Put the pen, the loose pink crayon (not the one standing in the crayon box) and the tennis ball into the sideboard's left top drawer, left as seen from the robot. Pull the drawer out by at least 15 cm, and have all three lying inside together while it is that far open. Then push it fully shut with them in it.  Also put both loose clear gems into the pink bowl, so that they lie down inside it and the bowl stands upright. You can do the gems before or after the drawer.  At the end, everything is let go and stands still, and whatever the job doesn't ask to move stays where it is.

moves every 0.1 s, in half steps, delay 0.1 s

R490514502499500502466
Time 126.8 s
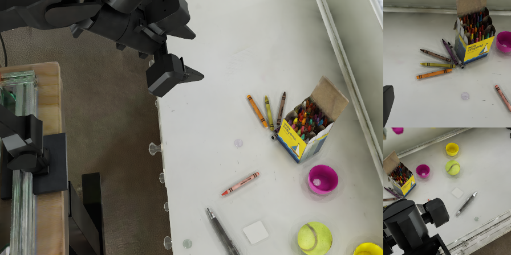C560 R502651372576564512516499401086

R478530506499500506466
R452558514500498511480
R435582519498498514500
R422602522496498518500
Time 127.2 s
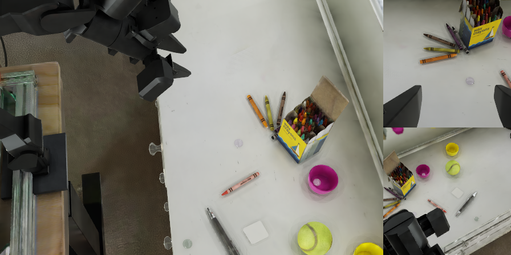C560 R495659374572568512518499402051

R419606521496500518500
R421610520498500519500
R423612521499500517500
R431618522498500514500
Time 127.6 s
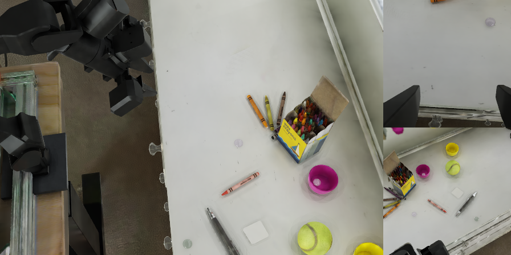C560 R479681379563577511519499402051

R439622519498500514500
R453624518498500514500
R461626518499500513500
R476608514499500508500
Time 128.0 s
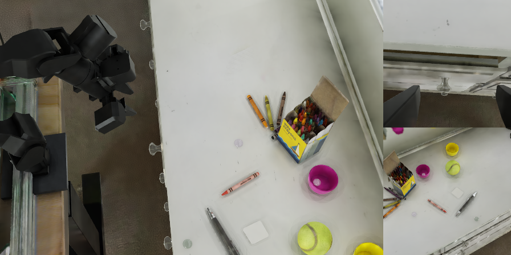C560 R467705382555583510519499402051

R487592510
R498560505
R497540503499500502500
R500514504
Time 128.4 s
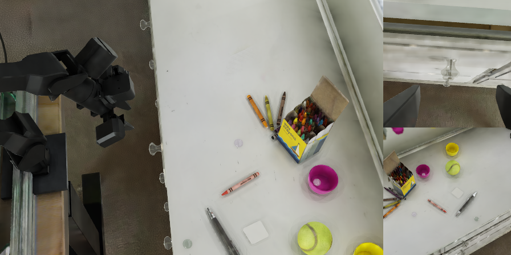C560 R464721384553585509519499402051

R500506500
hold
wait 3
R503514503501502498500
R505528504502504496500
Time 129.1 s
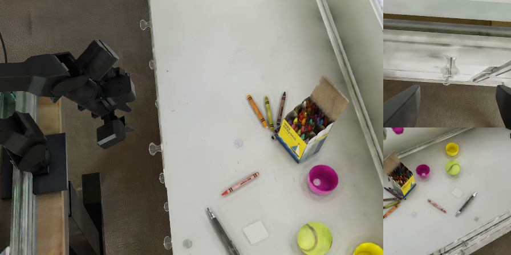C560 R464723384552585509519499402051

R511566505501506492500
R517594505500508489500
R524606504502508490500
R530604507502508490500
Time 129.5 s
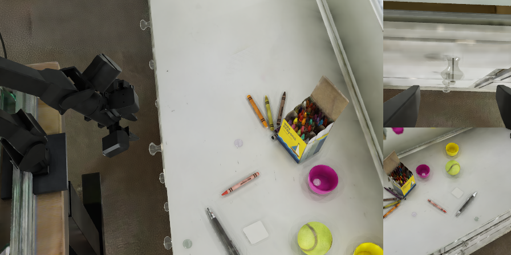C560 R467738385557582507515499401051

R531590505501506494500
R529576504
R522552501
R514532502
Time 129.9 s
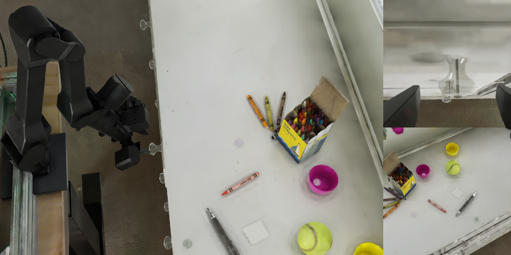C560 R473755386560580506512499401051

R508514501
R502506501
hold
hold
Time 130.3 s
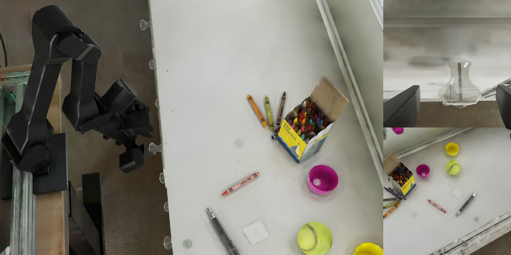C560 R474758386560580506512499401051

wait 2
R503508497500500500495
R508516497500500500495
R512518499501500498494
R509516500
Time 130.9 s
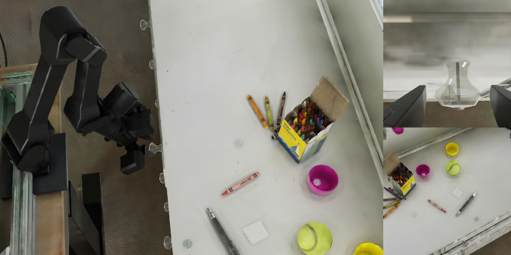C560 R474760385560580506511499401044

R504510500500500500494
R502502501500500500494
R500500500500500500494
R500500500500500500494
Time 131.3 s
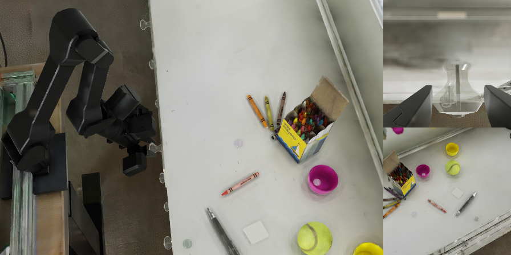C560 R475762385560580506511499401034

R499500502500498500495
R499500502500498500494
R500500500500500500495
R500502500499500502495
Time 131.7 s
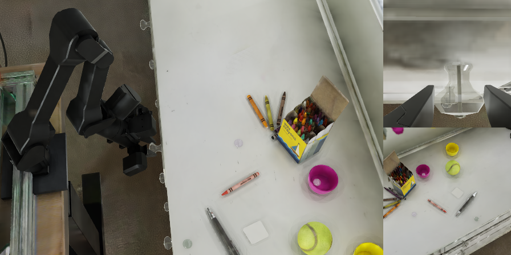C560 R475762386560580506512499401031

R489500500500500504507
R479500497499500508500
R465502495499500513500
R455502493499500517500
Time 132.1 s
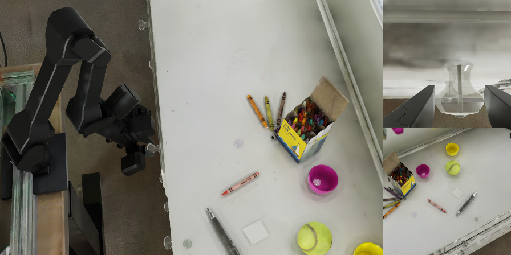C560 R473762385557582506512498401031

R450502495498500519500
R450502493498502519500
R452502494499500517500
R452502494498500519500
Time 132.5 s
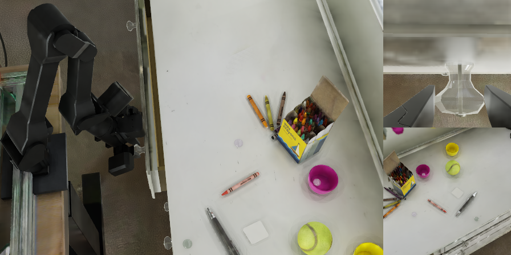C560 R464762384547588504512498401031

R452500494498500519500
R451500496498500519500
R452500494499500517500
R452500494499502517500
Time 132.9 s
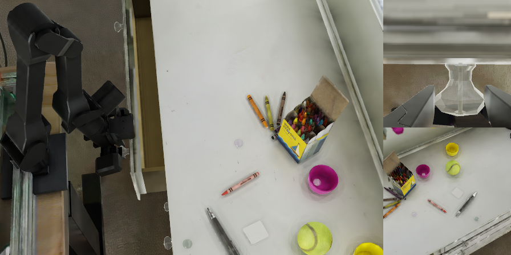C560 R454762383535594503513499401031

R463500499499502513500
R472500499500500511500
R485500500499500506515
R494500499501500503515
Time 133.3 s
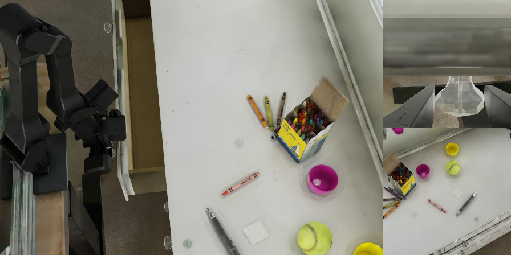C560 R447762382526596502512499401034

R499498502501500498509
R498498499
R496482500
R500466500
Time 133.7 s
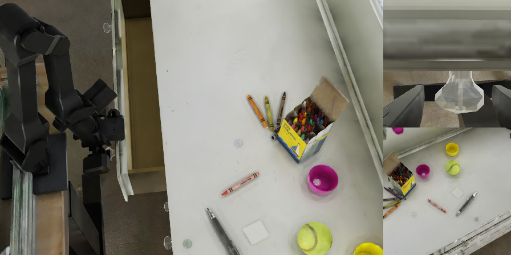C560 R446761383527596503512499401045

R500426500
R499394502502500496500
R501386503501500494500
R507394503501502494500
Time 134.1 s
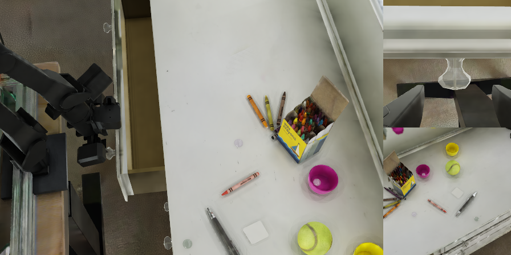C560 R446746382527596502512499401045

R539424511502500486500
R560454513502500481500
R584484518502500475500
R594502520503500473500
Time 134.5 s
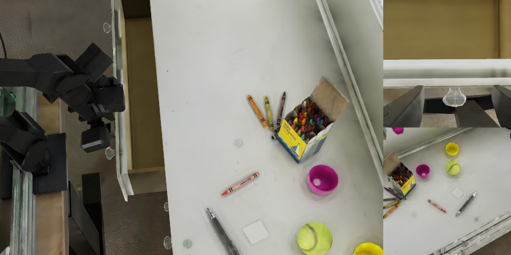C560 R455733385537593503512499401045

R576532516504500480500
R550552511501500487500
R524564504
R516562503
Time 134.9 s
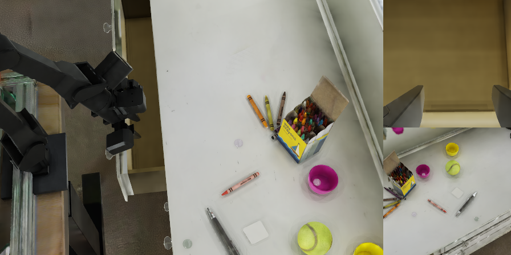C560 R468740387548588505512499401045

R496542500500500509500
R479522497499498517500
R471510496498500519500
R477504498498500514500
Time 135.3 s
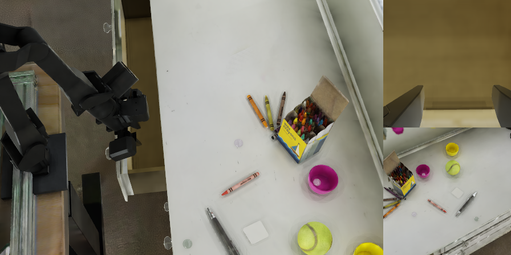C560 R466748387542591504512499401045

R485498500500500509500
R485498500499500506500
R483498499499500506500
R484498497
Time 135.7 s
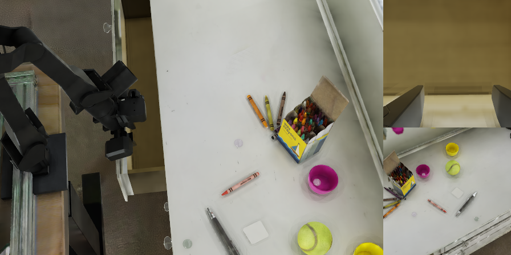C560 R463747387537593503512499401045

R479500497499498508500
R475502498499498513500
R467500496497500521500
R452500494497500527500
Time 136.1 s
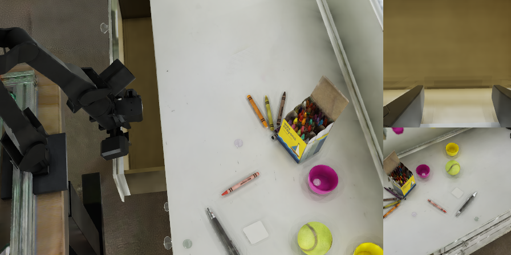C560 R460747386532595503511499401045

R446500494497500531500
R445500495497500531500
R456498496497500527500
R469498497498500519500
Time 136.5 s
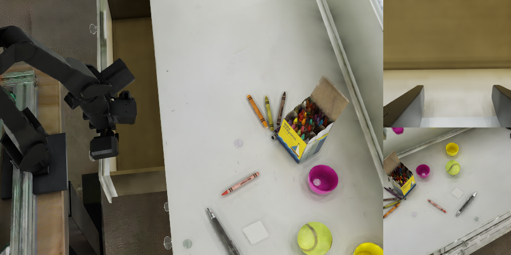C560 R450746385512599500512499401045

R486498498500500511500
R496500500
hold
hold
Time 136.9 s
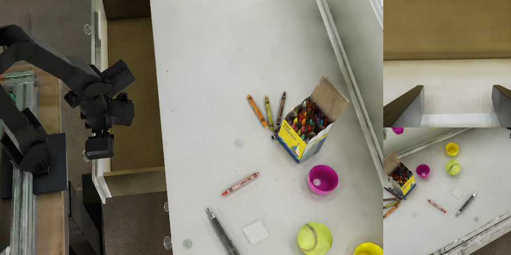C560 R446746385505600500511499401045

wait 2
R506482501502500496500
R511464500
R526426501500500489500
R538396499500500485500
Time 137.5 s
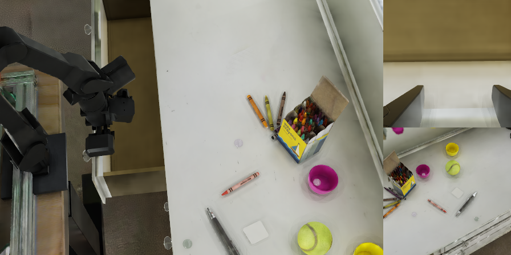C560 R448741385507600501511500401045

R544376493502500481500
R545372487503500479500
R558376478502502477500
R565384467502502477500
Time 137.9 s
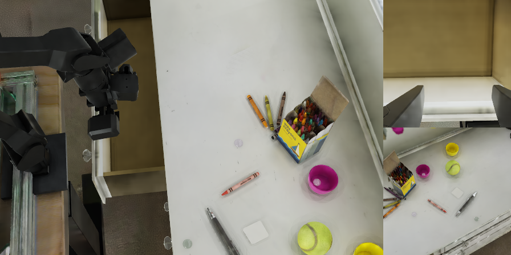C560 R457718384520598502511500401045

R584410448503506479540
R597434434501510483540
R607460423499514487527
R609474421500514489505
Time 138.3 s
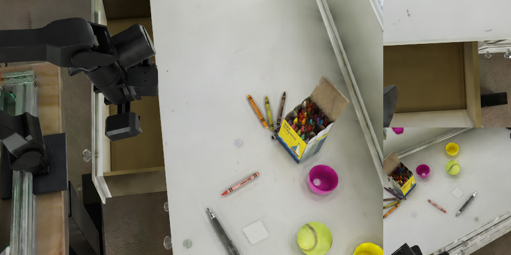C560 R475701372533594501506499400084

R611484418500514489500
R611482418500512489500
R611482418500514489500
R611482418500514489500
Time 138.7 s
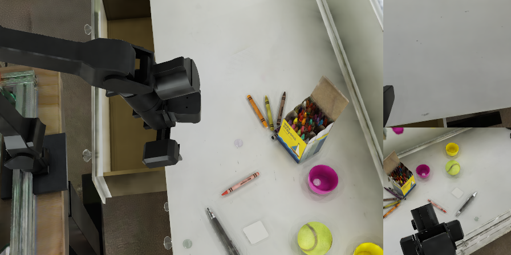C560 R497698356539592498496500400086

R609482417499514488500
R610482415499514488500
R611482418498514490500
R611482418498514490500
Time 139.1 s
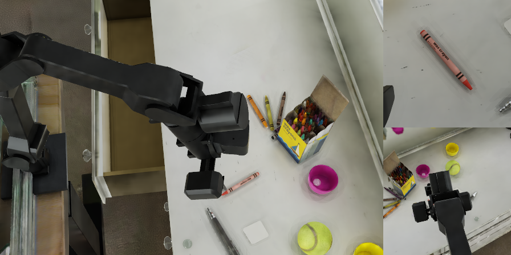C560 R519695339545589494486500401086

R609482417499514488500
R608484419499514488500
R593484429498512490500
R576486442497510492500
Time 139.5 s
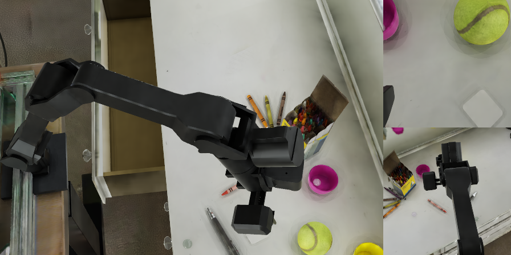C560 R541693323551585488477500403086

R552492462498506495500
R533496475499506497500
R514496489
R504496495
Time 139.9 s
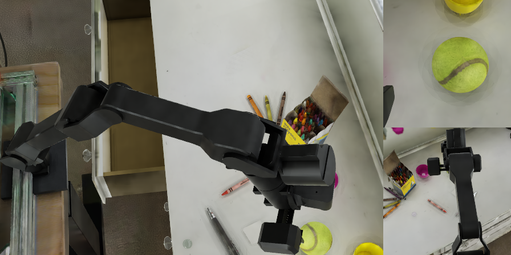C560 R550692316553584485472500404086

hold
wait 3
R506516496
R512536492
R521558487
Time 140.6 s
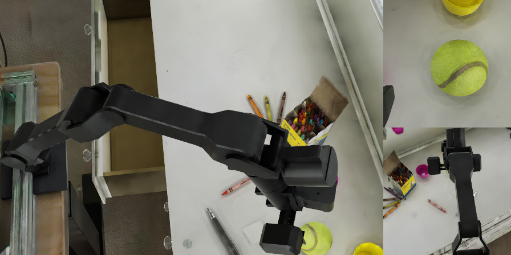C560 R551694315553584485472500404086

R525572483499502497500
R528564486
R527552488
R522532490
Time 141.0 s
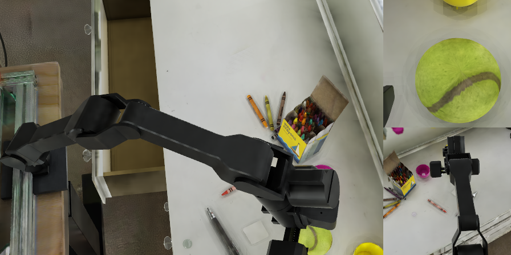C560 R556707312553583484471500404086

R518526493
R511514496
R504506500
hold
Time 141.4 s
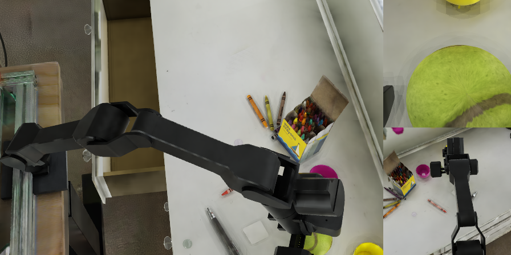C560 R558711311553583484471500404086

hold
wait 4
R500498500500500500495
R500498500500500500495
R500498500500500500492
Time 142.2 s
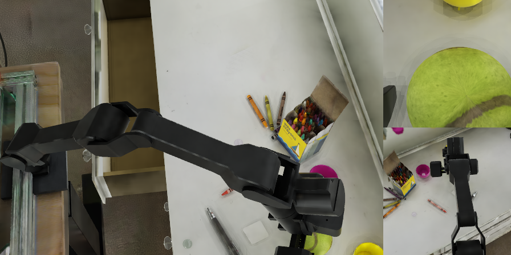C560 R559711311553583484471500404081

R500500500500500500492
R500500500500500500495
R500498500500500500492
R500500500500500500492
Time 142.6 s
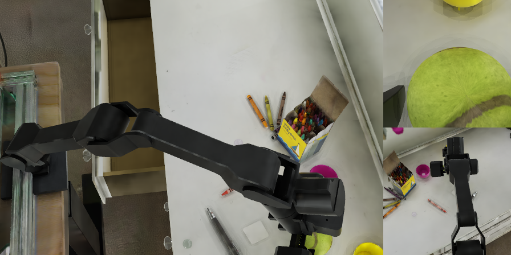C560 R559711311553583484471500404068

R500500500500500500492
R500502500500500500492
R500500500500500500495
R500502500500500500492
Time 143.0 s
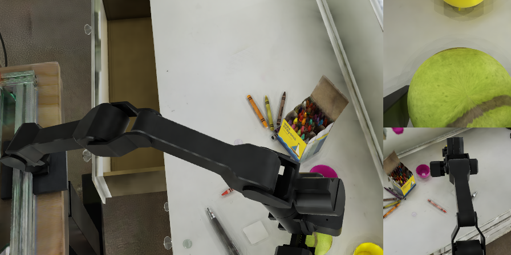C560 R559711311553583484471500404060

R500502500500500500495
R493484501500500500495
R488468503501500498506
R474438515500500496500
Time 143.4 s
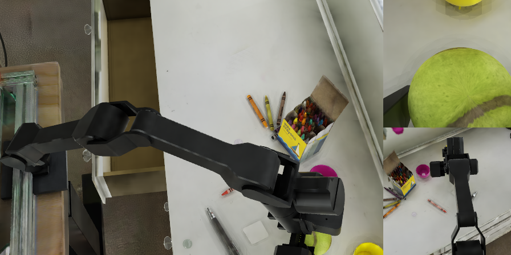C560 R558711312553583484471500404059

R463420525498498495500
R444440552499494497500
R432468575500492500500
R422494597502490505500
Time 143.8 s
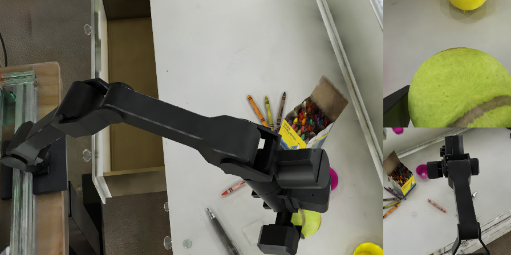C560 R549697319555582485474500404059

R417502603502490505500
R413504608502490505500
R414504606502490505500
R414504606502490505500
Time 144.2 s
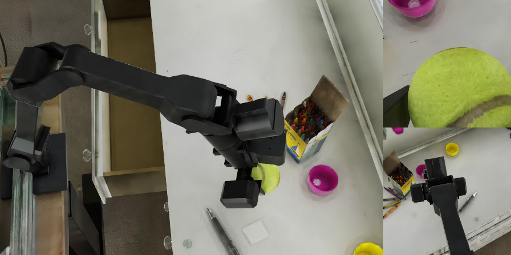C560 R532697340553584490481500402059

R414504606499490506500
R414504606499490506500
R414504606502488505500
R414506606502488505500
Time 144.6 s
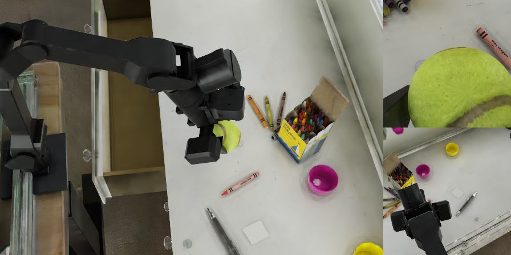C560 R515698361549587493488499401059

R414506606501490507500
R412504605499490506500
R412504605500490504500
R412506605502490505500
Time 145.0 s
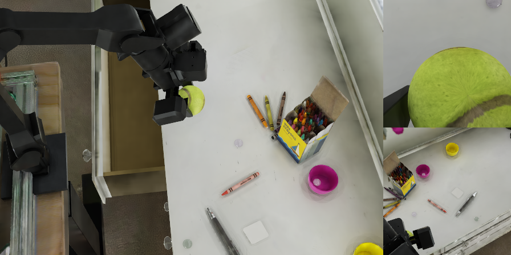C560 R497698383546589497496499400059

R413506608501490507500
R413504608501490507500
R415504607500490504500
R415506609500488504500
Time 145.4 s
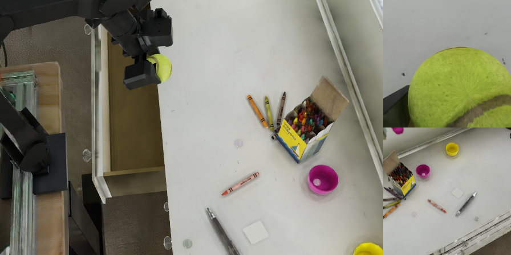C560 R479699404542591500503498400059

R415506607501490507500
R426522594501492507500
R439538578501492503500
R467574551
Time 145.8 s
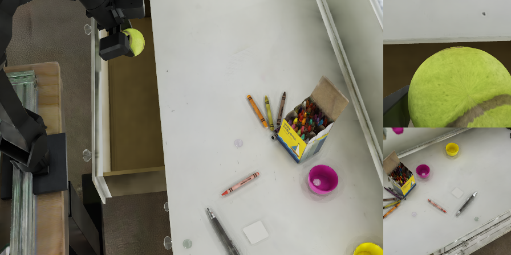C560 R463703424539592502510498401059

R484600532
R500626511
R505634504501500498500
R506638501502500496500
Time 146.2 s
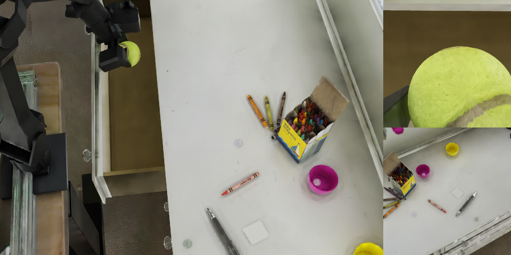C560 R460724429539592502512498401059

R504636502
R503632503
R505626502
R509608504500500504500
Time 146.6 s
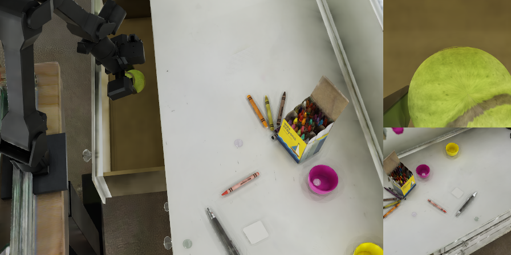C560 R461751429540592503512498401059

R512592503500500511500
R511560505500500509500
R507538503499500506500
R503516503
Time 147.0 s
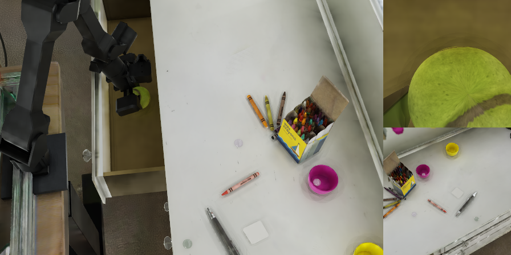C560 R462768428535594502511498401059

R503504503
hold
hold
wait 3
R499498502502500501517
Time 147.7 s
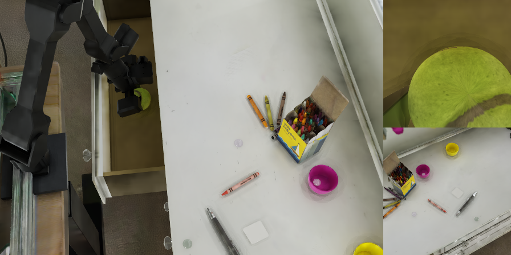C560 R463769429534594502511497401059

R499498502500500500517
R502498501500500500510
hold
R498484499502500496500
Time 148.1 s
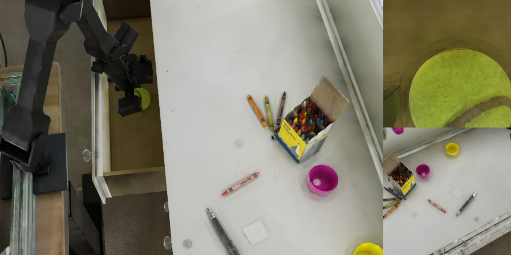C560 R463769429534594502512498401075

R495468498501500494500
R490428498501500492500
R487396499502500490500
R484374497
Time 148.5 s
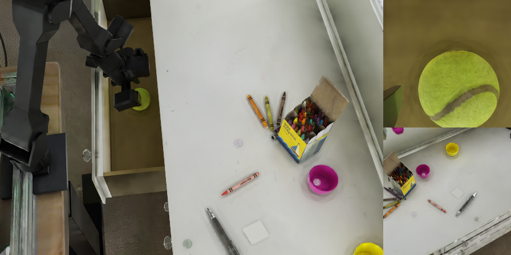C560 R462759429538592503512498401075

R482370496499500502500
R488366497
R494364499
R498368495498502504500
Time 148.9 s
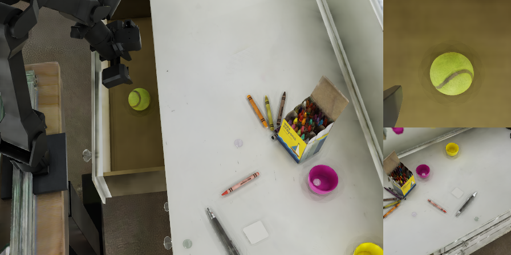C560 R459732429539592503512498401075

R501370494
R508398471500508504495
R519420452501514503495
R537456416498524504492
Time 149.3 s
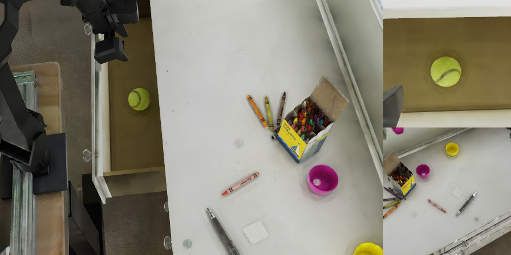C560 R460709426537593502509498400070

R549478395499530502492
R555496380499536502492
R556498378501536503492
R558498379501536503492
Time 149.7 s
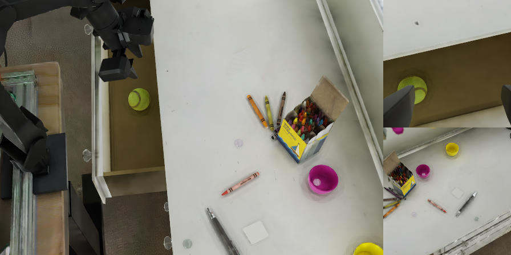C560 R470704405535594494487499401055

R559500377501536503492
R557500376501536503492
R556498378501536503492
R556500378501536503496
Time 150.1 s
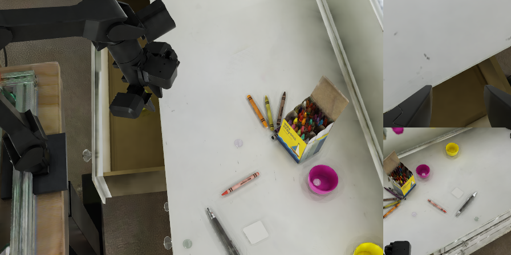C560 R482704380530594486462499408036

R558498379501536503495
R559500377501536503500
R558500379501536503500
R558500379502536501500
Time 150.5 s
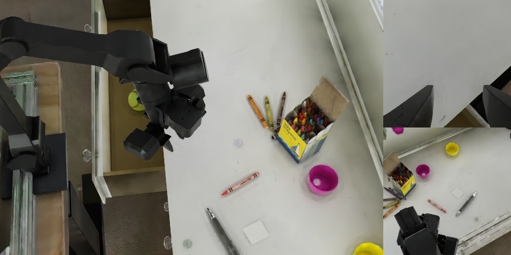C560 R493704355524595480440499420033

R560498380502536501500
R556500378501536503500
R555498380501536503500
R547500398502530501500
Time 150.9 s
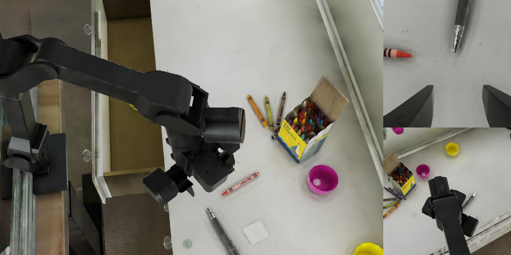C560 R505705331517596476422499438032

R539500417502524501500
R528500447500516500500
R517500466500512500500
R506500485
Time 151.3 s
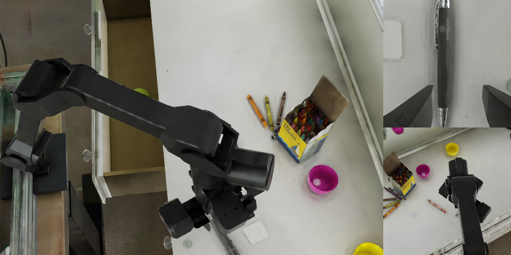C560 R512705316513596474413499451032

R502500495
hold
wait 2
R505510498
R511524494500498500500
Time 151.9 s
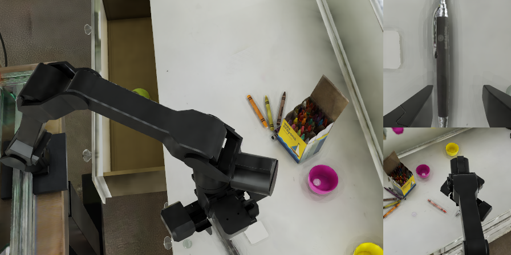C560 R513706315512596474412498452032

R517538492500496500500
R519546491
R514536493
R506526496
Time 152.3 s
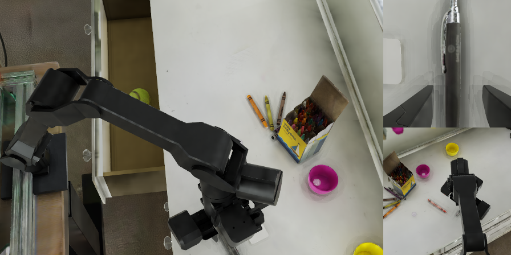C560 R516713313513596474413498451032

R503518499
R500518500
R501512503
R500504500
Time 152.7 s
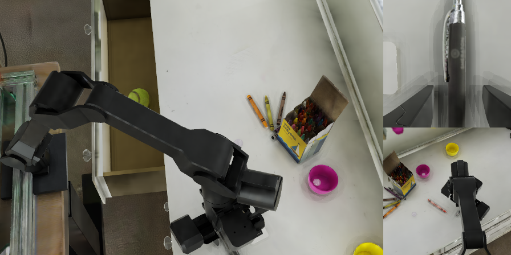C560 R516716313513596474413499451032

R498504499
R499504502
R499504502
R499504502
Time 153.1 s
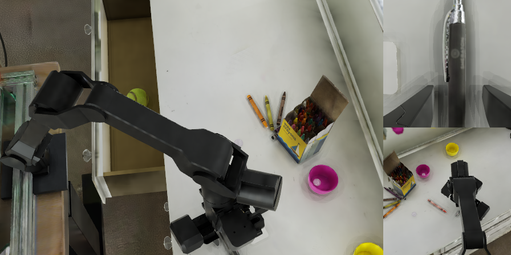C560 R516716313513596474413499451032

hold
R500504500
R498504499501498503495
R500502500499498502495
R499502502500498500490
R497502501500500500490
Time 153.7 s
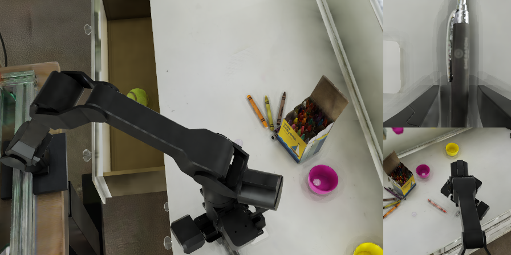C560 R517716313513596474413499450024

R499502502502500501490
R498500499499500502494
R498500499499500502493
R498502499500500500495
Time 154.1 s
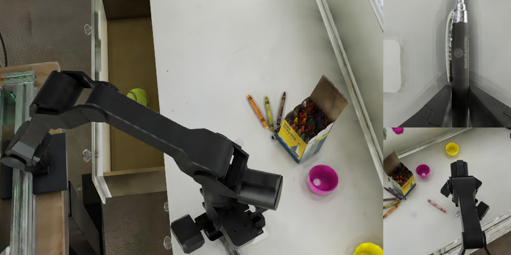C560 R517716313513596474413499450009

R498500499500500500495
R498502499500500500495
R500500500500500500495
R500502500501500503505
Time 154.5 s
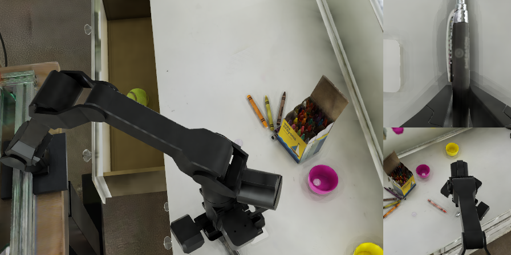C560 R516716313514596474413499450009

hold
hold
hold
R495482502
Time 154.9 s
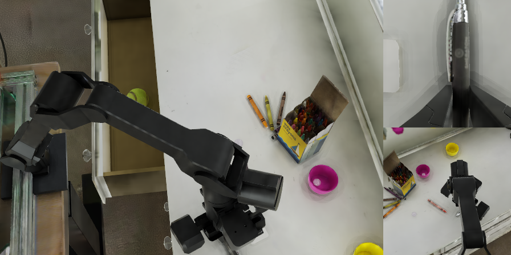C560 R516716313513596475413498450009

R489466504
R477438518499496497500
R465418530499492497500
R447438560497478497500
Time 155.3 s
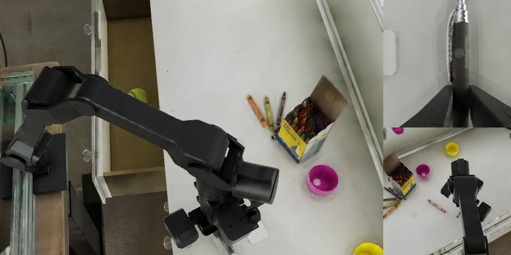C560 R512709315512596475414498449009

R438466582497466497500
R428490604498456495500
R422498612498452495500
R419502613497450497500
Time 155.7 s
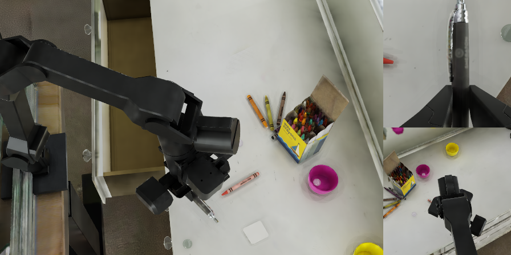C560 R499702332520595478429499430009

R421500614498450495500
R420502616500450496500
R420502616500450496500
R420500616498450495500
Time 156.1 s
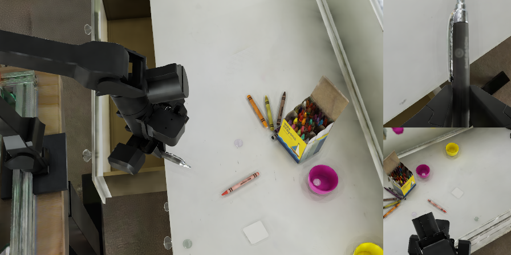C560 R482703355529595485457499410009

R419500615498450495500
R419502613500452496500
R419502613502452495500
R432520599502458495500
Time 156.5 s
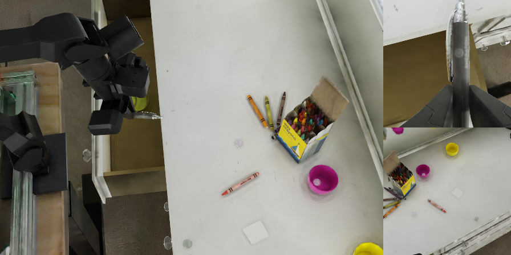C560 R466703378535594496491499400009

R446538581500466496500
R474572550500480496500
R492598529502490496500
R514620513
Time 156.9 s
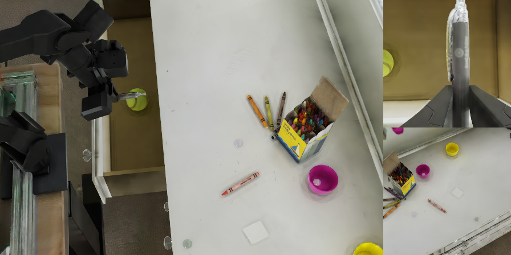C560 R457714392538593503511499401009

R529628508502498496500
R543630506
R546628509502500495500
R535626511
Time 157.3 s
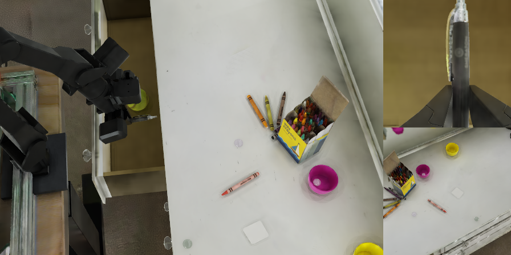C560 R462741393539592503512498401009

R519626506500498500500
R508610501499500506500
R505592504500500509500
R504562506501500507500
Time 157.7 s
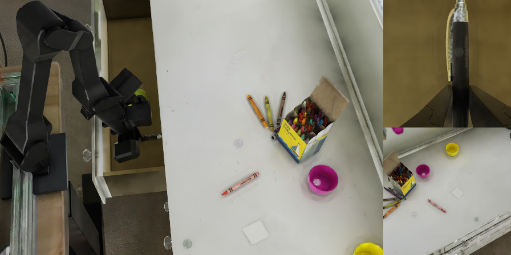C560 R465765393537593503512498401009

R506540507502500505500
R504518506
R504504506
R502498505
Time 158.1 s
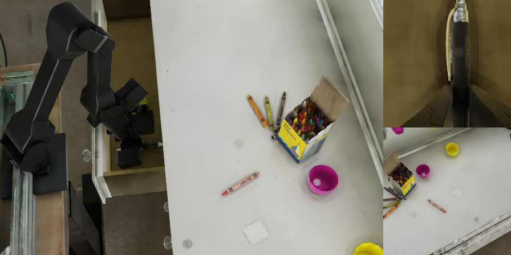C560 R465772393534594503511499401009

R504498506
R505500504
R505498504
R503498503
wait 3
R500500500500500500518
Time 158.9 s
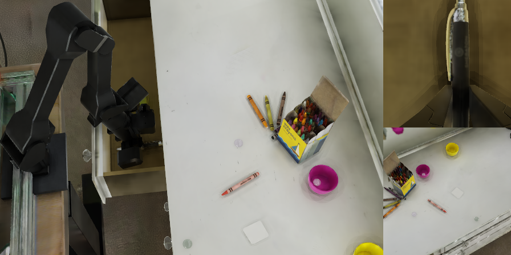C560 R466772393534594504512499401009

R498500499499500502518
R498500499499500502511
hold
R499482502500500496500
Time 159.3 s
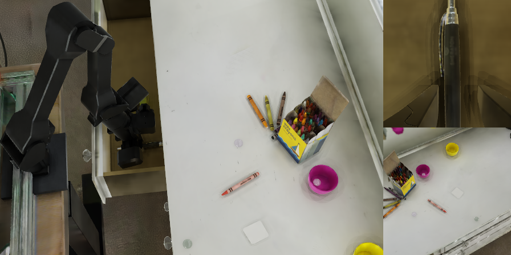C560 R465772393533594503512499401025

R500468500501500494500
R493432497500500491500
R491400496500500491500
R486380496
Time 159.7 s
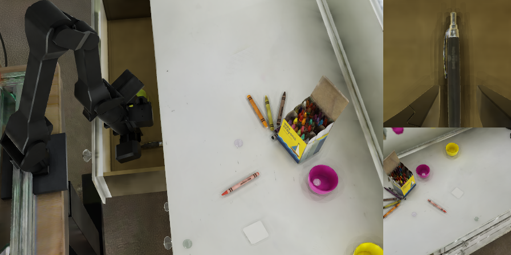C560 R466762394539592505512500401024

R483374495499500502500
R486370496
R491368496498500504500
R493368497498500504500
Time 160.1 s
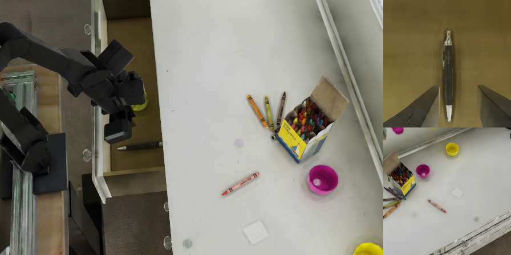C560 R463736393539592504512499401024

R495366498500500504500
R506384487499498506500
R519402478499496506500
R545434457498490504500
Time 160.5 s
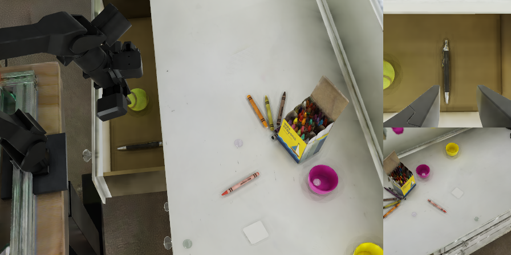C560 R463714393537593504512499401024

R565458441498484504500
R584482424498480504500
R593494419500478504500
R599498415498478504500
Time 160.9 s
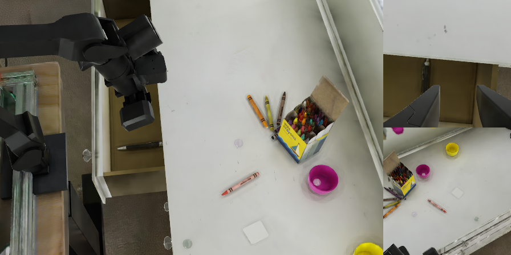C560 R478704380533594508523500403024

R598498417498478504500
R598498417498478504500
R598500417500478504500
R596500418500478504500
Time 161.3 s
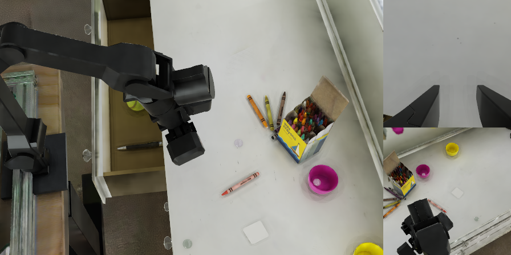C560 R499704363529595513538501407024

R593500419498478504500
R579500430498482504500
R566500444499486502500
R542500464499490502500
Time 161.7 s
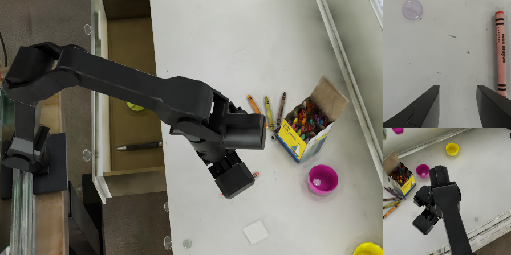C560 R516705348525595516550502414024

R527498475499494502500
R509500489
hold
hold
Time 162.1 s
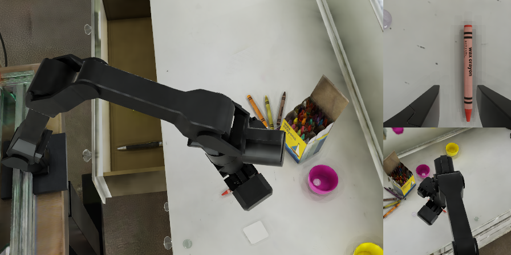C560 R521705343524596517553502415024

hold
R497502503
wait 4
R505512498
R512524497
R516540494502498501500
R518546493
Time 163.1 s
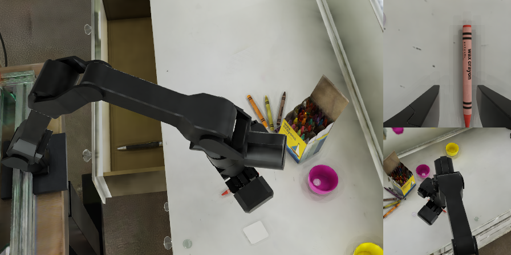C560 R522708343523596517553502415024

R513538495
R507528499
R502520501
R500520500
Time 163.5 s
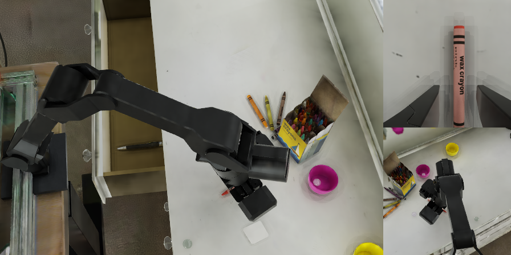C560 R524715342523596518554503416024

R500510500
R501504503
hold
hold
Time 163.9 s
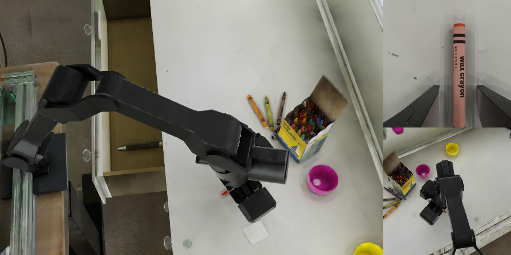C560 R524716342523596518554503416024

R497504501
hold
R500502500499498502495
R500502500499500502495
R500500500500500500490
R499502502500500500492
R500502500500500500495
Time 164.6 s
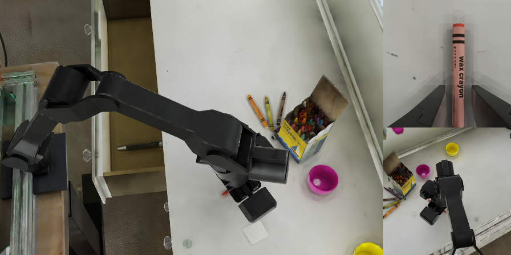C560 R525716342523596518554502416011

R499500502500500500495
R499500502500498500495
R499502502499500502495
hold
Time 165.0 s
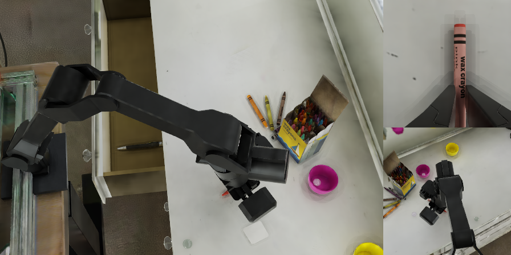C560 R525716342523596518554502416005

hold
R501500498501500498505
hold
R494484499
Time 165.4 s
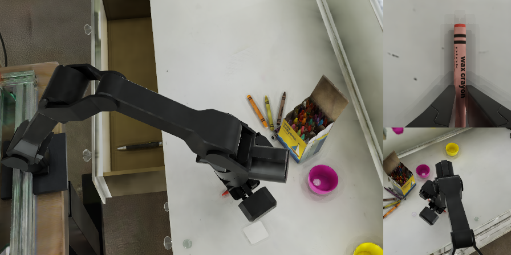C560 R525716342523596518554502416005

R489468500
R477440507
R465422515500502500500
R446438537501508498500
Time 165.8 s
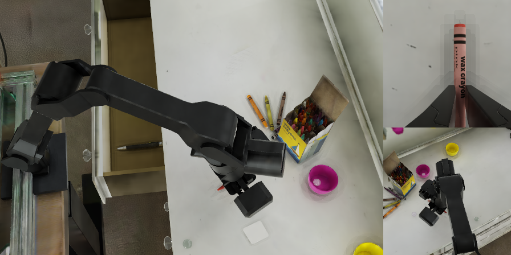C560 R522711343523596518554503416005

R432462555500514496500
R418490575500518496500
R412500586502520496500
R409502591502522496500
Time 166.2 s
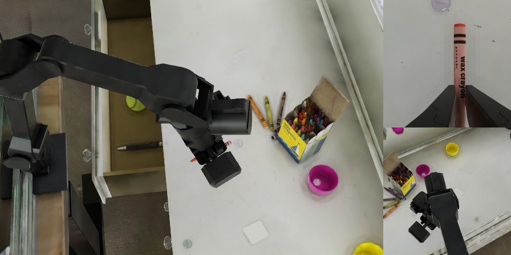C560 R507702356526595516546502411005

R407502592500522496500
R408504590501520494500
R408504590501520494500
R408502590502520495500
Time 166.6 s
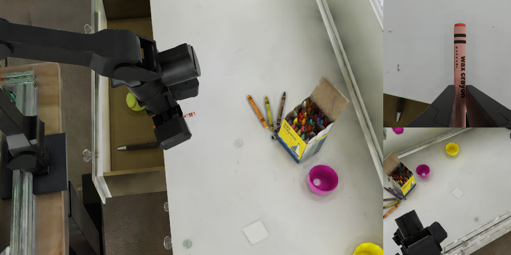C560 R488703375530595512533501406005

R409500591501522494500
R411508587500522496500
R414510586501520494500
R436532566502516495500
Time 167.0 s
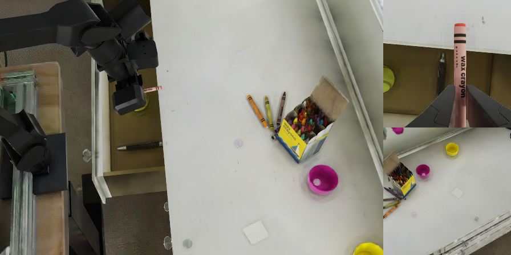C560 R469704393535594506520499402005

R454552550502512496500
R482586525500508496500
R501608513
R510626502
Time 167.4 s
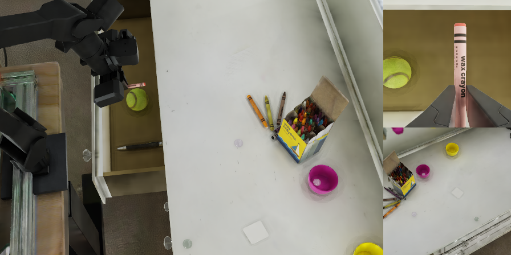C560 R461718402538593503512499401005

R511628505502500496500
R512628503
R513628501502500496500
R514622502
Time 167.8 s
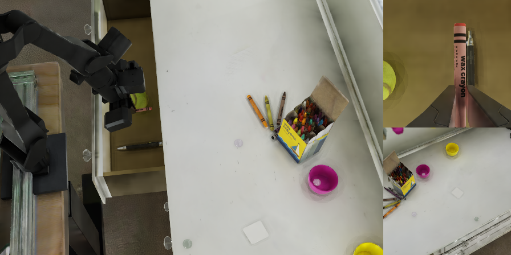C560 R463744402539592503512499401005

R514618504
R514600504500500504500
R510586502500500511500
R509556504499500508500
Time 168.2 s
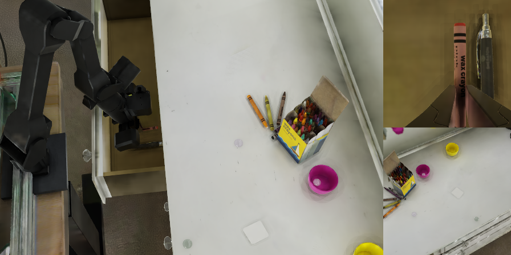C560 R465766401537593503512499401005

R505536502500500504500
R503514503
R503504503
R503498503
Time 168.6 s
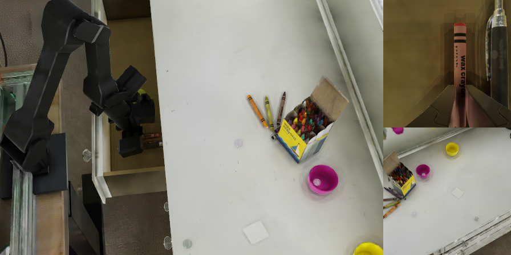C560 R465773401534594503512499401005

R505498504
R504498502
R503498503
R503498503
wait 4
R502500501500500500518
R501500498499500502518
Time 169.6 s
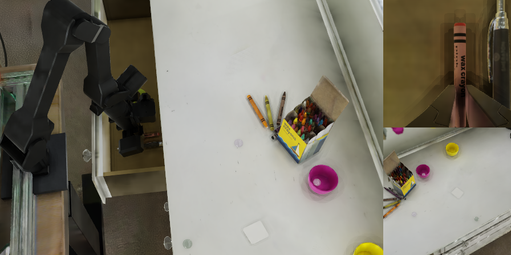C560 R465773402534594503512499401008

R500498500500500500511
hold
R496484498501500498500
R497466501500500496500
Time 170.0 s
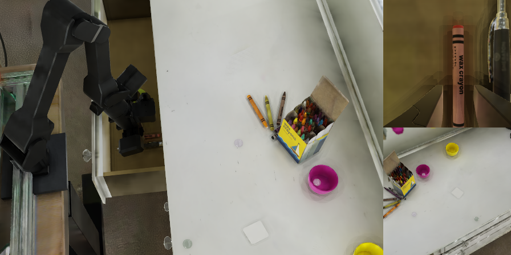C560 R465773402534594503513499401020

R491428496500500491500
R486396496500500491500
R483376495501500498500
R484370497500502504500
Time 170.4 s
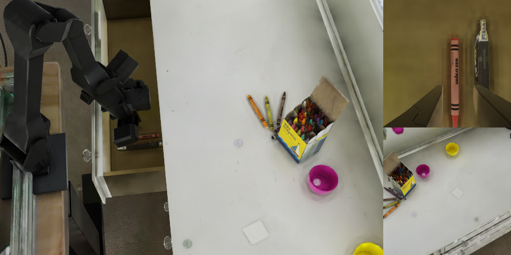C560 R464756402539592504513499401020

R472384499498502510500
R463396503498500514500
R432432511497500527500
R407458518496500538500
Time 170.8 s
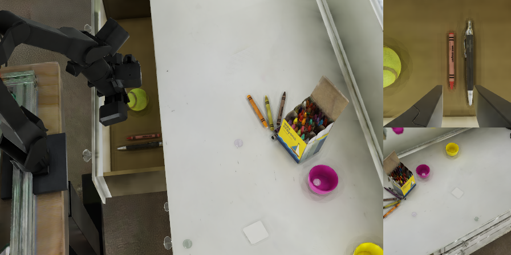C560 R460736402534594502512498401020

R383484522495500546500
R376492524495500550500
R394508521494502543500
R418518516496502533500
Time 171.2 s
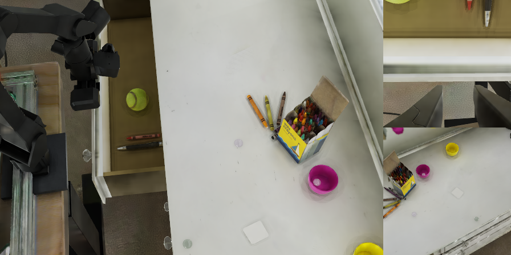C560 R436730407501600499512499401020

R455544508497500516500
R479566504499500508500
R496576500
R500574500
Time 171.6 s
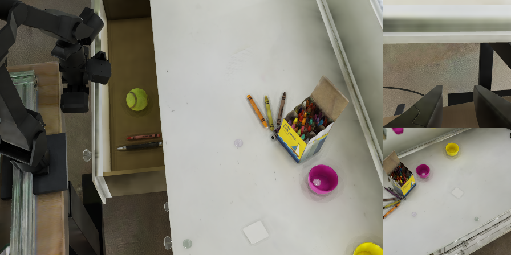C560 R428740409490599497512499401020

R509552500501500498500
R515530500500500496500
R519512502501500494500
R516504503501500494500
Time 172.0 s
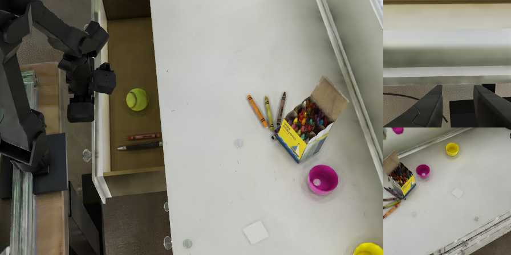C560 R429749409492600498511499401020

R515502500501500494500
R515500500501500494500
R515500500501498494500
R520500500500498489500
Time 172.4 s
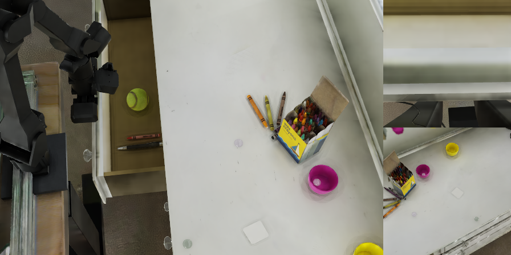C560 R432749410495600498512499401020

R532500501502494481500
R542500503504488476500
R548500506505486474500
R548500506504488471500
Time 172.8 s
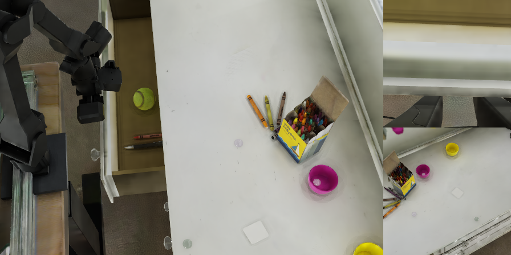C560 R438750410507600500518499402020

R544502504506488472500
R544502504506488472500
R544502504506486472500
R546500505508488471500
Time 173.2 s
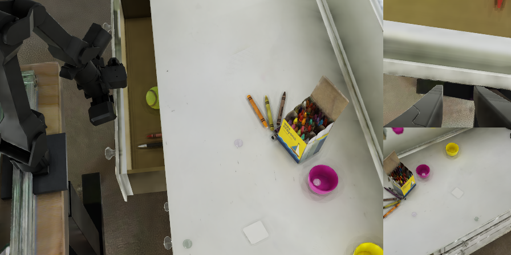C560 R447750411525597506527499404020

R546500505508488471500
R544500504510488472500
R545500507510488472500
R545500507510488472500
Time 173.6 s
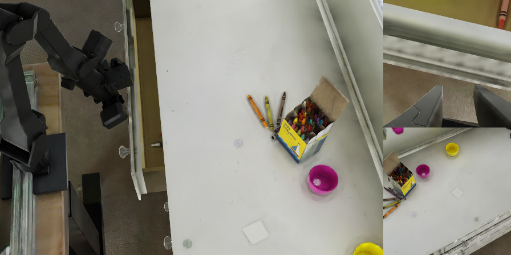C560 R455751412543589515535499406020

R545500507510490472500
R543500506512492473500
R541500505511496474500
R543498506511498474500
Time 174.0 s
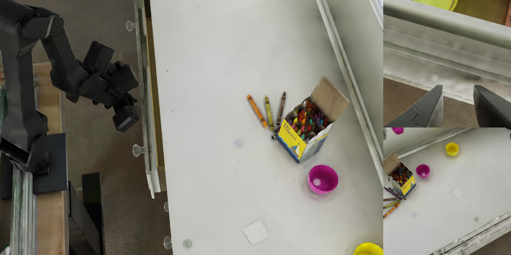C560 R464751413557578525541499409020

R543500506511498474500
R543500506511500474500
R541500505511500476500
R538500504510500478500
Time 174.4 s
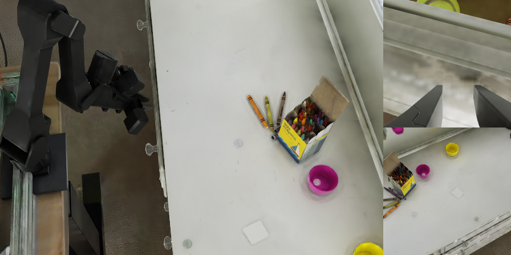C560 R472752415569565531542498409020

R525500502506500485500
R513500499503500493500
R508498501502500496500
R508500501502500496500
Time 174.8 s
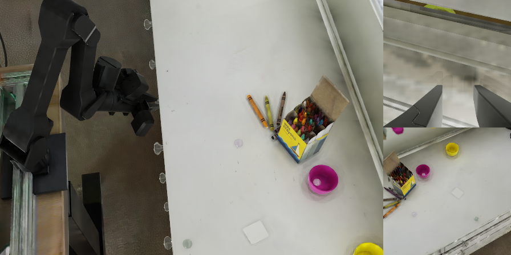C560 R477752415575557534542498409020

R508502501502500496500
R508500501502500495500
R505498502
hold
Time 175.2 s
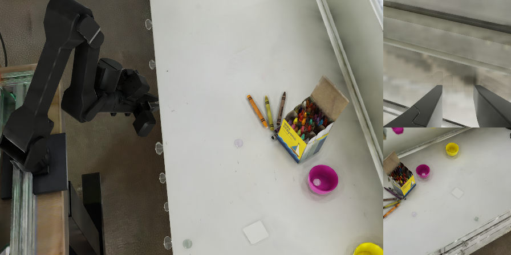C560 R478752415576555535542498409020

hold
hold
hold
hold
R502500501
hold
R502500501
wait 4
R489492495496502509500
R475484491492504518500
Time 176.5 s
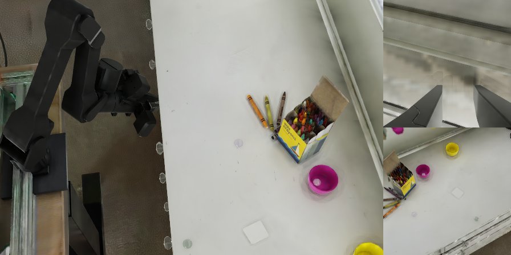C560 R479751415576555534542498409020

R446462478485508539500
R425446467478512554500
R438418457479514548500
R466390459487514534500
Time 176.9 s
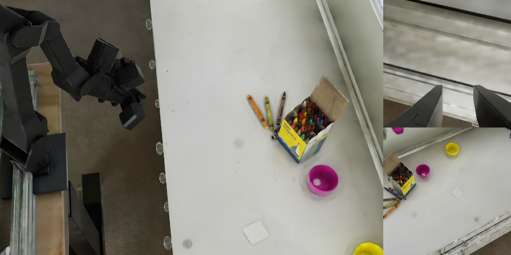C560 R468742411560577523537499407020

R487376459492514523500
R496372459495514517500
R509382456495512515500
R519390452495512515500
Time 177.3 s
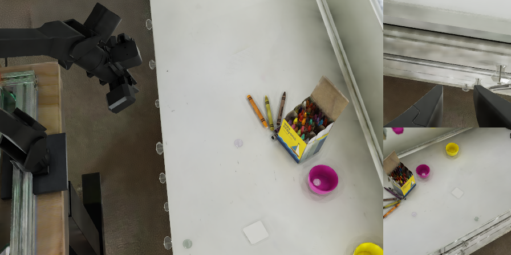C560 R466717404549586513527499404020

R547424444495512515516
R571450438496510514515
R595482433497508512506
R610498430499508513500
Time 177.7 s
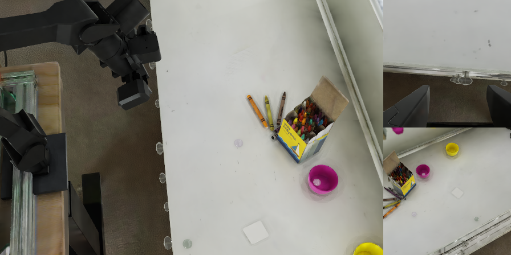C560 R478702393541591508519499402037

R614508430497508512500
R614506430498508510500
R613506432498508510500
R611508431500508511500
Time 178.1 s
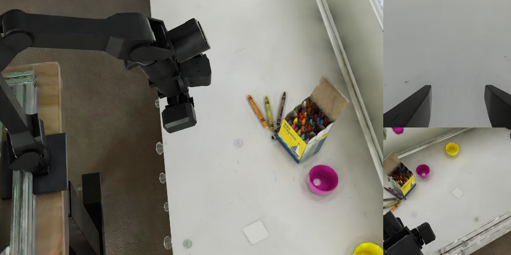C560 R501703378535594504514500401035

R594506441500506511500
R579506450500504509500
R551506468499502506500
R532504481
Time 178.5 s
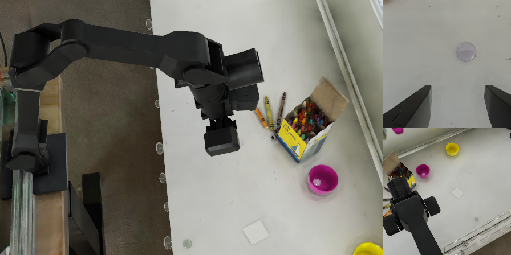C560 R519704367529596503509501400035

R512504492
R503502497
R499504497
R498504499
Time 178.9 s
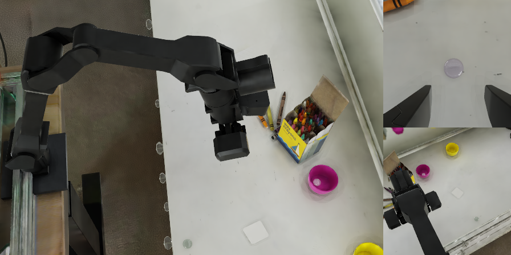C560 R522705365528596503509500400035

R497504501
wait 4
R506512501
R511526500499502502500
R517540501
R519544502
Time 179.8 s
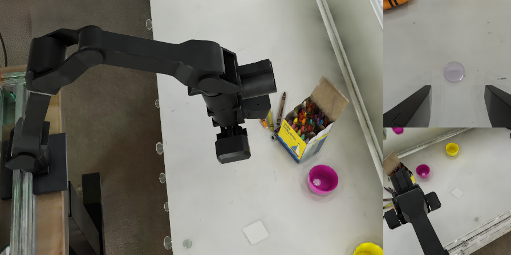C560 R523708366527596503509500400035

R513536501
R507528499
R503518499
R500518500
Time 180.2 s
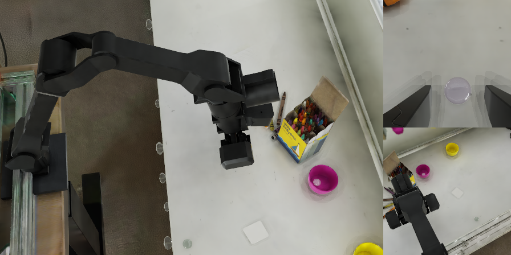C560 R525715366527596503509500400035

R500510500
hold
hold
hold
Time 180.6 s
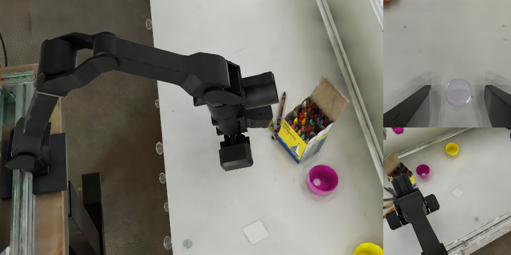C560 R525716366527596503509500400035

hold
R500500500500500500495
R500500500500500500495
R501500498500500500490
R499498497500502500490
R500500500500500500490
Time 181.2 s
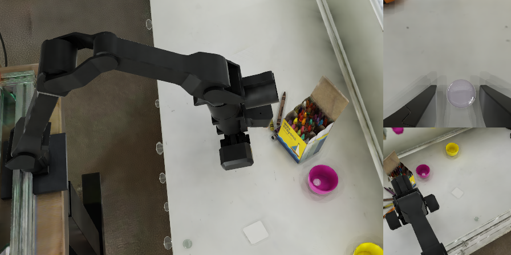C560 R525716366528596503509501400023

R501500498500500500491
R501500498500500500495
R501500498500500500492
R500498500500500500493
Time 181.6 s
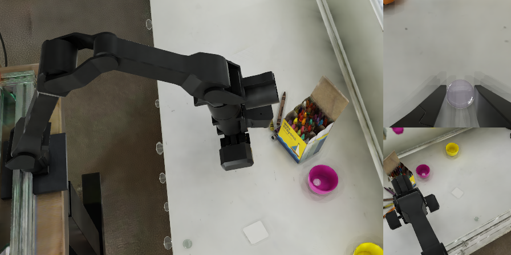C560 R525716366528596503508501400015

R500498500500500500495
R496484500500500500493
R489468500500500500505
R492442492500496496500
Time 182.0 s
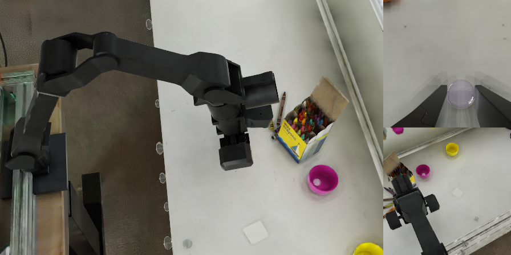C560 R524715366527596503508501400015

R497426488499492493500
R528438471498482484500
R557454460499474478500
R587472442498464471500
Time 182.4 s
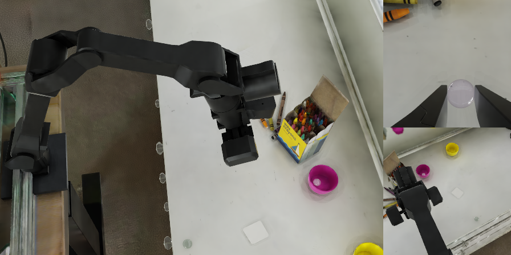C560 R527703362534594504516499401015

R603478436498460466500
R611482433499458462500
R608482434499460462500
R592482445500466470500
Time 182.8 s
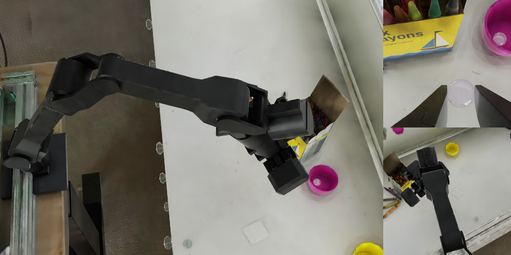C560 R547700348552584516541492409015

R577484455500472476500
R550488472499480482500
R531492485501488487500
R513496495500494496500
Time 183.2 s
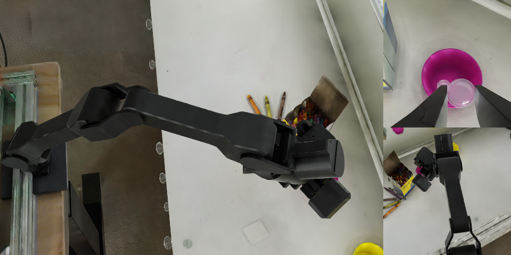C560 R561699340560575526554485417015

R506494501
hold
hold
hold
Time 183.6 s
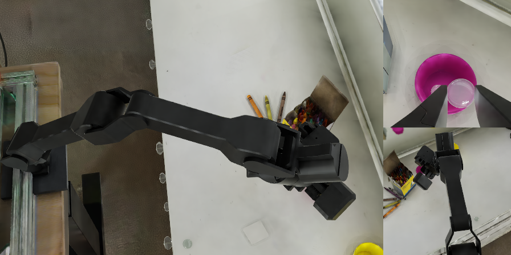C560 R562698339561575527555485418015

hold
R511510505
R522528505
R521538507
R519536506501500498500
R512532503
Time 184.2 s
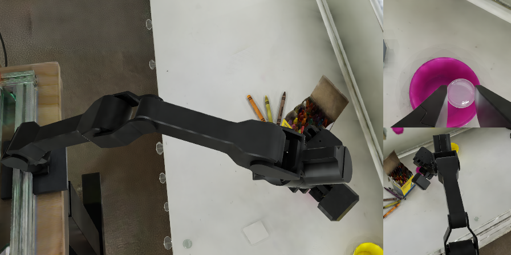C560 R565704341561574527556484419015

R507530503
R502516501
R500506500
hold
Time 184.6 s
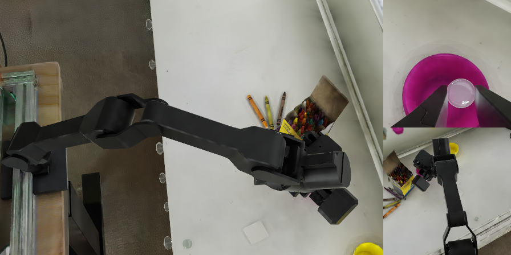C560 R567708341561574527556484418015

hold
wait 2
R500500500500500500514
R501498498500500500508
hold
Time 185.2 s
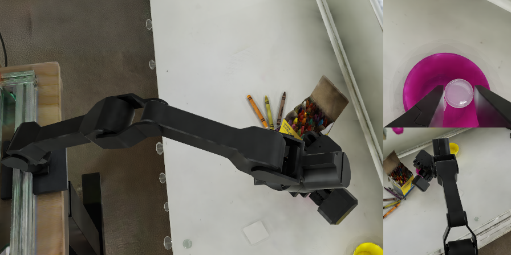C560 R567708341561574527556484418023

R502498501500500500495
hold
hold
R493486495
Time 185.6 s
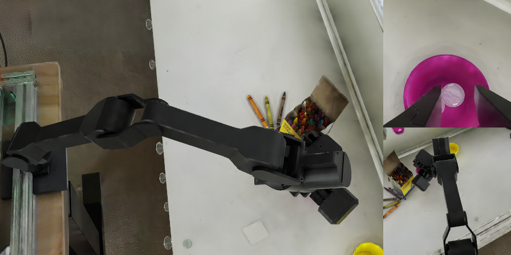C560 R567708341561574527556484418022

R487474494
R472452490499504502500
R459442484501508503500
R437462474500522509514
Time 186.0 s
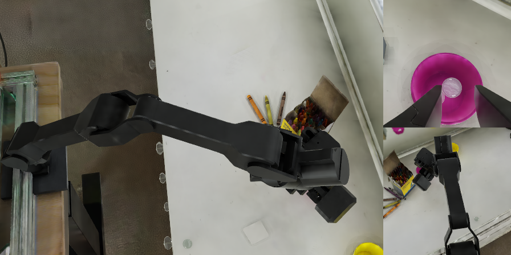C560 R564703340561574527555485418022

R422488470501532513514
R400512460503546523507
R386516456505552524500
R381516454505556524500
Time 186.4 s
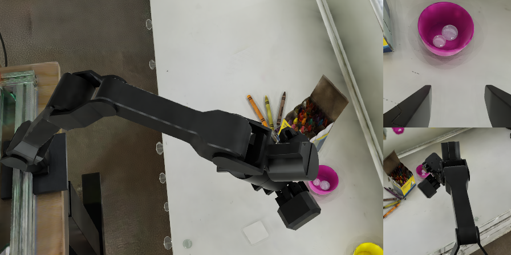C560 R546699333557581513534490407035

R381520454505556524500
R380518455507556523500
R379518453510556522500
R382516456511556520500
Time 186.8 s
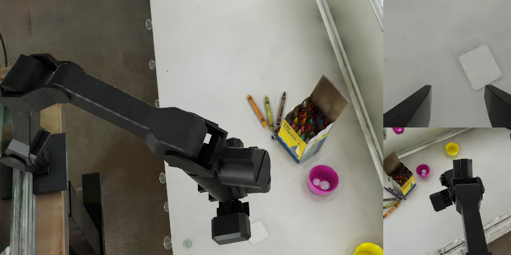C560 R525701325546589497502495400035

R384516455511556520500
R404514466510546517500
R421510471509536515500
R449506482505524509500
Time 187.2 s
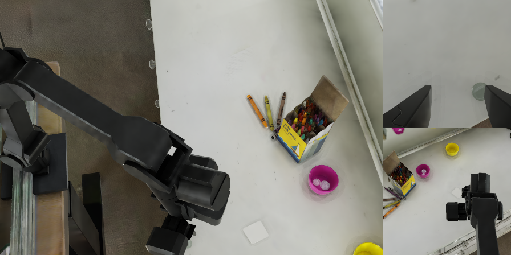C560 R501704316529595488462500407035

R468504488502516505500
R487502494502508501500
R496498498
hold
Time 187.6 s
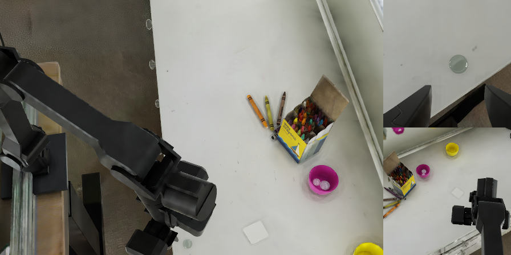C560 R495704313525596487454500411035

hold
hold
R506512496
R510526491
R516540489
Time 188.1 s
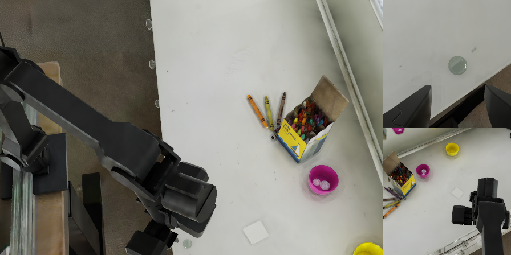C560 R495706313525596487453501412035

R518546488
R513540490
R507530494
R503520499
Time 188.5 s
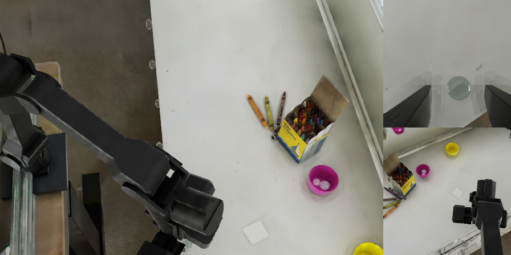C560 R498714311525596487453501412035

R502518501
R501510503
R500504500
hold
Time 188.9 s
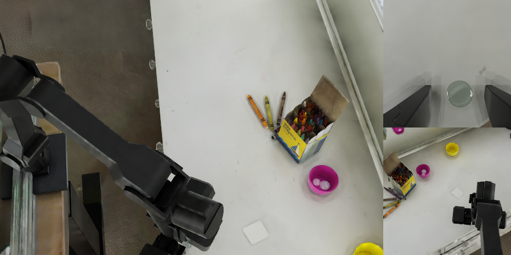C560 R498716311525596487453501412035

hold
R500500500500500500495
R501500503499500502495
R499500502499500502490
R498500499500500500490
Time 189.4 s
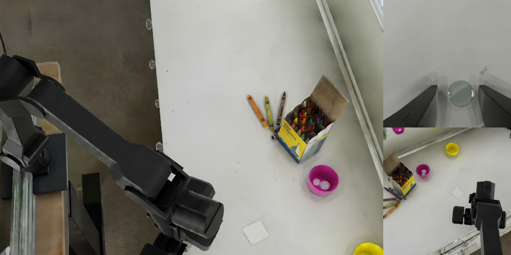C560 R498716311525596487453501412027

R501500498500500500495
R500500500500500500492
R500500500500500500491
R500502500500500500492
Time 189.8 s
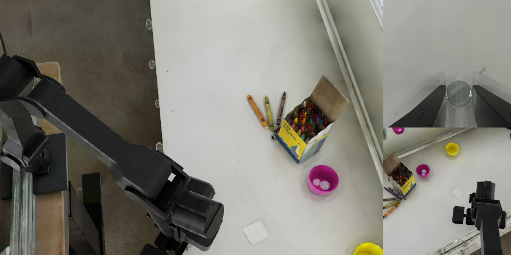C560 R498716311525596487453501412015

R499500502500500500493
R500500500500500500495
R495486502500500500495
R491472505500500500505
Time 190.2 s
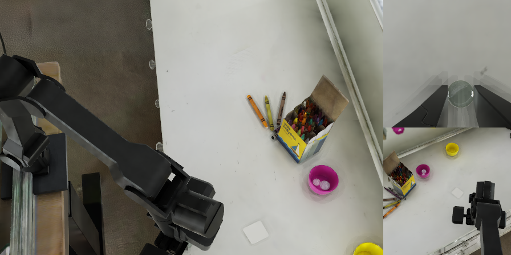C560 R498716311525596487453501412014

R495446511498496499500
R500430515497492497500
R531438525495478491500
R559456530492468488500
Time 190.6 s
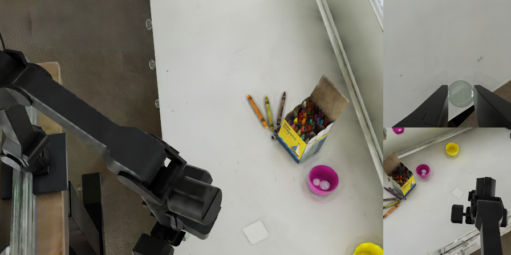C560 R498706313527596487457500410014

R593472541490454483500
R611482545489446480500
R623484548488442477500
R621486547490444478500
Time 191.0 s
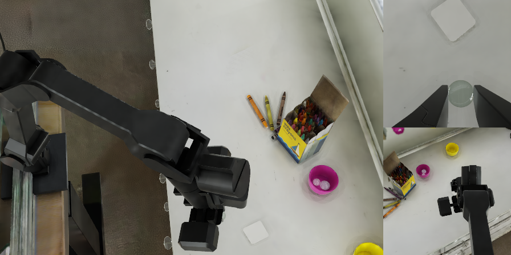C560 R517701321541591493488497401014

R622486550491444476500
R622484550493444475500
R620486551495444476500
R614486548495446476500
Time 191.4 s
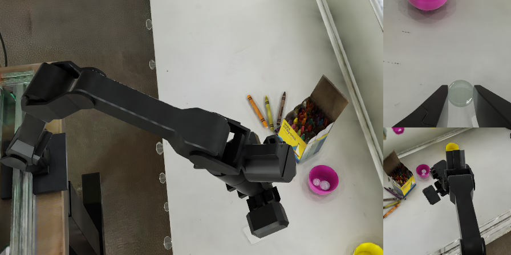C560 R541700331555583508526492404014

R597486538496456479500
R581488534499464482500
R552492521500476489500
R533492515499484493500
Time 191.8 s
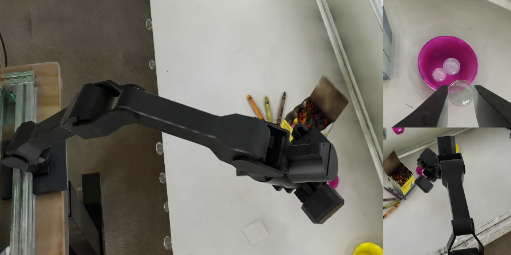C560 R559699338561576524551486415014

R515496506500492496500
R505498502
hold
hold
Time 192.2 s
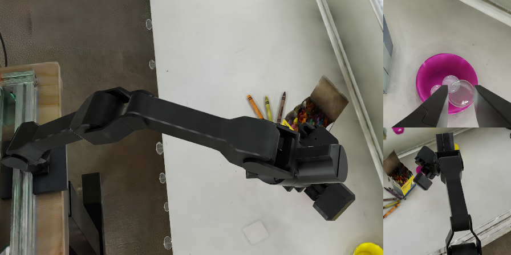C560 R562699339561574528555485418014

R501496503
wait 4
R509508504
R516518507
R524530511
R526534510
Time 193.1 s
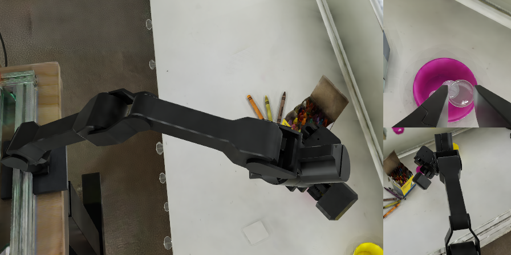C560 R564700340562574528556484418014

R522536510
R513532506
R506526501
R503524499
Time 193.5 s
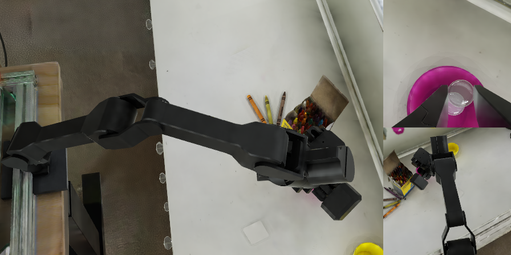C560 R568707342561574528556484418014

R501514503
hold
hold
hold
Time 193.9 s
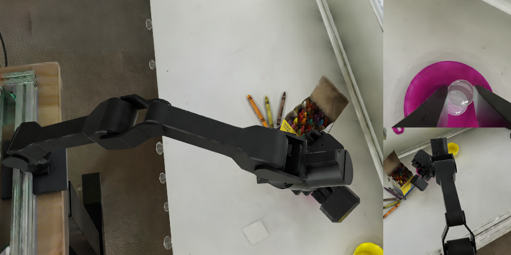C560 R568709342561574528556484418014

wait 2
R500500500500500500514
R500500500500500500508
hold
R501498498500500500495
hold
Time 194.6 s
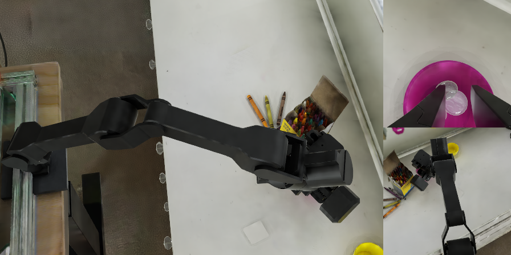C560 R568709342561574527555484418019

hold
R492486499
R485472494
R465444489
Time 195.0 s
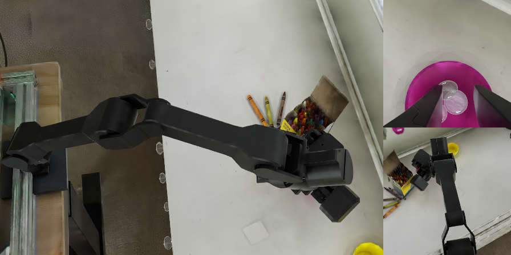C560 R567708342561574528555485418021

R453424488
R441424496500502500540
R436436502500502500540
R451460502500502500540
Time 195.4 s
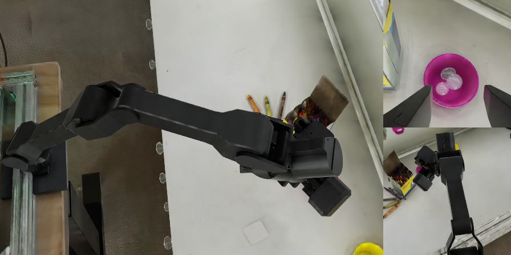C560 R558694340562574527555484418045

R469474506500500500530
R486488502500500500517
R496496500
hold
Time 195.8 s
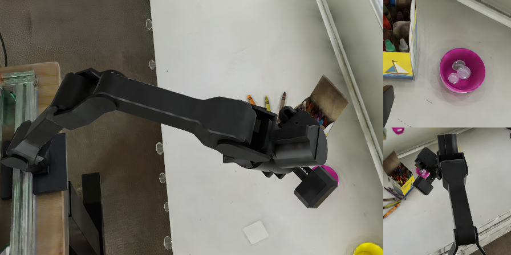C560 R552689341562574527555484418086

hold
hold
hold
hold
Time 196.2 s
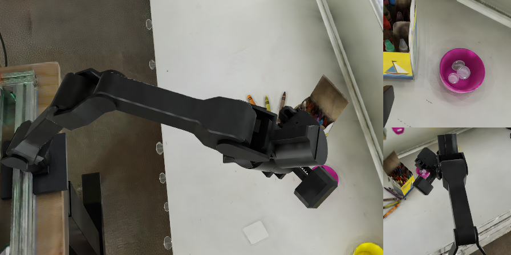C560 R552689341562574527555484418086

hold
hold
hold
hold
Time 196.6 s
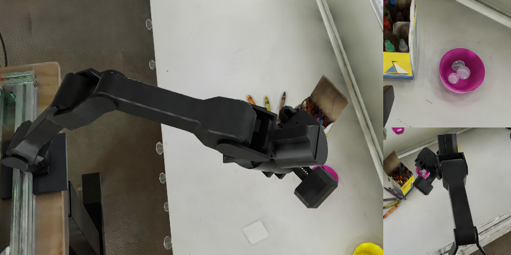C560 R552689341562574527555484418086

hold
hold
hold
hold
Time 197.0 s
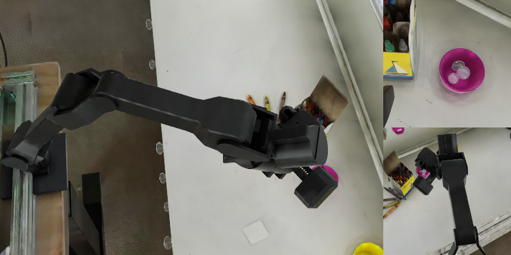C560 R552689341562574527555484418086

done
